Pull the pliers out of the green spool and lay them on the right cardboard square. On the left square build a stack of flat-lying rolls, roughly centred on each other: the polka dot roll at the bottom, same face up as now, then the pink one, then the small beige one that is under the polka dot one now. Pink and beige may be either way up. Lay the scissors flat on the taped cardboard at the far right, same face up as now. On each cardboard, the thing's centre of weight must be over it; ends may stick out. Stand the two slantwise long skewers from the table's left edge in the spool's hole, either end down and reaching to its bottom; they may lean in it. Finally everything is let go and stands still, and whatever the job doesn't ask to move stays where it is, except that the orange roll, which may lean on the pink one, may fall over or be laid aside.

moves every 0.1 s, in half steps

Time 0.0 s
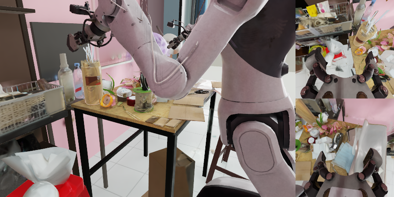C519 R532526566422560517523502597121e636535527 L435516450434558548560503580120e516532376

R487504473500498500495
R476508444500496500495
R470508431e515484515
R470506431500496500494e518476525
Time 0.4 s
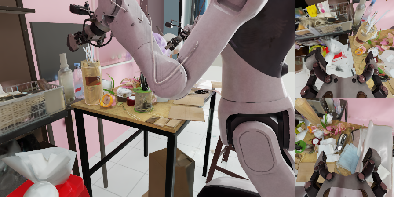C519 R527527555421559516522503598116e637534527 L435516450434558548560503580120e516532376

R474514433503494497495
R472512432503494499500
R471508429501494498494e490488520
R469506429500494500494e487482525
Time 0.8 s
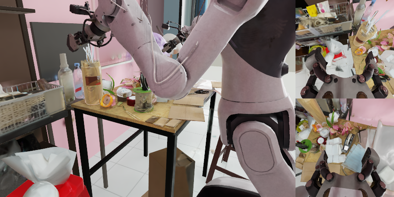C519 R521529542421560514519502598110e636532530 L435516450434558548560503580120e516532376

R471506434503494499500
R472508432501494498495
R471506429500494500495
R469506429e464496513
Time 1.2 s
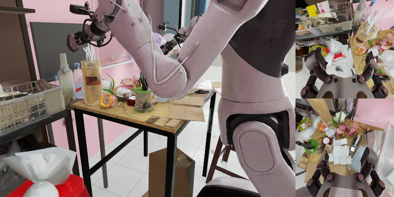C519 R516531528421561512517501599104e630532532 L435516450434558548560503580120e516532376

R469506429500494500494e461492516
R471506434503494499495
R470506433500494500500
R469506429500494500494
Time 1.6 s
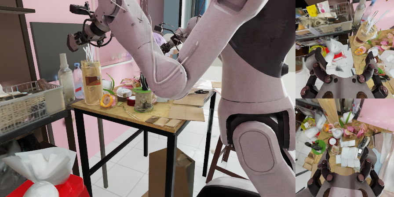C519 R510533515421561511514500599099e621533533 L435516450434558548560503580120e516532376

R469508429500496500495e448500500
R469508429498494499500e447494502
R470506433500494500500
R469506430
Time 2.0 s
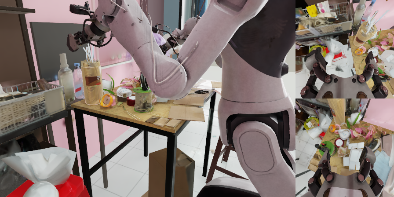C519 R504534502421561509511501599095e610533531 L435516450434558548560503580120e516532376

R469508429500494500500
R470508427500494500500e445500481
R470506431500496500500e446500479
R473506435
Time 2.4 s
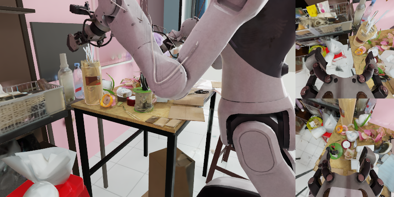C519 R498536488421561507509500600095e600534526 L435516450434558548560503580120e516532376

R482504455500496500500
R487504464
R485504468
R486504466498496499500
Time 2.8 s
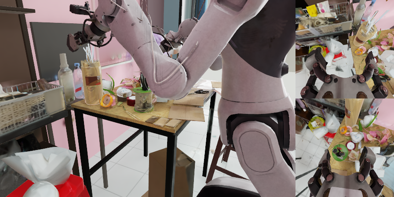C519 R495537481421561505507500600095e594535523 L435516450434558548560503580120e516532376

R487502473
R491502481
R494502482
R495502485
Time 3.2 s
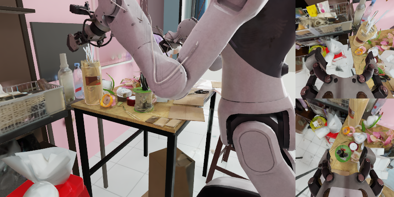C519 R493537477421561504506501600095e592535520 L435516450434558548560503580120e516532376

R495502487e495510481
R494502489e496510479
R496504488
R496502490
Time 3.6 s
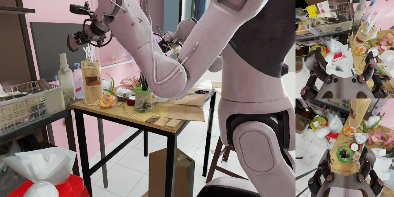C519 R492538475421561504506501600095e591536517 L435516450434558548560503580120e516532376

R499502493
hold
hold
hold
R499530497502498501500
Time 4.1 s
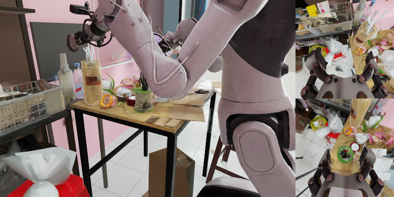C519 R492538474421561504506501600095e590537517 L435516450434558548560503580120e516532376

R497554497502496501500
R503568497
R503554499
R503542497
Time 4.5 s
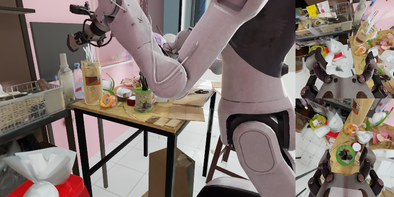C519 R491548474420560503504500600095e596540515 L435516450434558548560503580120e516532376

R504536500e521516485
R504530502e521514485
R502524501
R500516500
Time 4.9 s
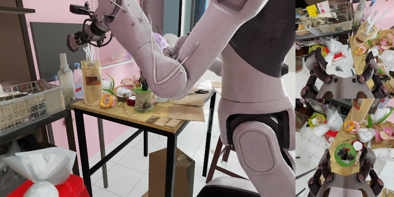C519 R491553474421561503504500600095e599542514 L435516450434558548560503580120e516532376

R500514500
R501514498
R503516499
R503516499
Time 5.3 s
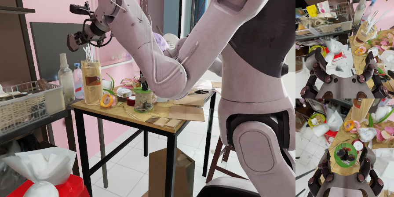C519 R491555474420560503504500600095e600542513 L435516450434558548560503580120e516532376

R502514501
R502508501499498497460e508506490
R502504501499498497460e506506490
R500502500500500500460
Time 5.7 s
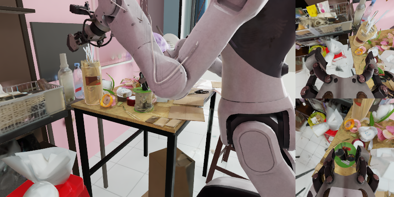C519 R491557474421561502503500600064e601543512 L435516450434558548560503580120e516532376

R501502498500500500460
R501502498500500500460
R501502498500500500460
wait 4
R500468500
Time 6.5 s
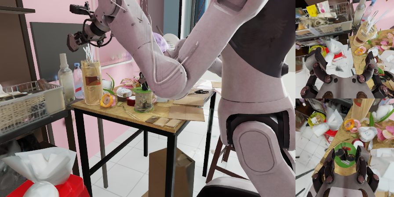C519 R492556474421562502503500600064e601543512 L435516450434558548560503580120e516532376

R500434500
R500406506503498499490
R504404510504496495490
R526440520508490486490
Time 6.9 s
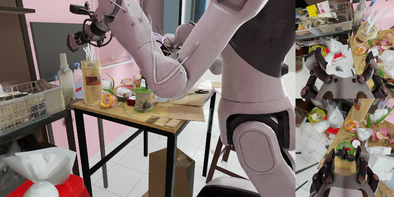C519 R495544474427568501500499600064e593537517 L435516450434558548560503580120e516532376

R549476529510486476490
R557504539514486471490e460354652
R551508569526488474490
R526500541514494487490
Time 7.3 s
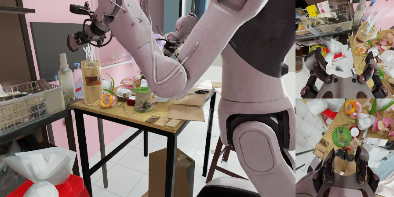C519 R507546479443582499488493599064e587517537 L435516450434558548560503580120e516532376

R529504529511492485490
R549518527511486474490e497426542
R527508529511492485490
R524506530511494485490
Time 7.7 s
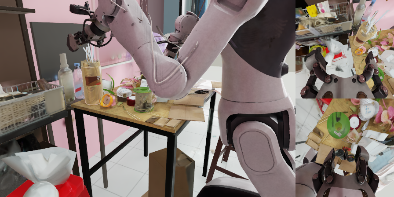C519 R515549483456590500480490597064e586506543 L435516450434558548560503580120e516532376

R545520528511488474490
R529512525509492484490
R526512526511492485490
R546524526511486474490e494444515
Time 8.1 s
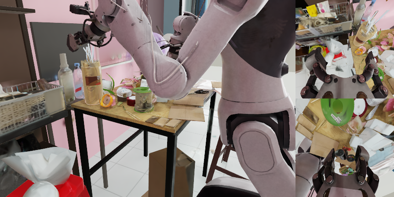C519 R522553486469595502471489595064e586500545 L435516450434558548560503580120e516532376

R527514522509492484490
R523512527511494485490
R543524527511488474490
R529516519508490482490
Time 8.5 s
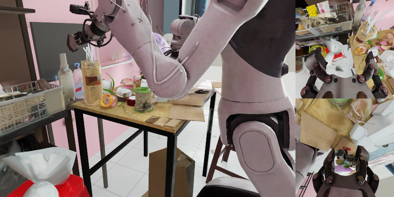C519 R531559490487599507461489592064e585493547 L435516450434558548560503580120e516532376

R526516520509490484490
R542526524511486474490e482458497
R529518519508492482490e484458497
R524518521509492484490
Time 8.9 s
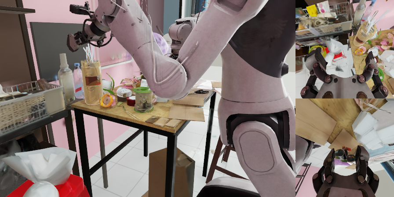C519 R539564494503599512452491587064e582486546 L435516450434558548560503580120e516532376

R541528526511486474490
R531522515508492482490
R526522515510492482490e474474485
R539534521512486472490e466476477
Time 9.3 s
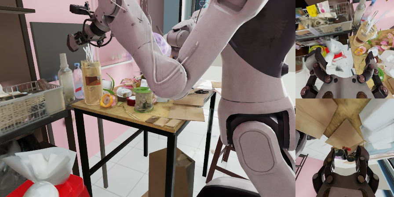C519 R547570497519596519444495583064e578484544 L435516450434558548560503580120e516532376

R525522519510490482490
R520524515507492483490
R524532515509488480490e466492473
R525534513509490480490e461488468
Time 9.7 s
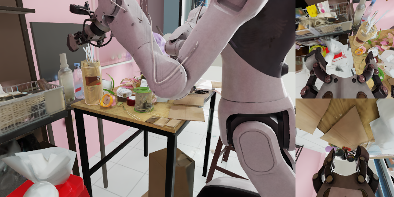C519 R553576500532591525438499579064e572483539 L435516450434558548560503580120e516532376

R507528509506494490490
R498526506
R500524500e482490481
R500520500501498498490e478480480
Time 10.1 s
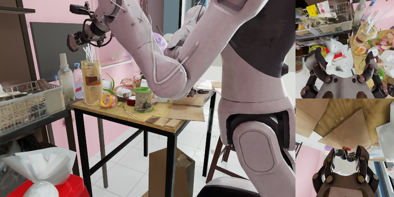C519 R554582501534590527437501578064e568482536 L435516450434558548560503580120e516532376

R495512507
R494510504
R497510501e484480482
R500510500e480472476
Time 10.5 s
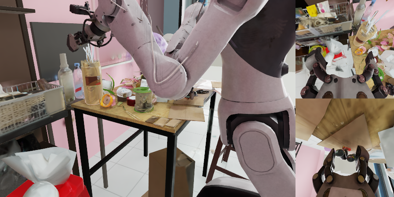C519 R554585500535590527437501578064e565480533 L435516450434558548560503580120e516532376

R495506507503496499490
R496506505
R497504501500500500527
R498500499500500500527e493488491
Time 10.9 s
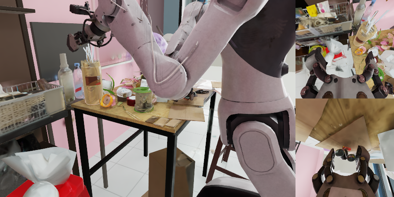C519 R554586501536589528436501577076e563479531 L435516450434558548560503580120e516532376

R497498501500500500522e493488491
R494498504501498503505
R495498502
hold
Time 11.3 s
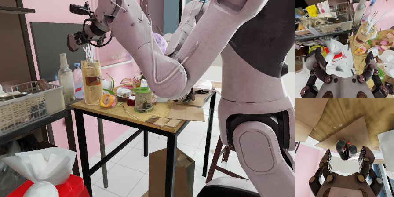C519 R554586501535589528436501577089e563478530 L435516450434558548560503580120e516532376

hold
hold
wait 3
R501468498
R501436498
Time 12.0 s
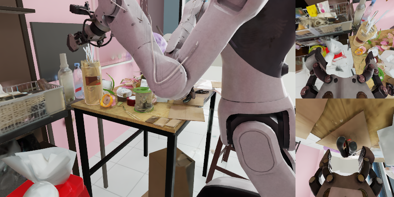C519 R554584501535589528436501577089e563476530 L435516450434558548560503580120e516532376

R499424508497502507500
R503428519492506514500e548420535
R515456541485510524492e581430560
R523482564483512530492
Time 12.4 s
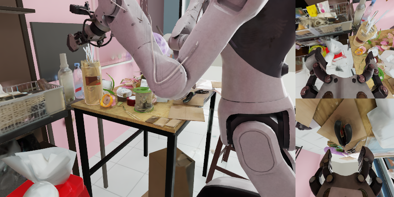C519 R555571506523595520439499579085e576462540 L435516450434558548560503580120e516532376

R536500569482516527489
R535508567481516529493
R536512565479516528491
R536514563479516528494
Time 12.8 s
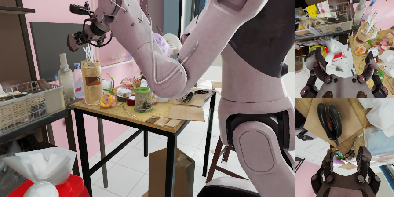C519 R560573518506600507445497584075e601461553 L435516450434558548560503580120e516532376

R532512559482516527493e673544527
R528510547484514522500e657554509
R522508535486514518500
R511506520492508510500
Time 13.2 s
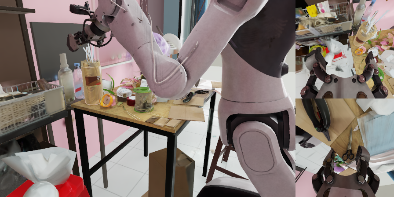C519 R566575528489599497452498588069e632469555 L435516450434558548560503580120e516532376

R508504516492506508500
R509502521494504510500
R510504522494508510500
R506502516494506508500
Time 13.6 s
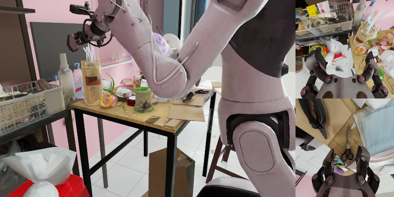C519 R567576532482598492455499589069e646478552 L435516450434558548560503580120e516532376

R505502513495504507500
R504502510496504505500
R504504510496504505500
R506504511496504505500
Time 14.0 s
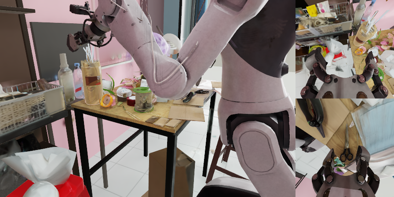C519 R569576534478597490457500590069e654486548 L435516450434558548560503580120e516532376

R504502512496504505500
R501502507
R503502503
hold
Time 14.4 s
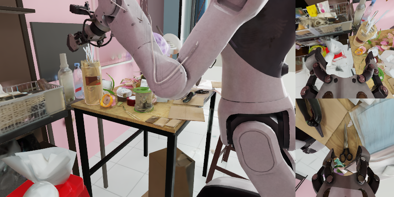C519 R569576536476596489458500591069e656488546 L435516450434558548560503580120e516532376

hold
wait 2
R504518502505500487500
R503536503513500475500
R510540513519492465500
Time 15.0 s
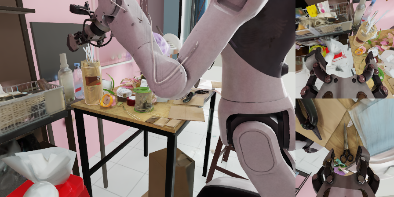C519 R568580536486599493461501592069e641475553 L435516450434558548560503580120e516532376

R513540510519490465500
R506530500511492479500
R505524498504496491500
R503520499
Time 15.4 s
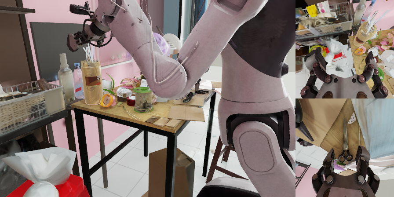C519 R569585536499600499457500590069e622467556 L435516450434558548560503580120e516532376

R501518498
R500514500
R500512500
R500512500501500498500
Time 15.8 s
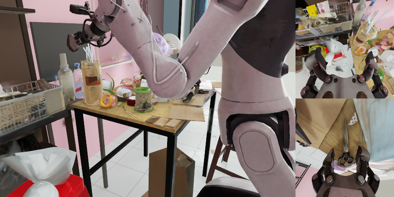C519 R570588536499600499458500591069e620469556 L435516450434558548560503580120e516532376

R500512500
R499512502
R500508500500500500460
R500504500500500500460
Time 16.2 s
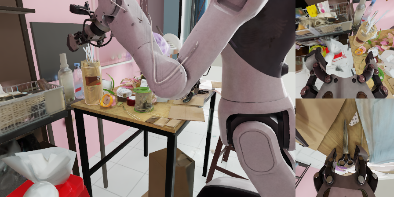C519 R570590536500600499457501590047e618469557 L435516450434558548560503580120e516532376

R497500501500500500460
R497500501500500500463
R498500499500500500475
R500500500500500500487
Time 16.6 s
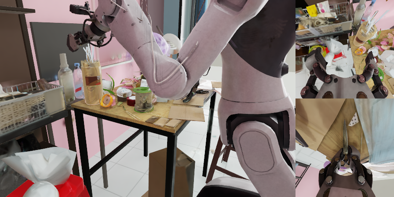C519 R569590536500600499457500590014e619469556 L435516450434558548560503580120e516532376

R500500500500500500487
R500500500500500500487
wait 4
R500470500
R500440500
R515424515
R533422531
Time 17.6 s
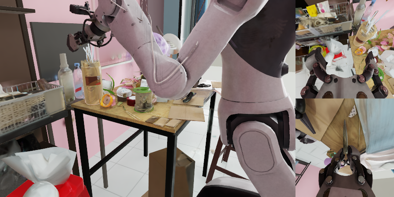C519 R572581537501600500456501590014e626466556 L435516450434558548560503580120e516532376

R543448538
R542470539500502506490e680688433
R547482537498504506490e662716410
R527488524496508509490e602646423
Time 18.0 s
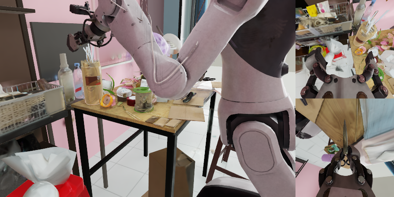C519 R581573545502600501453500588014e655489547 L435516450434558548560503580120e516532376

R541496530498510506490
R554496538
R558496542e548510453
R541498530e531482478
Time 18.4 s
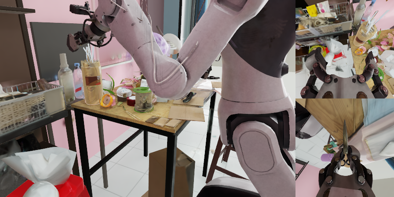C519 R591571553499600500456500590014e668499534 L435516450434558548560503580120e516532376

R548500531
R556500537
R561500545e532484470
R541500530e520468489
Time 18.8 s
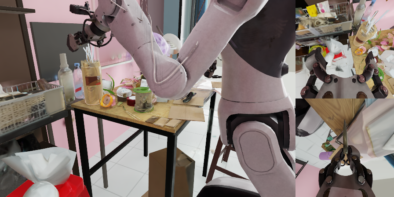C519 R601571560499600499457500590014e673497529 L435516450434558548560503580120e516532376

R548504531
R555506538
R563506546e520476483
R543504533e513464495
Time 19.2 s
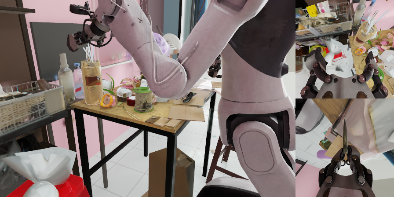C519 R610572568498600499457500590014e677493526 L435516450434558548560503580120e516532376

R546518530
R544528529
R543530527e504484500
R532524522e501476507
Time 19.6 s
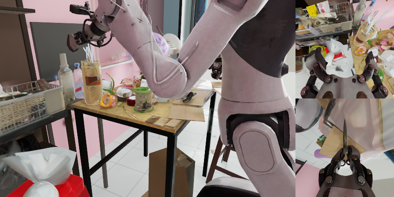C519 R618577573499600500457500590014e678491525 L435516450434558548560503580120e516532376

R524512515
R511516505
R501520503
R502522501e490474520
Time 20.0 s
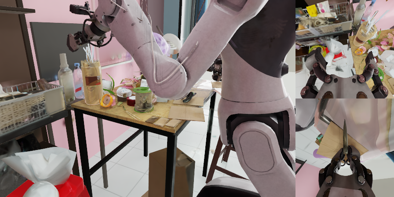C519 R620580574499600500457500590014e677489526 L435516450434558548560503580120e516532376

R501516503e489468521
R508514501
R506512500
R504512502
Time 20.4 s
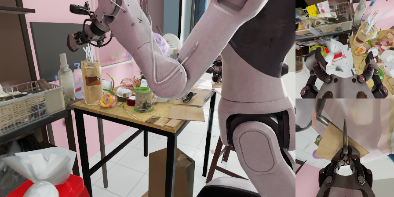C519 R620583574499600499457500590014e676485529 L435516450434558548560503580120e516532376

R502512501e489482515
R501512503e489478517
R506508500499500497523
R506502502501500498523
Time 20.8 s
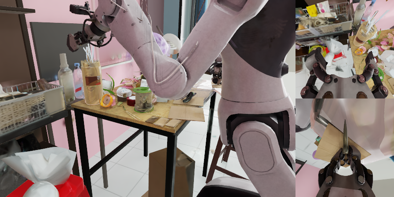C519 R620585574500600499457501590024e674483531 L435516450434558548560503580120e516532376

R501498503501500498519
hold
hold
hold
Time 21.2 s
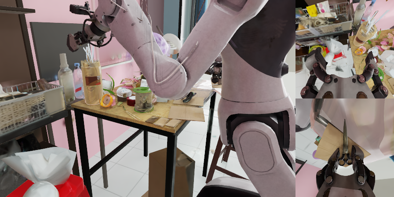C519 R620585574500600499457501590035e674483531 L435516450434558548560503580120e516532377

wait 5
R500482500 L513518521497502497495
R500464500 L524536541496504494495
R498456499 L532546553494506493500
R500474500e504478495 L521530533495504496500e492494492
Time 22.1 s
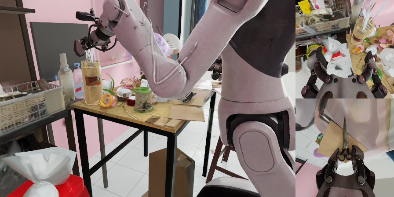C519 R620579575500600499457501590036e676482529 L439522457438562548562503578116e517533379

R500474500e503472499 L520530535496504494495e487490490
R503464497 L520536539493502495495
R501456498 L531546550494504493500
R500474500 L520528535497504497500
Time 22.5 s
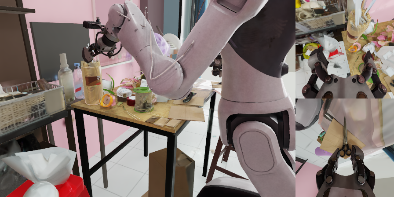C519 R620572575500600499457501590036e677478528 L444530464441566547564503577112e516532380

R500474500e502474496 L518526534495504496495e488492502
R501464498e502466494 L525536543494504493495e486490507
R503458499 L529544549492506492500
R503474499 L519528532497504497500
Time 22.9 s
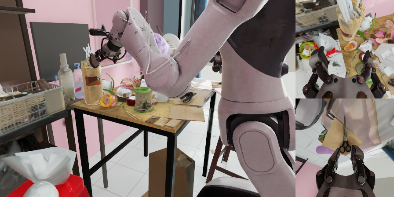C519 R620566574500600499457501590036e677474528 L448536472445570546566503575108e515531382

R500472500 L518526534497504497494
R501464498e501468492 L525538543494504493494e492494518
R500456500e501460492 L532544553495504491500e491492522
R505474498 L517524531
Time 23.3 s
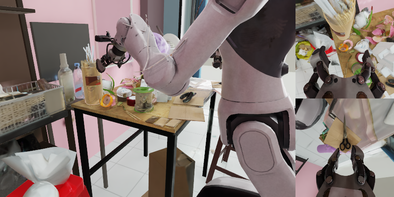C519 R620559575500600499457501590036e677469527 L452543479449573545568502573103e514530386

R504492500 L521526533495504496500
L525536543493504495500
L532544553494506493500
Re496478500 L519526532498504495500e493492517
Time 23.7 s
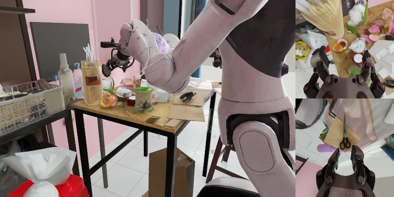C519 R620557575500600499457500590036e677468526 L458551488454577544570502571103e515530392

Re493474501 L519526532497502497495e491490516
R504500500 L520534541493502495495
L529542549494506493500
L520524535497504497500
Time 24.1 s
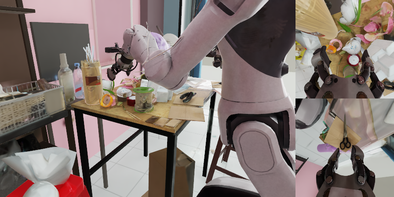C519 R620557575501600499457501590036e677466527 L461557495457580542572502570099e515529397

L518522525497502497500
Re493474501 L515520526497502497500
Re490472502 L515520526e495490517
R505502498 L510514522497502497500e492488514
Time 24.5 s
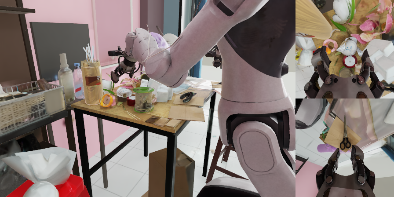C519 R620557574500600499457501590036e675463527 L465561500460582541573501569099e515528401

L507512514
L507510514
L508508512
Re490474502 L507506509498502499500
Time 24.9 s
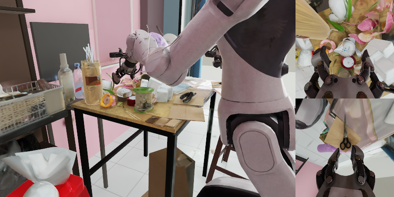C519 R620558574500600499457501590036e675462527 L466563502461583541573501568099e515527403

Re488472502 L505506509
R504500500 L504506510
L506506511499502497500
L506504507e490490502
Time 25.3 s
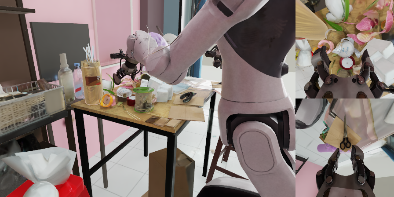C519 R620557574501600499457501590036e674460528 L468565504463584540574501567099e515526404

L501500503e490492498
Re493482501 L494498498
Re494484500
R504500502
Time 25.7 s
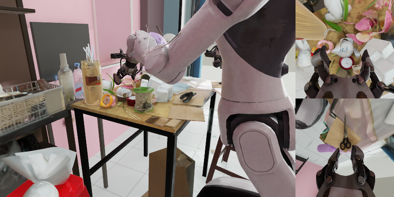C519 R620557574500600499457501590036e673458528 L468565505463584540574501567099e514526404

hold
hold
hold
L497530501
L496554500
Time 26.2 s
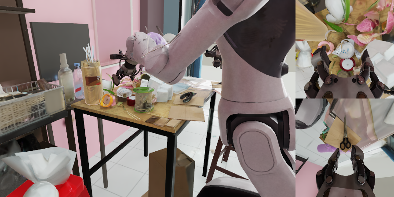C519 R620557574500600499457501590036e673458528 L466568505462583540574501567099e515526404

L503564497
L504550500
L506538502
L506532502
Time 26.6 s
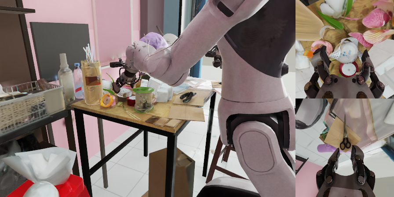C519 R620557574500600499457501590036e673458528 L466577504462583540574501567099e517528404

L506526502
L506522500
L507518503
L507518503
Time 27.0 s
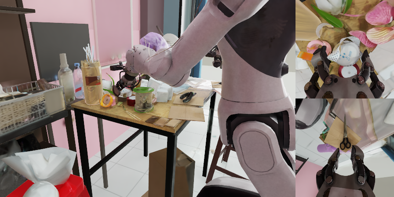C519 R620557574500600499457501590036e673458528 L466580504462583540574501567099e518528405

L506518502
L506518502
L506514502
L506506502500500500460
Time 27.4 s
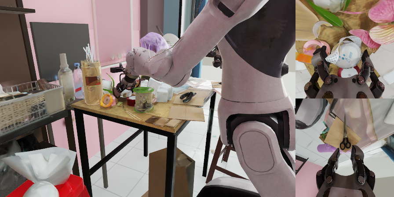C519 R620557574500600499457501590036e673458528 L466583504462583540574501567099e518529405

L506502502500500500460
L506502502500500500460
L506502502500500500460
L506502502501500498460
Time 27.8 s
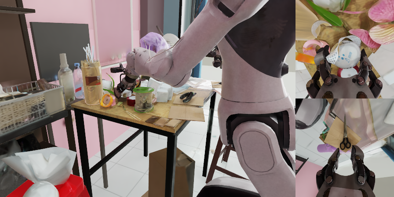C519 R620557574500600499457501590036e673458528 L466583504462583540574502568086e519529405

L504502502
hold
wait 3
L500472500
L500446500
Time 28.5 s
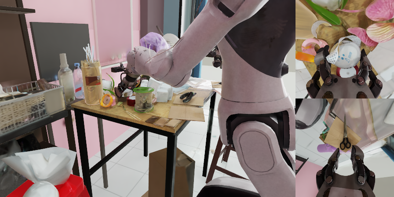C519 R620557574500600499457501590036e673458528 L468581504464584539574501567086e518529404

L507420494501502503490
L517412485
L542420472503504503490
L564432462503508503490
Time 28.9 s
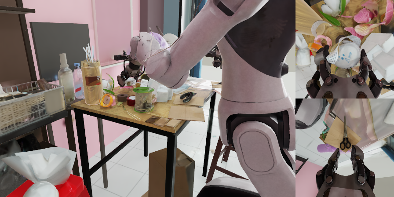C519 R620557574500600499457501590036e673458528 L472567501463584541575500566086e516528400

L570458458501508503490
L561470463
L559476464499504502490e487498460
L558482466500506500490e483494458
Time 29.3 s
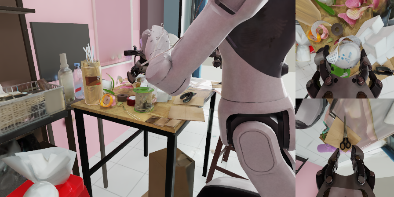C519 R620557574500600499457501590036e673458528 L488559493465584542578500563086e515531390

L556486465499506502490
L559490462499504502490
L563496464499506502490
L561500463e493496460
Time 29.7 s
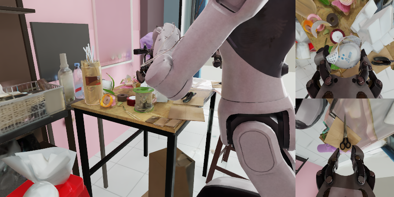C519 R620557574500600499457501590036e673458528 L501558485466584543580501561086e515532383

L561504463500504500490e492494462
L559508462499506502490
L561514463500506500490
L561516463500506500490
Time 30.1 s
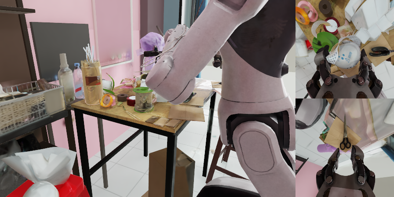C519 R620557574500600499457501590036e673458528 L513560478468583545582501558086e516532376

L559522464
L559530464500506500490
L559532464500506500490
L553538466498504499490e551524461
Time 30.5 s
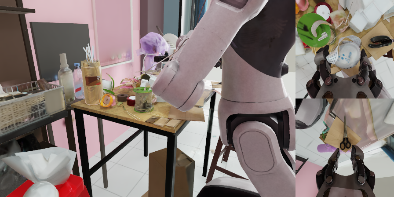C519 R620557574500600499457501590036e673458528 L523565472468583546583501556086e520534369

L552544470498506499490e563526459
L554548470
L543554475501504498490
L530556480
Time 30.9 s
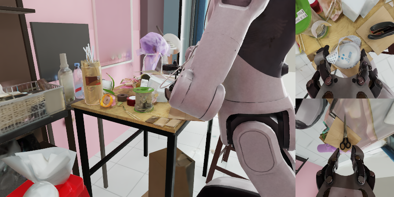C519 R620557574500600499457501590036e673458528 L534575467471583548585500552086e531538361

L519552482497504501490e549510471
L517540485e549510475
L511524489
L502518496
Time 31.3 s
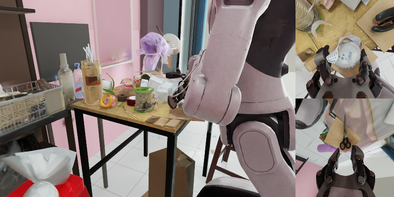C519 R620557574500600499457501590036e673458528 L537582464471583547586501551086e537539357

L497520501
L498522499e526506494
L498516499e528506495
L499514497
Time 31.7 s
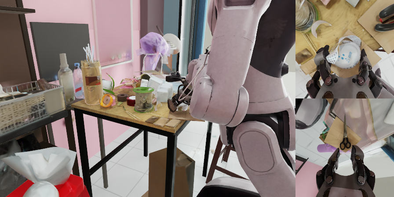C519 R620557574500600499457501590036e673458528 L537586464471583547586501551086e541540356

L498514499
L500514500
L498512499
L497506501500500500515
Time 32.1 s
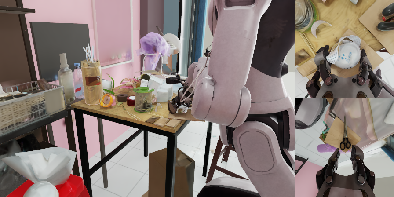C519 R620557574500600499457501590036e673458528 L537589464471583547586501551086e542540355

L498502499498500499515e512502498
L498502499498500499512e512502498
hold
hold
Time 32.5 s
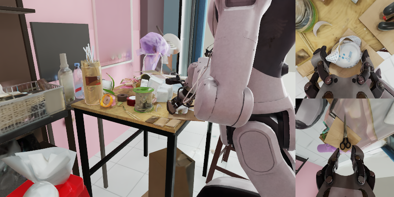C519 R620557574500600499457501590036e673458528 L537589464472584547586501551099e543540356

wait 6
L498466499
L496430500502502501500
L477404508506508502500
L459400509506512502500
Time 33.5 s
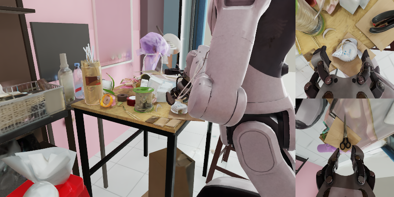C519 R620557574500600499457501590036e673458528 L534575464474584548588500547099e539539357

L430412512506514502496
L411428515506514502495
L408450513505508504494
L417468513505506504500
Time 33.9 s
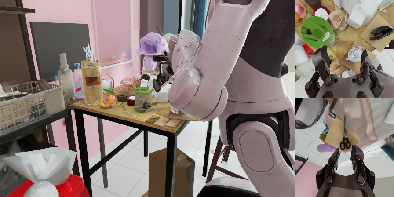C519 R620557574500600499457501590036e673458528 L519563467478582554592499538094e528536358

L424478509501508503500
L450486505e460476498
L449490507501502503500e458474496
L440492509501508503500
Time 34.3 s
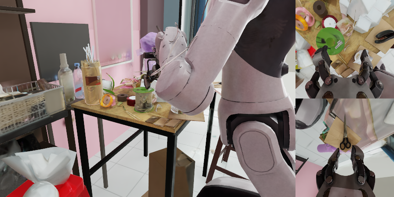C519 R620557574500600499457501590036e673458528 L508560469481581555594500534093e521532358

L423490509503508503500
L448492504
L449496502502502501494
L440498509502508501494e469478502
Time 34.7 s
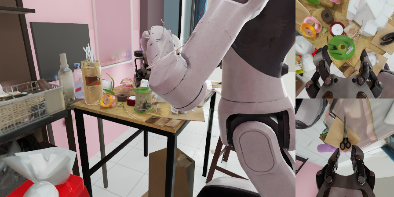C519 R620557574500600499457501590036e673458528 L497559471483580558596500529090e517529359

L421496508502506501500e465474507
L448496504
L450500505501504503500
L442502510502508501500
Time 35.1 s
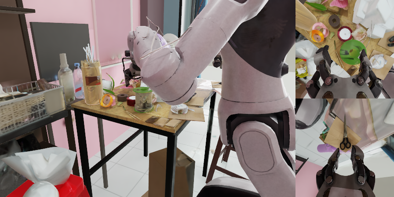C519 R620557574500600499457501590036e673458528 L485559472485579559597500524088e512525360

L424500511502506501500
L451498508
L453502508502504501500
L443506513503508499500
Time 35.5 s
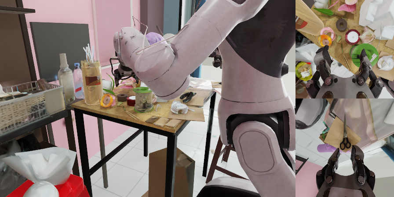C519 R620557574500600499457501590036e673458528 L475559474487579561598501520088e509524363

L426506510502508501500
L453502508
L455506509503504499500
L444514514504508500500
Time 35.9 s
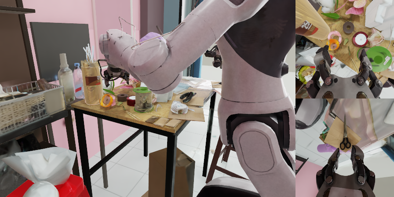C519 R620557574500600499457501590036e673458528 L462561476491577563599501513088e505521368

L433516509502506501500
L458510506
L469514507500502500500
L475522507502506501500
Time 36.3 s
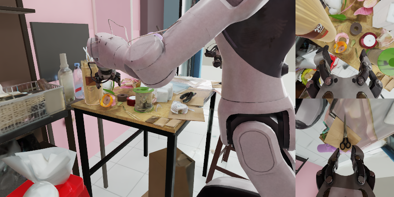C519 R620557574500600499457501590036e673458528 L454563477492577564599501511088e503519373

L476524505
L481518505
L485514505500504500500
L488512504
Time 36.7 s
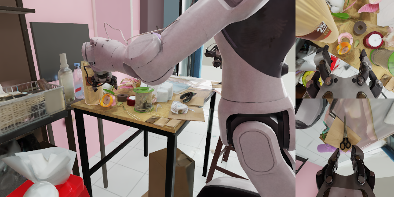C519 R620557574500600499457501590036e673458528 L449567478494577564600501508088e502518377

L488510502
L492510503503502499500
L492510503
L490510502
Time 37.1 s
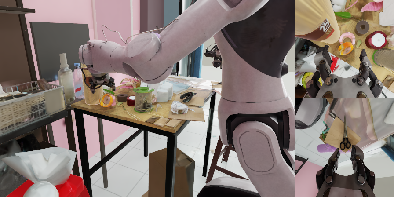C519 R620557574500600499457501590036e673458528 L447569478495576565600501507088e501517379

L497504503
hold
hold
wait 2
L504528506
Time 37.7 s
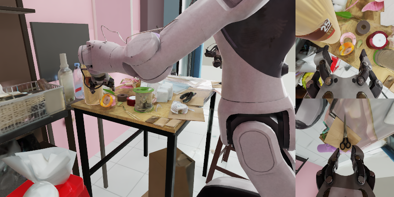C519 R620557574500600499457501590036e673458528 L446570478495576565600501507088e501517379

L507548509
L510556506
L507544503
L504534500
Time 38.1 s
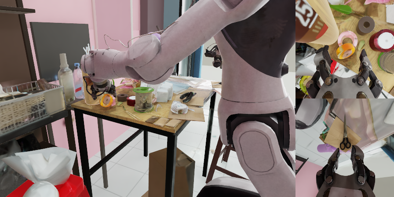C519 R620557574500600499457501590036e673458528 L447579480495576565600501507088e502519382

L503530499
L503526499
L503522499
L501518498
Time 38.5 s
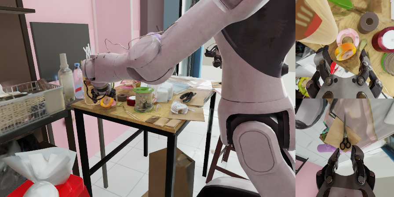C519 R620557574500600499457501590036e673458528 L447583480495576565600501507088e503519384

L501518498
L501518498
L501516498e494492504
L500510500498502499460e493492501
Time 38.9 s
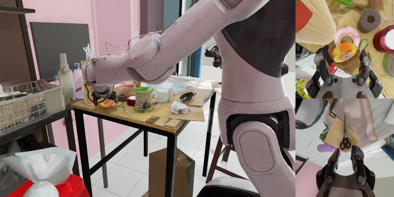C519 R620557574500600499457501590036e673458528 L448586481495575566600500507088e503519385

L495504496497502501460
L496500498499500502460
L501500498500500500460
L501502498500500500460
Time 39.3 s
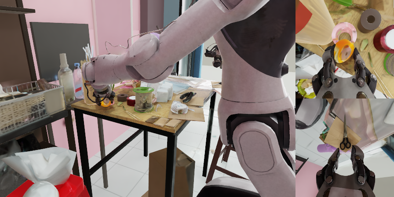C519 R620557574500600499457501590036e673458528 L448586481496576565600501505046e502519385

L500506496498498499460
L498506495498498499460
L498506495498498499460
L500504496498500499460
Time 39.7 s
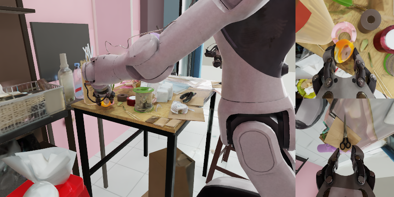C519 R620557574500600499457501590036e673458528 L448586481496576565600501506044e502519385

L500504496
L500506496
L500506496
L500506496
L500504496
L500504496
L500506496
L500506496
L500506496
L500506496
L500504496
L500506496
L500506496
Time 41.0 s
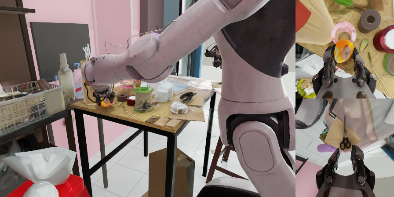C519 R620557574500600499457501590036e673458528 L448586481496576565600500506043e502518385

L510496482
L519486469
L530488460499498502464
L537486463502500501483
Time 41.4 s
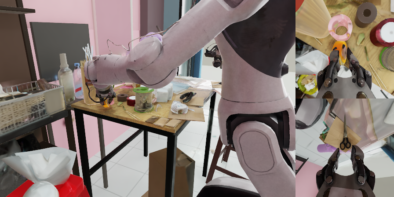C519 R620557574500600499457501590036e673458528 L451584475494577564600501507005e503520377

L528492479503502499495
L522494483502500501495
L524494484502500501495
L527496481
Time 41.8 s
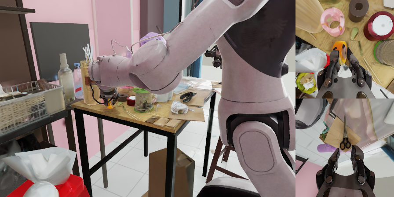C519 R620557574500600499457501590036e673458528 L457584470495576564600501506005e506522368

L521496485
L514494493
L509498495
L507502494
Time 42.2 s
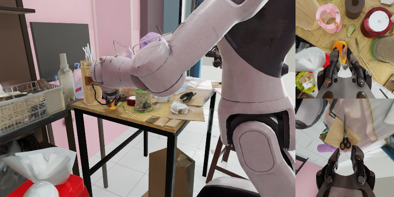C519 R620557574500600499457501590036e673458528 L460584468495576564600501506005e507522365

L509504493
L509504493
L509506493
L507506494
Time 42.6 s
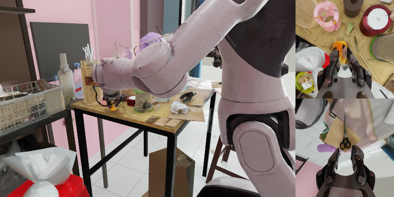C519 R620557574500600499457501590036e673458528 L461585467495576565600502506005e508522363

L506504496
L506504496
L506504496
L503504497
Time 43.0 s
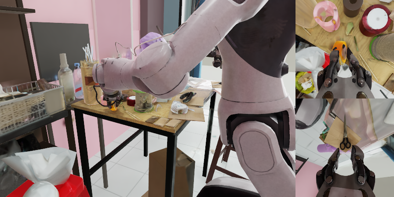C519 R620557574500600499457501590036e673458528 L461585467495576565600502506005e508522364

L503504497
L503504497
L503504497
L503504497
L503504497
L503504499
L503504499
L501504498
L501504498
L501504498
hold
L502504501501500483495
L500504504501500468495
L499504508500500463495
L500504511500500463495
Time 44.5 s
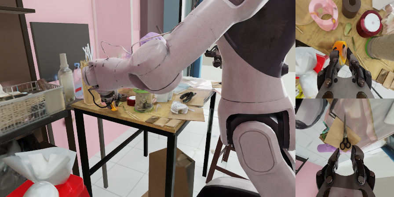C519 R620557574500600499457501590036e673458528 L461585467512574566598479506005e506521369

L499504508500500478540
L498504504500500496540
L498498506500500500533
L496490509502500501514
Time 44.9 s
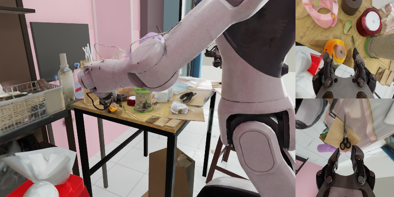C519 R620557574500600499457501590036e673458528 L462587466517574565596473506043e505521373

L495488511
L495488511
L496490509
L498494506
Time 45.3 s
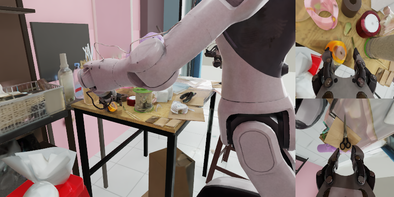C519 R620557574500600499457501590036e673458528 L461586467517574565596473506046e504521373

L498496504
hold
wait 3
L496474500500498504527
L489448500500496511527
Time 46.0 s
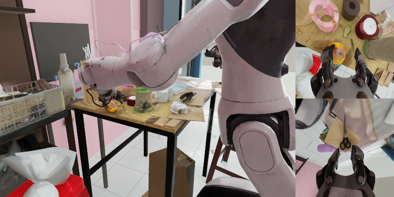C519 R620557574500600499457501590036e673458528 L461582468514574566597476507063e504521371

L489448495499492523524
L493460495499490532511
L497470503499486528510
L492474510499478523506
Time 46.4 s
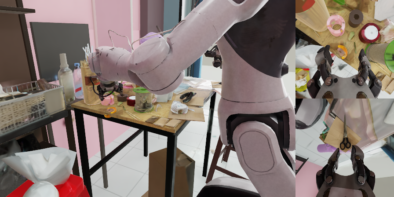C519 R620557574500600499457501590036e673458528 L457573469491575566598496519083e506521364

L490484520499472517505
L490494524502468510500
L489500530503468503500
L491502533502468501500
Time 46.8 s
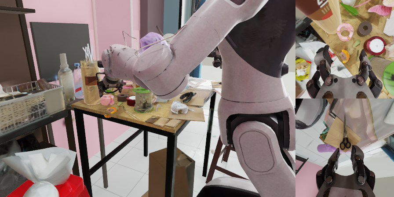C519 R620557574500600499457501590036e673458528 L454571474472573562592502539086e509524365

L488500534502466501500
L490502535504466502500
L490504535504466502500
L488506534502466501500
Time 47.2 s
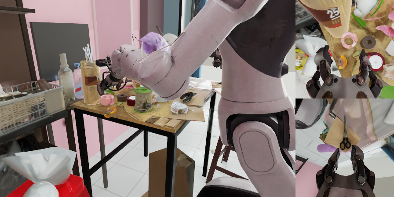C519 R620557574500600499457501590036e673458528 L450570482452571553576502565086e511528376

L487504536502468501500
L487502536502468501500
L495504522500482500500
L496502520500484500500
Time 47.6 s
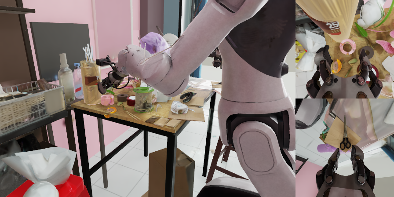C519 R620557574500600499457501590036e673458528 L447570487442569543561502579086e513530386

L487504516502476501500
L494502524502480501500
L497504512500490500500
L496502509500492500500
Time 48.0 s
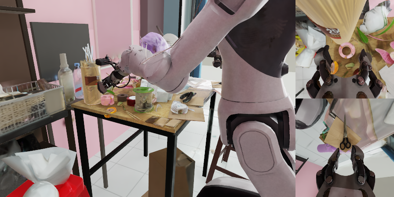C519 R620557574500600499457501590036e673458528 L445570491437569537551501586086e515530394

L492502510499488502500
L494500515499488502500
L495502513500488500500e519504536
L495502513502486501500e523504538
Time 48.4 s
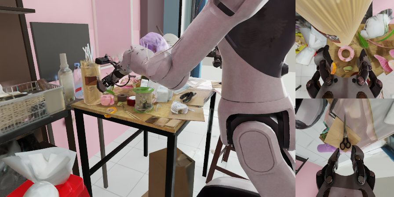C519 R620557574500600499457501590036e673458528 L443570493433567531544502590086e516529399

L501508509501490498500
L501508503
hold
hold
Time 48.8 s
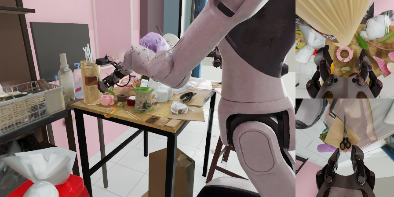C519 R620557574500600499457501590036e673458528 L443570494432568529540501592086e518529402

hold
L502528494
L504550491
L509560489
L508540492
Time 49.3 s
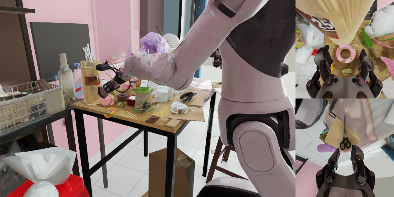C519 R620557574500600499457501590036e673458528 L444578493432567529540501592086e520531402

L505530498
L503530499e521510511
L503530499e521510511
L505528498
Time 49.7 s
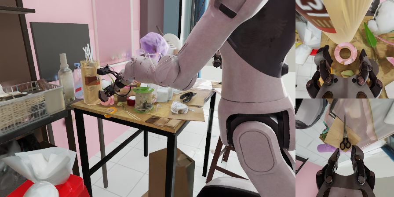C519 R620557574500600499457501590036e673458528 L444583493432567529540501592086e523532404

L503520497
L503520499
L503520499
L503520499
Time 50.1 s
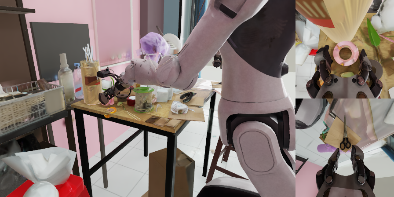C519 R620557574500600499457501590036e673458528 L444586493432567529540501592086e524532405

L503516499
L503510499501500498460
L503504499501500498460
L503504499500500500460
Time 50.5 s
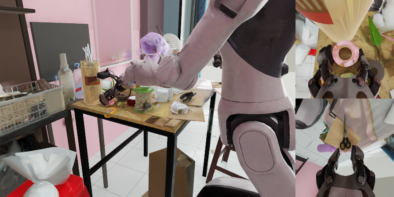C519 R620557574500600499457501590036e673458528 L444587493432567529540501592073e524533405

L503504499500500500460
L503504499500500500460
L503504499500500500460
hold
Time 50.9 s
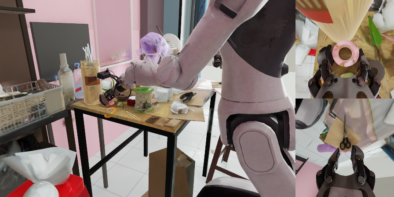C519 R620557574500600499457501590036e673458528 L444587493432567529540501592073e525533405

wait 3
L507474499
L512448496
L517420496501508503490
L525412493501514503490
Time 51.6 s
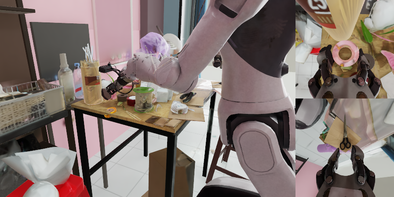C519 R620557574500600499457501590036e673458528 L449577492434569531543500590073e523534399

L548416483501518503490
L568422479501522503490e506518433
L568442477501522503490e514518441
L561456480501518503490
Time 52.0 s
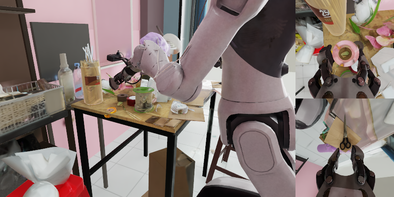C519 R620557574500600499457501590036e673458528 L462564488439569540555500583073e524537388

L557462478501516503490
L560466482501518503490
L561472478501518503490
L563474479501518503490
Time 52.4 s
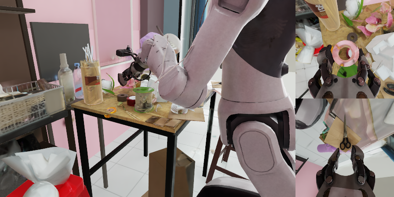C519 R620557574500600499457501590036e673458528 L475558483444568548565500576073e525538378

L567480480499518502490
L567484480499518502490
L568484479502518501490
L568488477502516501490
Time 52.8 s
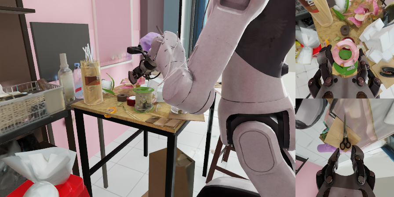C519 R620557574500600499457501590036e673458528 L489555479450568554574500567073e527538369

L568494477499516502490
L568498479499518502490
L568500479499518502490
L568504479500518500490
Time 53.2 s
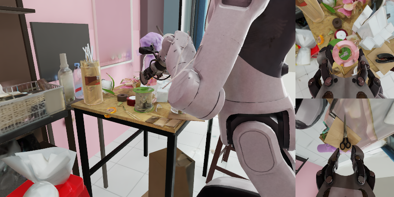C519 R620557574500600499457501590036e673458528 L503555475457568560582501558073e530537361

L569506479500518500490
L568512479499516502490
L568516479501518503490
L568520479502518501490
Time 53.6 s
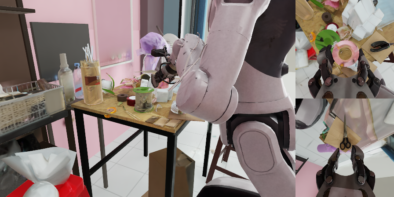C519 R620557574500600499457501590036e673458528 L517558470465567565588501547073e534536352

L566526478500516500490
L563530479500518500490
L563532479500518500490
L556540480498516499490
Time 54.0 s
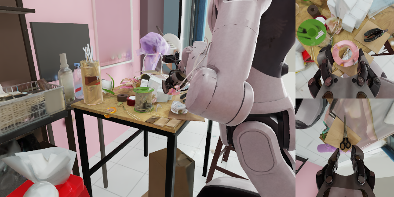C519 R620557574500600499457501590036e673458528 L528564467472567568593500538073e537533345

L546542484497516501490
L534540486499512502490
L526532489500510500490
L516522492500508500490
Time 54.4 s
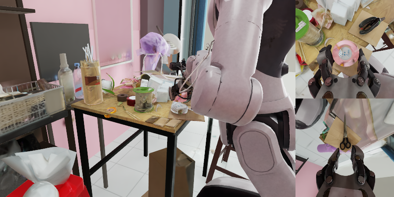C519 R620557574500600499457501590036e673458528 L537571464479568571596500529073e539531341

L504518495
L501522498
L501522498
L500516500
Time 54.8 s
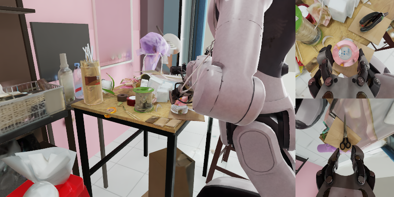C519 R620557574500600499457501590036e673458528 L537576463479568571596501528073e539530340

L501512503
L501512503
L502512501
L502512501
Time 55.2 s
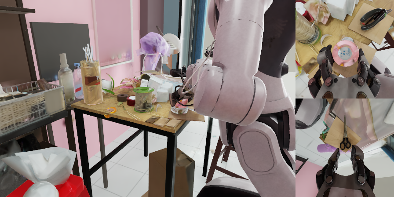C519 R620557574500600499457501590036e673458528 L538579463479568571596501528073e540531340

L501506503500502500517
L499500502500502500517
L497496503499500502514
L497496503
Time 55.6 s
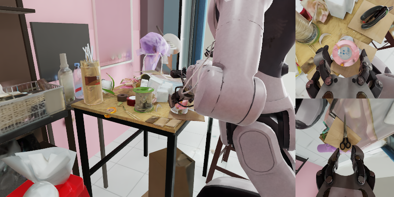C519 R620557574500600499457501590036e673458528 L538580463480568570596501527088e540531340

L498494506
L497496503
L497496501
hold
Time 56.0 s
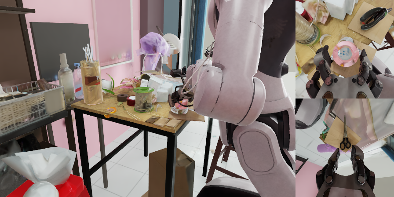C519 R620557574500600499457501590036e673458528 L538579464480568571596501527088e539531340

hold
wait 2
L497468503
L496434505
L467422532496502498500
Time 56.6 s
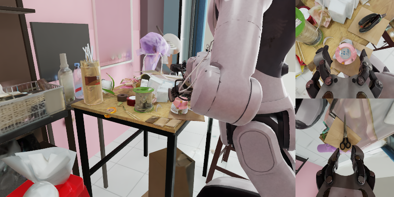C519 R620557574500600499457501590036e673458528 L537572464481570569596501526088e537531343

L441434553490504498500
L428444563496502500500
L434462553496502500500
L439476546494502500500
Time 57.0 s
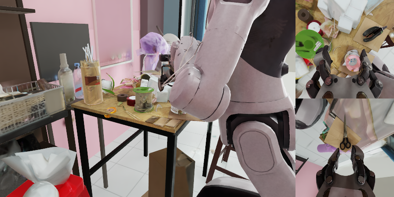C519 R620557574500600499457501590036e673458528 L525563474484575565597501524088e529535356

L463482532
L462486529497500501495
L453490534492502499495
L436484543494500500500
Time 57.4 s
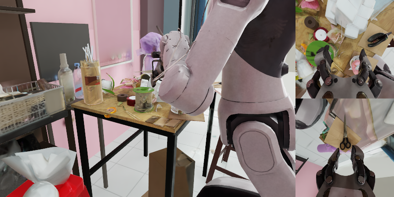C519 R620557574500600499457501590036e673458528 L516561481485577562597501522085e523535366

L460488529
L461492527496500498500
L451496534493502497500
L434492539494500500500e452472552
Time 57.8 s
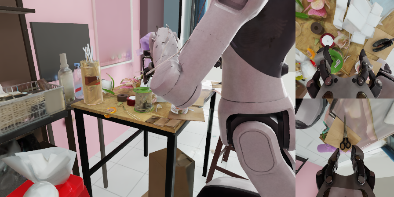C519 R620557574500600499457501590036e673458528 L508560486486580559598501522084e519534373

L459494524e461474527
L458496523496502500495
L449504528492504499495
L435498536492500499500
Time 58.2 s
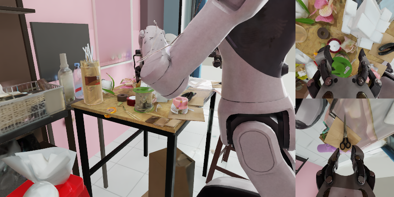C519 R620557574500600499457501590036e673458528 L496560492487583555598502520080e511528381

L460498522
L460500522496500498500e472472525
L449508528493504497500e467462536
L430506531491502501500
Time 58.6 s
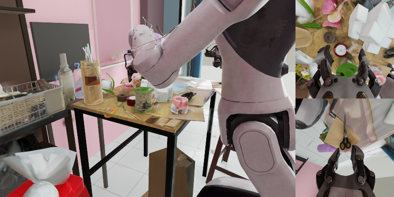C519 R620557574500600499457501590036e673458528 L488560496489585552598501519080e506523387

L461504520
L464508519496500498500
L451518525493504497500
L442518525493502497500
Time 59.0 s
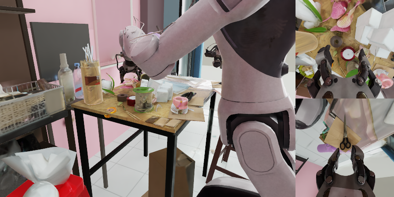C519 R620557574500600499457501590036e673458528 L476563501490588547598502517080e504518396

L463510517
L476516511496500498500e491478522
L480524511e493480523
L479524509496500500500
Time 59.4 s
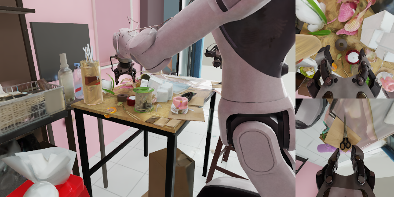C519 R620557574500600499457501590036e673458528 L470567503491589545598501517080e502514401

L484520506
L489514506496502498500
L491512505
L492510508
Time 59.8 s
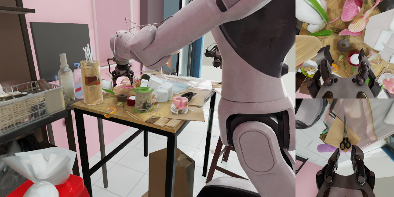C519 R620557574500600499457501590036e673458528 L467570504492590543599501517080e503512405

L493510506
L492512503497500501500
L493510506
L500506506
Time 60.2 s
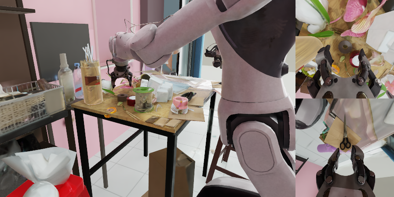C519 R620557574500600499457501590036e673458528 L465571505491590542599502517080e503511407

hold
hold
hold
hold
hold
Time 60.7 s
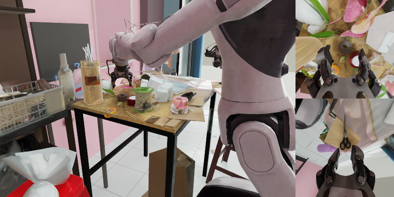C519 R620557574500600499457501590036e673458528 L465572505491590542599502517080e503511407

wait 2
L500528500
L501550498
L503558493
L502544496
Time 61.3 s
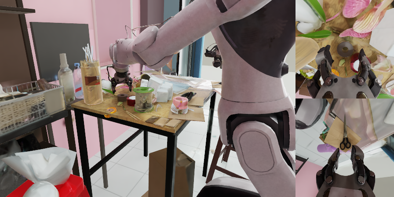C519 R620557574500600499457501590036e673458528 L465579505491590543599502516080e505513408

L501534498
L501528498
L501524498
L503520499
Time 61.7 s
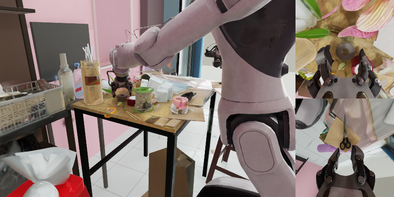C519 R620557574500600499457501590036e673458528 L465585505491590543599502517080e506513410

L503518499
L501516498
L501516498
L501516498
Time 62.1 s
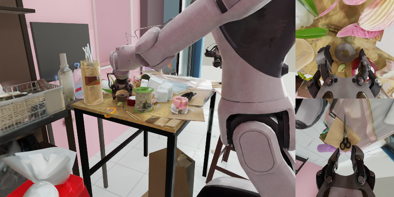C519 R620557574500600499457501590036e673458528 L465588505491590543599502517080e507514411

L503510499499500497460
L503504499499500497460
L499500502500500500460
L499498502500500500460
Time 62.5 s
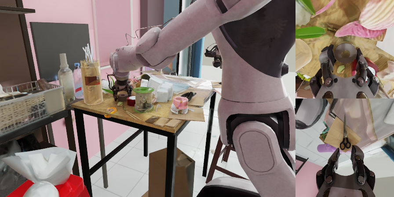C519 R620557574500600499457501590036e673458528 L465589505492590542599501516063e507514412

L499498502500500500460
L500498500500500500460
hold
hold
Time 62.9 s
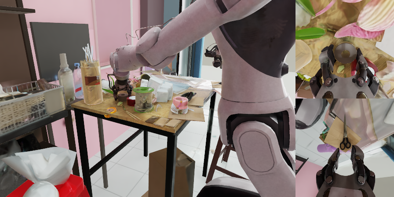C519 R620557574500600499457501590036e673458528 L465589505492590542599501516063e507513412

hold
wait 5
L500472500
L500442500
L510414498
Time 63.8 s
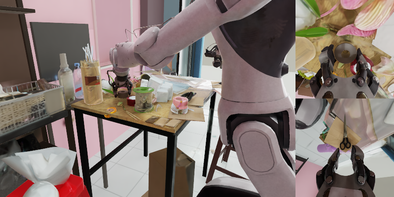C519 R620557574500600499457501590036e673458528 L466582504492591541599501517063e505513408

L521400491
L549410475
L572424463
L575452462
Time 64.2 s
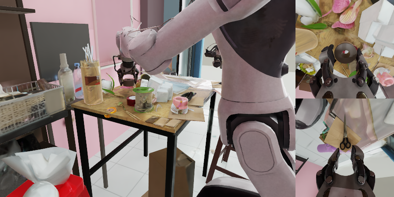C519 R620557574500600499457501590036e673458528 L476565498492591542599501517063e502516397

L566466467
L560476465
L542484478
L542488478e485488468
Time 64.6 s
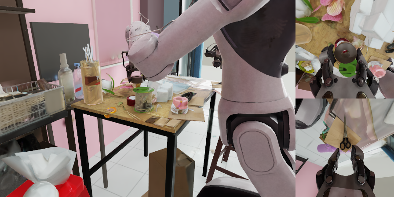C519 R620557574500600499457501590036e673458528 L487560492492590542599500517063e502518389

L554486470e482482460
L559484464501504503490
L542488477
L545496476
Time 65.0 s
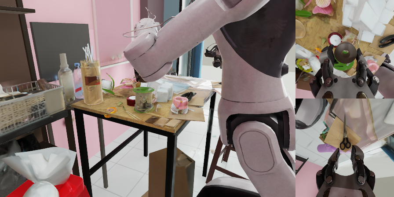C519 R620557574500600499457501590036e673458528 L497557486492590543599501516063e500516382

L554494469e488482471
L565496464e483476469
L539494475
L544498477
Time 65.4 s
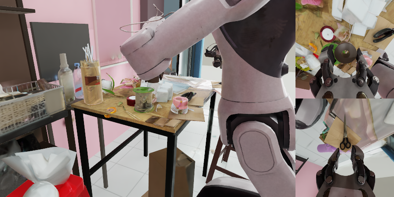C519 R620557574500600499457501590036e673458528 L508556480492590543599501516063e499514377

L554500469499502502490
L567504463e490482478
L545502476e484472487
L541502476
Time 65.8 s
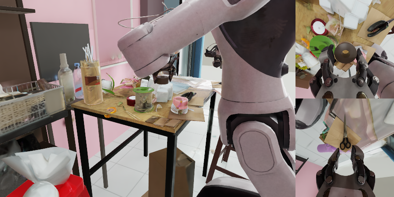C519 R620557574500600499457501590036e673458528 L518557474492590542599501516063e498512373

L552506470
L566512463
L546510474e492484494
L544518477e491484496
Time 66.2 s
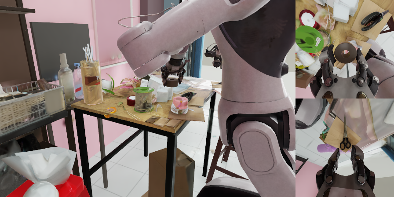C519 R620557574500600499457501590036e673458528 L529559468492590542599501516063e498511371

L541522476
L548526473
L540522478
L525514487
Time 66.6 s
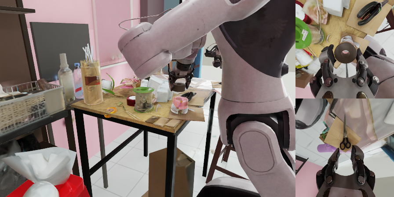C519 R620557574500600499457501590036e673458528 L536563464492590542599501516063e498512370

L511518494
L504524500
L503526499
L503520499
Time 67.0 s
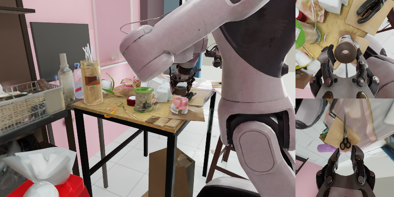C519 R620557574500600499457501590036e673458528 L538567463492590542599501515063e499514369

L503516499
L501516498
L500518500
L500518500
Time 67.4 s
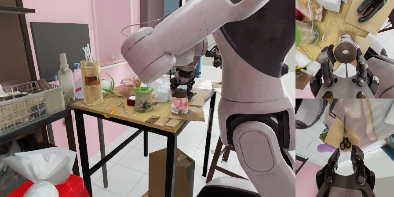C519 R620557574500600499457501590036e673458528 L538570463492590542599501515063e500515369

L502512501
L502504501500502500517
L501502503500502500517
L499500502500502500514
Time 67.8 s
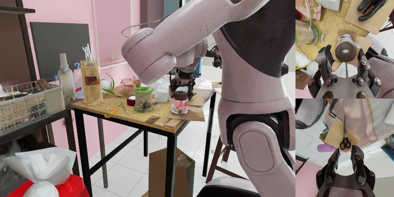C519 R620557574500600499457501590036e673458528 L538571463493590542599501515077e500515369

hold
hold
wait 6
L497466497500498500500
L496434494
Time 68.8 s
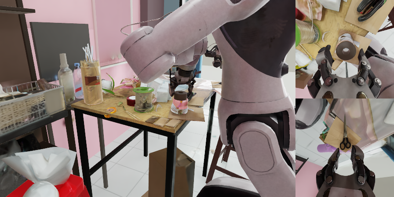C519 R620557574500600499457501590036e673458528 L538567462493591541599501515078e500513368

L474436485502494501494
L454456470500488500494
L445468462498486499500
L440474466498488499493
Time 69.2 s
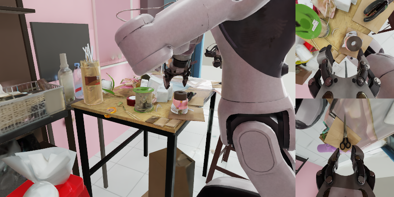C519 R620557574500600499457501590036e673458528 L531559458491591541598500521073e498508362

L435482468499488502494
L433486469499488502500
L460492481498492499500
L456496486498492499493e499474478
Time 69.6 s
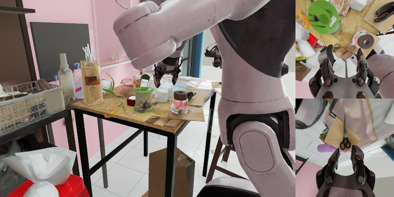C519 R620557574500600499457501590036e673458528 L518555452488591539596501528067e499502353

L442498484498490499493e499470471
L423496481497486501495
L454496490500492500500
L452500495500492500494
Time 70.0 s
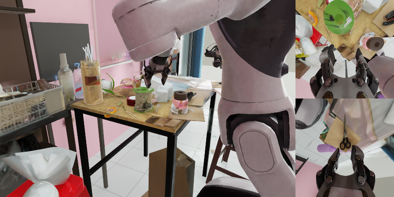C519 R620557574500600499457501590036e673458528 L507555450486591538594500534061e499498348

L441506495498490499494
L424506494497486501500
L454502496498492499500
L455508503498492499494
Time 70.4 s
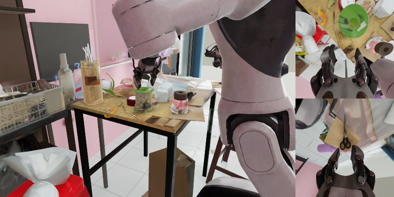C519 R620557574500600499457501590036e673458528 L496556449484592535591501541056e499497348

L442514508498490499494
L430516512498488499500
L459510509500494500500
L464520513500494500500
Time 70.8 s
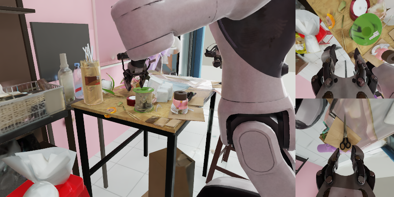C519 R620557574500600499457501590036e673458528 L485559451482592534589501546051e498498350

L455534518498490499500
L452540517498488499500
L471528512498494499500
L486532507498496499500
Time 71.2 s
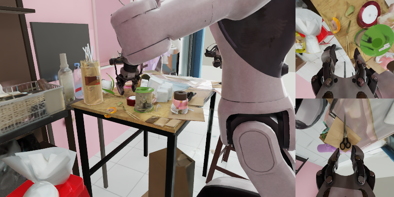C519 R620557574500600499457501590036e673458528 L476565454479592532586501552051e497501355

L491536505498494499500
L495536502499494497500
L496528505
L497524503498498499500
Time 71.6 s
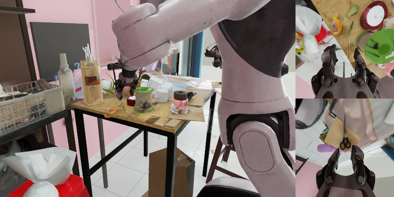C519 R620557574500600499457501590036e673458528 L475570455479593531584501554051e497503357

L499522502
L499518502498496499500
L499518502
L499518502
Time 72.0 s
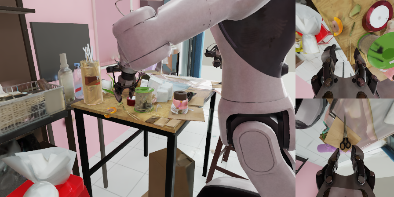C519 R620557574500600499457501590036e673458528 L473573456478593530583501556051e497505358

L499518502498498499500
L502512501
L504506500
L504504500
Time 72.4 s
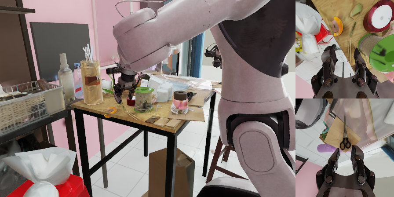C519 R620557574500600499457501590036e673458528 L473575456478593529582502557051e497505359

L504504500
L504504500
L504504500
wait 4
L500510500489498491488
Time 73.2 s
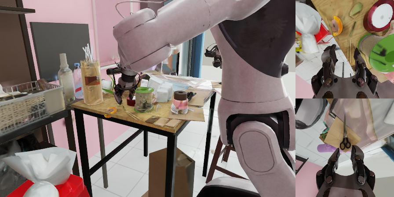C519 R620557574500600499457501590036e673458528 L474576456480594527582501557049e497506361

L499520502478498484488
L494520508475498483481
L494520508473496482487
L496526509475496483481
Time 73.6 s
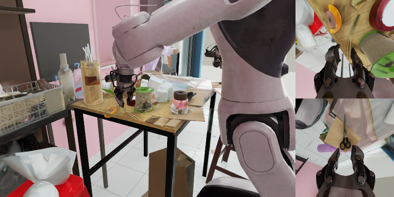C519 R620557574500600499457501590036e673458528 L474580456491599511581501558030e494506372

L496530509475496481487
L496520505485498489493e490482550
L496514505e491480522
L494518500497500501500
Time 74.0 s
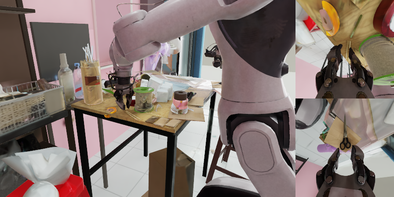C519 R620557574500600499457501590036e673458528 L474585458499600500581501559018e493504383

L498522499
L499518502
L502516501498498499500
L500510500e494486510
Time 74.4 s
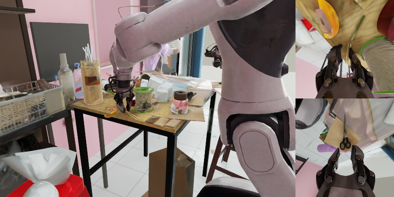C519 R620557574500600499457501590036e673458528 L474589458500600499580501560018e494505384

L500510500e492484508
L492508499
L496512500
L497508501
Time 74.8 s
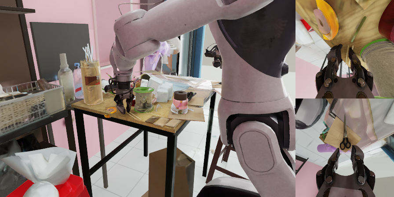C519 R620557574500600499457501590036e673458528 L474590458499600498580502560018e493503386

L500508500500500500482
L501508498500500500482
L505506498501502498492
L502506496
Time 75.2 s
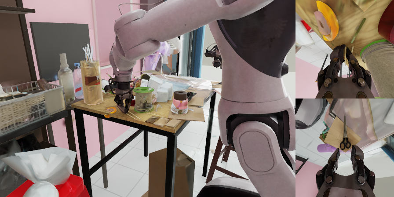C519 R620557574500600499457501590036e673458528 L474591458499600499580502560002e493503386

L502506496
L502506494
L502506494
L502506496
L502506496
L502506494
L502506496
L502506496
L502506496
L502506496
L502506494
L502506494
L502506496
L502506496
L502506494
L504478495502500501499
L504448495506502502499
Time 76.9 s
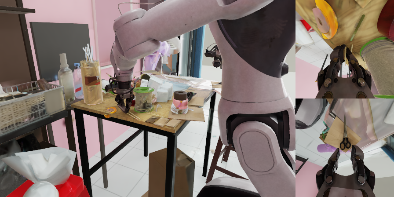C519 R620557574500600499457501590036e673458528 L475588458499600500581501559002e493503383

L500432500520504510499
L499432502532506516499
L510438498534506517499
L513442495532506516499
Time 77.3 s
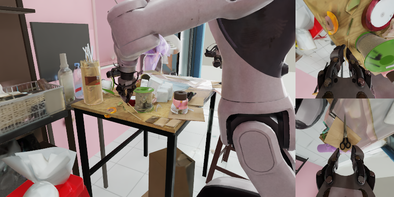C519 R620557574500600499457501590036e673458528 L475576458490598518583498556002e492499369

L516442498532508516499
L516442498532506518499
L520442498532506518499
L522444499532508516499
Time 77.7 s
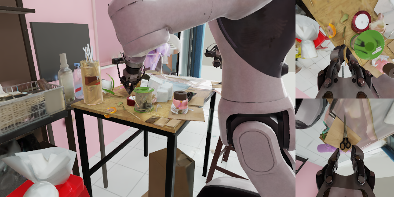C519 R620557574500600499457501590036e673458528 L479564459479588542586496551002e496497354

L522444500532506516499
L522446500531506515499
L523446503531508515499
L522446505532506518499
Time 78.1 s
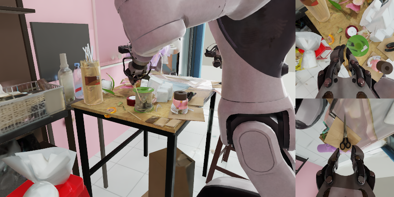C519 R620557574500600499457501590036e673458528 L484551460471570565590495544002e502494341

L525448508532506518499
L527452509531508515499
L526454515531508515499
L526454520531506515499
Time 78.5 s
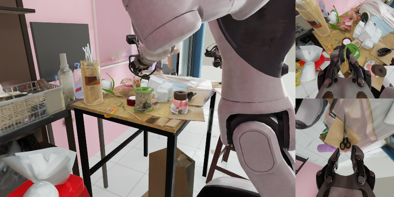C519 R620557574500600499457501590036e673458528 L489540464468548582592497538002e506493335

L530462528531506515499
L527470533531506515499
L521492528522506509499
L508508516513504505499
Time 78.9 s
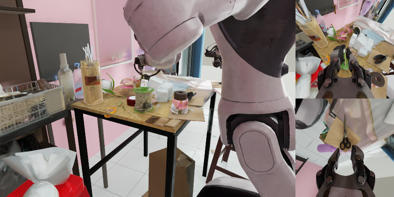C519 R620557574500600499457501590036e673458528 L494535470468529590594499534002e507497336

L504512512509502504499e506526507
L504510510509502504499e508526508
L504508512509502504499
L502508512508500506499
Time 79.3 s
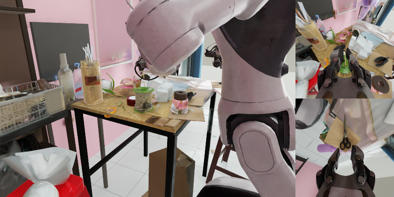C519 R620557574500600499457501590036e673458528 L495536472468522592595500533002e507501338

L503508508507500503499
L501506503
hold
hold
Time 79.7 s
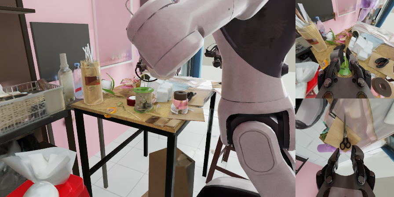C519 R620557574500600499457501590036e673458528 L495537473468518593595500533002e508503339

hold
L498516504
L495530507
L498546504
L500550500
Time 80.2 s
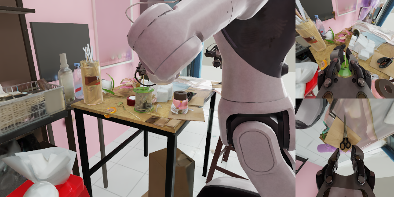C519 R620557574500600499457501590036e673458528 L495543474468518593595500533002e508506341

L501554498
L500550500
L500544500
L502524501
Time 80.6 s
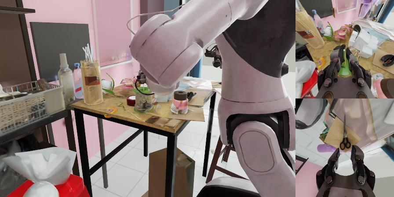C519 R620557574500600499457501590036e673458528 L495552474468518593595500533002e509510343

L501520498
L500520500
L501524498
L500518500
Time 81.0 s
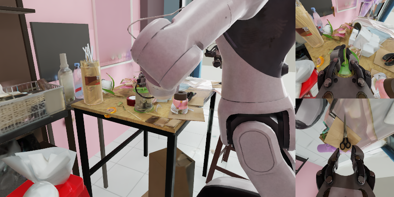C519 R620557574500600499457501590036e673458528 L495556474468518593595500533002e509511343

L500516500
L500516500
L501516498
L501514498
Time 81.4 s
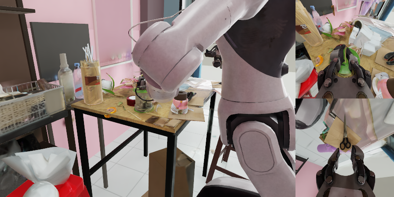C519 R620557574500600499457501590036e673458528 L495559474468518593595500533002e510512344

L502506501500502500517
L502502501500502500517
L498500499500500500512
hold
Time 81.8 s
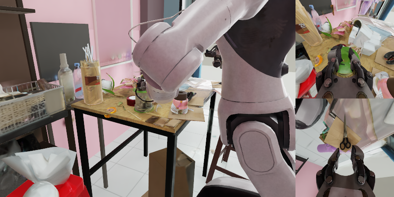C519 R620557574500600499457501590036e673458528 L495560474469518593595500532017e510513344

hold
hold
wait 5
L498466499496498498500
L497434497493498497500
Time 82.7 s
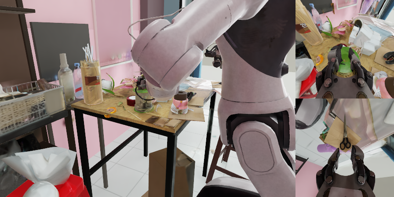C519 R620557574500600499457501590036e673458528 L495558474468521592594499533017e509511343

L483430489483496493508
L469454476470492488508
L460474470469492487512
L459488468470492488508
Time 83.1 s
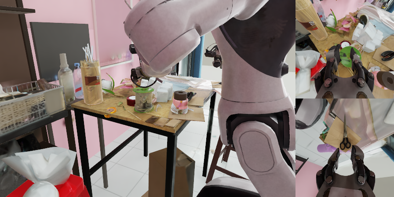C519 R620557574500600499457501590036e673458528 L489550468467544584592497538028e506501339

L459510468469490487511
L460522470467490486508
L465534475468492484511
L467536480469492485508
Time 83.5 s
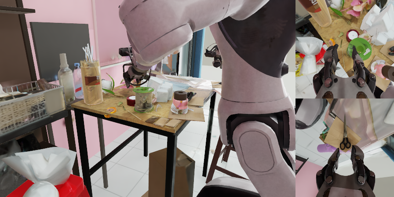C519 R620557574500600499457501590036e673458528 L481556461468567567589497545041e503498341

L474542485469492487509
L478546486467490486506
L485548489469492485505e483522545
L489538495477494488500e487520540
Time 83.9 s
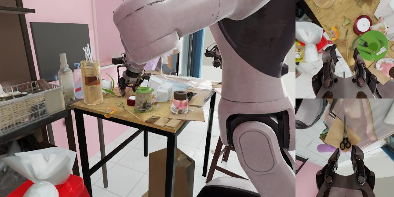C519 R620557574500600499457501590036e673458528 L477565458472582550586499550048e499499348

L492532499482494490500
L496518500489498495500
L499516502491498496500
L500518500489498495500
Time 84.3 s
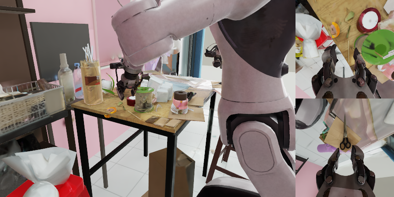C519 R620557574500600499457501590036e673458528 L476570457475589539585500553049e497501354

L500518500490498494500
L500514500491498496500
L502514501491498496500
L502514501493498497500
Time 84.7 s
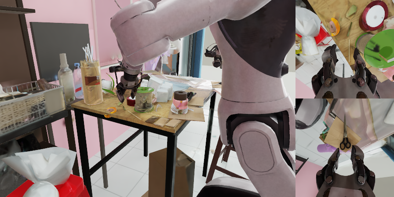C519 R620557574500600499457501590036e673458528 L476573457477592533584501555049e496502358

L500514500493498497500
L502510501494498498500
L501504503
hold
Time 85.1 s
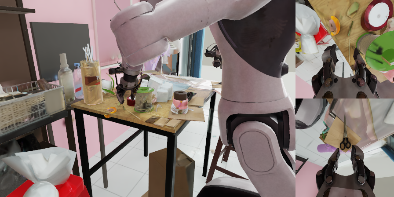C519 R620557574500600499457501590036e673458528 L475575457478593530583501556049e496502361

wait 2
L497510501489494491500
L494518500478486480500
L489518506476482479500
L487518505475480481500
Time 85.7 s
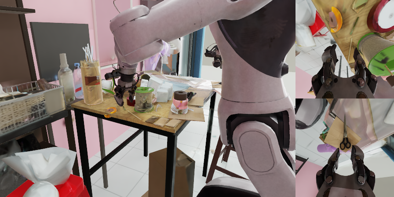C519 R620557574500600499457501590036e673458528 L474579456489598513577500564049e494503370

L490522504475482481500
L490524504476482479500
L496530505486488487500
L500530506495496496500
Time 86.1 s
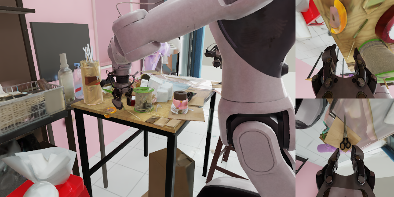C519 R620557574500600499457501590036e673458528 L472583457498600500570501571049e493503382

L504530502e497494518
L504524502498498499500e496488516
L498512499
L501512503
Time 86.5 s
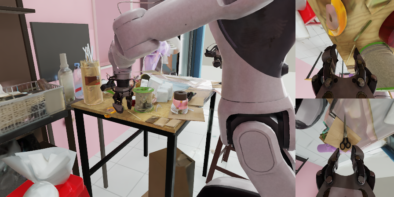C519 R620557574500600499457501590036e673458528 L473588457499600499569502572049e493503384

L501514503
L504516502
L504516502
L504510502499500497463
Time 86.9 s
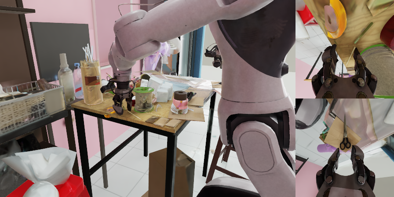C519 R620557574500600499457501590036e673458528 L473590458499600499569501572044e493503385

L504506500499500497463e498494506
L503504497500500500474e497492503
L505504498500502500492
L504504500
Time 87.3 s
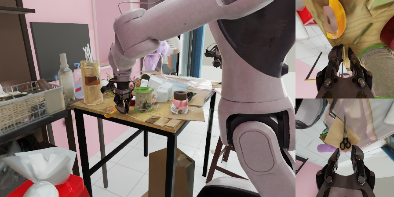C519 R620557574500600499457501590036e673458528 L473590458499600499569501572013e493503385

L503504499
L503504499
L503504499
L503504499500500500495
L503506499500500500495
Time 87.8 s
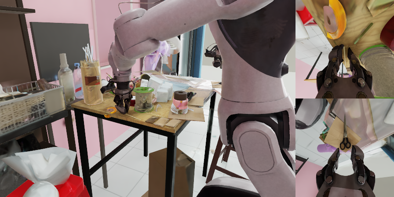C519 R620557574500600499457501590036e673458528 L473590458499600499569501572009e493503386

L503506499500500500489
L504506500500500500492
L503502497
hold
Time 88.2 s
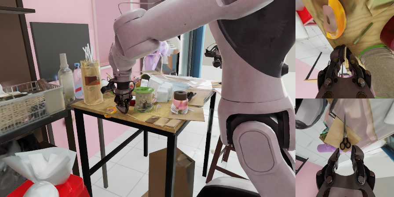C519 R620557574500600499457501590036e673458528 L473591458499600499569501572002e493503385

hold
hold
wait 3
L501472498502502501499
L501446498506502502499
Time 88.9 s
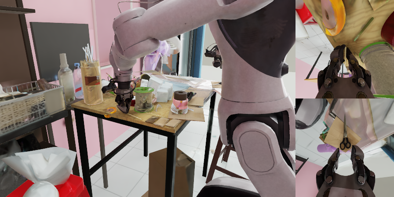C519 R620557574500600499457501590036e673458528 L474588457500600499570501572002e492502382

L494428508519506512499
L495430511529510519499
L501434507533510520499
L506438507533508520499
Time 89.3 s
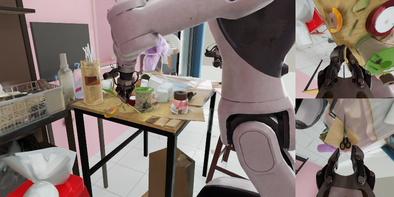C519 R620557574500600499457501590036e673458528 L475576458488597519574496567002e492498369

L510438506531510519499
L510438506531510519499
L510438508531510519499
L512438507531510519499
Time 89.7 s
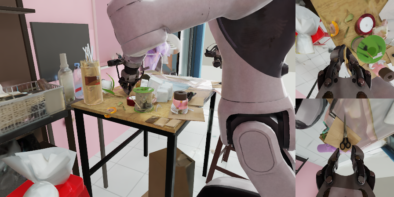C519 R620557574500600499457501590036e673458528 L477565459478590538579493561002e495497356

L513438510531510519499
L514440508531510519499
L513440510531510519499
L516440509531510519499
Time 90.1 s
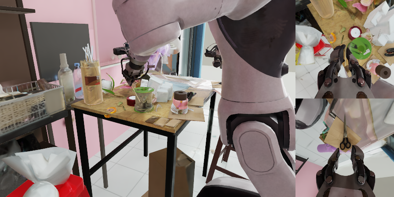C519 R620557574500600499457501590036e673458528 L480552461469573561585491553002e500494343

L517440511531510519499
L517442511529510519499
L519442512529510519499
L520442515531508519499e522502473
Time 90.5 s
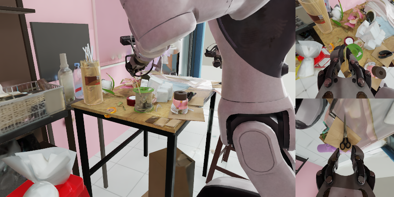C519 R620557574500600499457501590036e673458528 L484543463466556576589492546002e504492337

L521446517531508519499e519508480
L525450519529510519499
L525452523529510519499
L527456529531510519499
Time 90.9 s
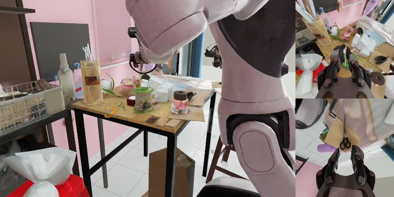C519 R620557574500600499457501590036e673458528 L489531467465529589593496537002e508494334

L522480525522508514499
L513502516514504508499
L507504514510504506499
L507504514510504506499
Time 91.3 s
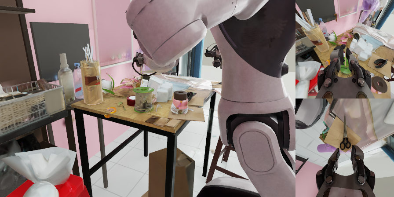C519 R620557574500600499457501590036e673458528 L492531470467517593594499534002e508498336

L505502513510504506499
L506504511510504506499
L503498508507502505499
L500498504
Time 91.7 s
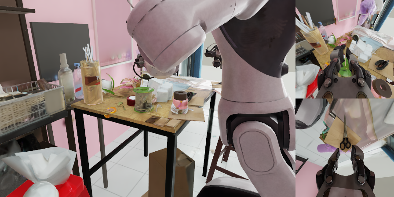C519 R620557574500600499457501590036e673458528 L493532472468512594595500532002e508501337

L498494504
L498494504
L498494504
L498494504
L498494504
L499494502
hold
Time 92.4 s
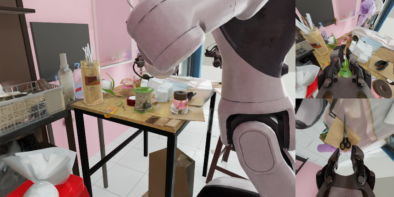C519 R620557574500600499457501590036e673458528 L493532472468511594595500532002e508501337

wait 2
L499518502
L498538504
L501558503
L502560501
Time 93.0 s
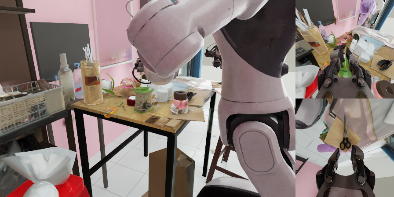C519 R620557574500600499457501590036e673458528 L493537473468511594595501532002e508504339

L503566499
L503564499
L503558499
L503534499
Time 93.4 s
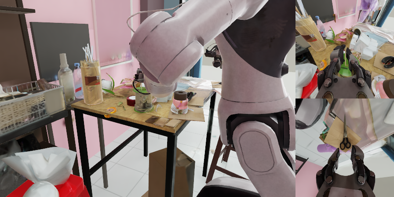C519 R620557574500600499457501590036e673458528 L493549473468511594595501532002e509509341

L503528499
L503528499
L503530499
L503524499
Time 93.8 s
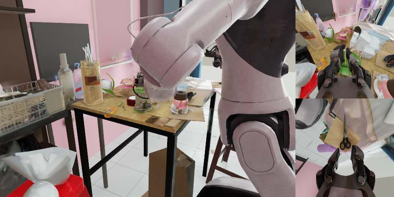C519 R620557574500600499457501590036e673458528 L493554473468511594595501532002e509511343

L503520499
L503520499
L503520499
L504518500
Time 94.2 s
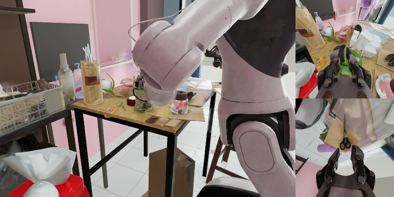C519 R620557574500600499457501590036e673458528 L493557473468511594595501532002e510512344

L504516500
L503510499500500500517
L503506499500500500517
L503504499499500497512
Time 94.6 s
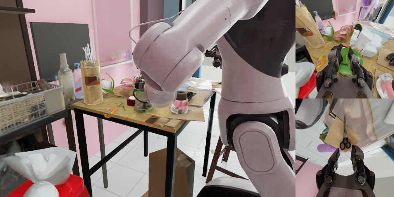C519 R620557574500600499457501590036e673458528 L493558473468511594595501532016e510513344

L503504499
Le508506497
Le508506497
hold
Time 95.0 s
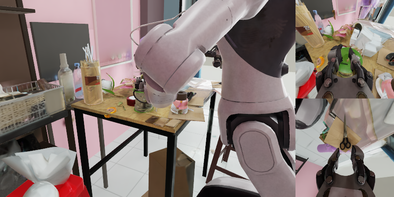C519 R620557574500600499457501590036e673458528 L493559473468512594595500532017e511513344

hold
hold
hold
hold
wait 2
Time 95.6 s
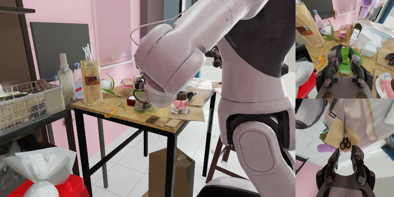C519 R620557574500600499457501590036e673458528 L493559473468512594595500532017e511513343

L505478489
L507454477
L508444460486498496521
L511444448474498494521
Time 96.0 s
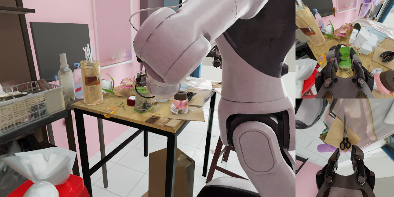C519 R620557574500600499457501590036e673458528 L495551467468520593595499532030e511505337

L514434445473500493535
L515436443471500492525
L508456466484500497514
L498480490
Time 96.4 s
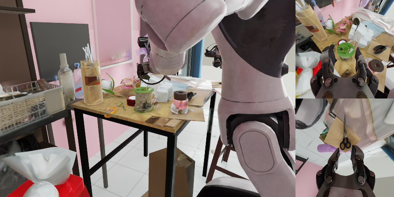C519 R620557574500600499457501590036e673458528 L498542459470535589595500532059e512492328

L494498498
L494500498
L494500498
L494500498
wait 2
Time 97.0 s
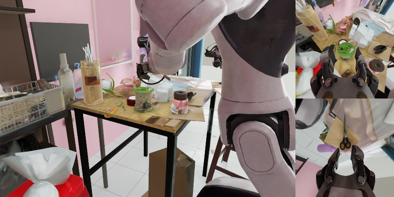C519 R620557574500600499457501590036e673458528 L498542458470535588595500532059e512491328

hold
hold
hold
hold
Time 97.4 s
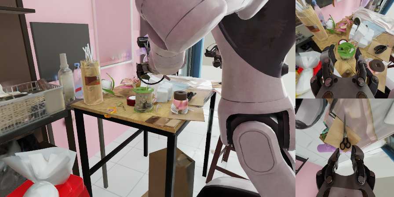C519 R620557574500600499457501590036e673458528 L498542458470535588595500532059e512491328

hold
hold
hold
hold
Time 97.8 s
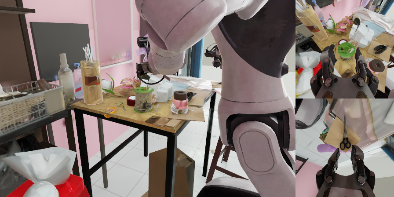C519 R620557574500600499457501590036e673458528 L498542458470535588595500532059e512491328

hold
hold
hold
hold
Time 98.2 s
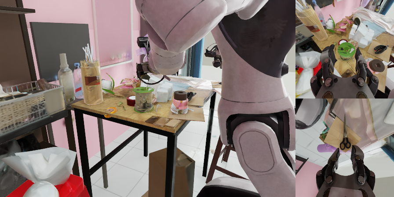C519 R620557574500600499457501590036e673458528 L498542458470535588595500532059e512491328

done
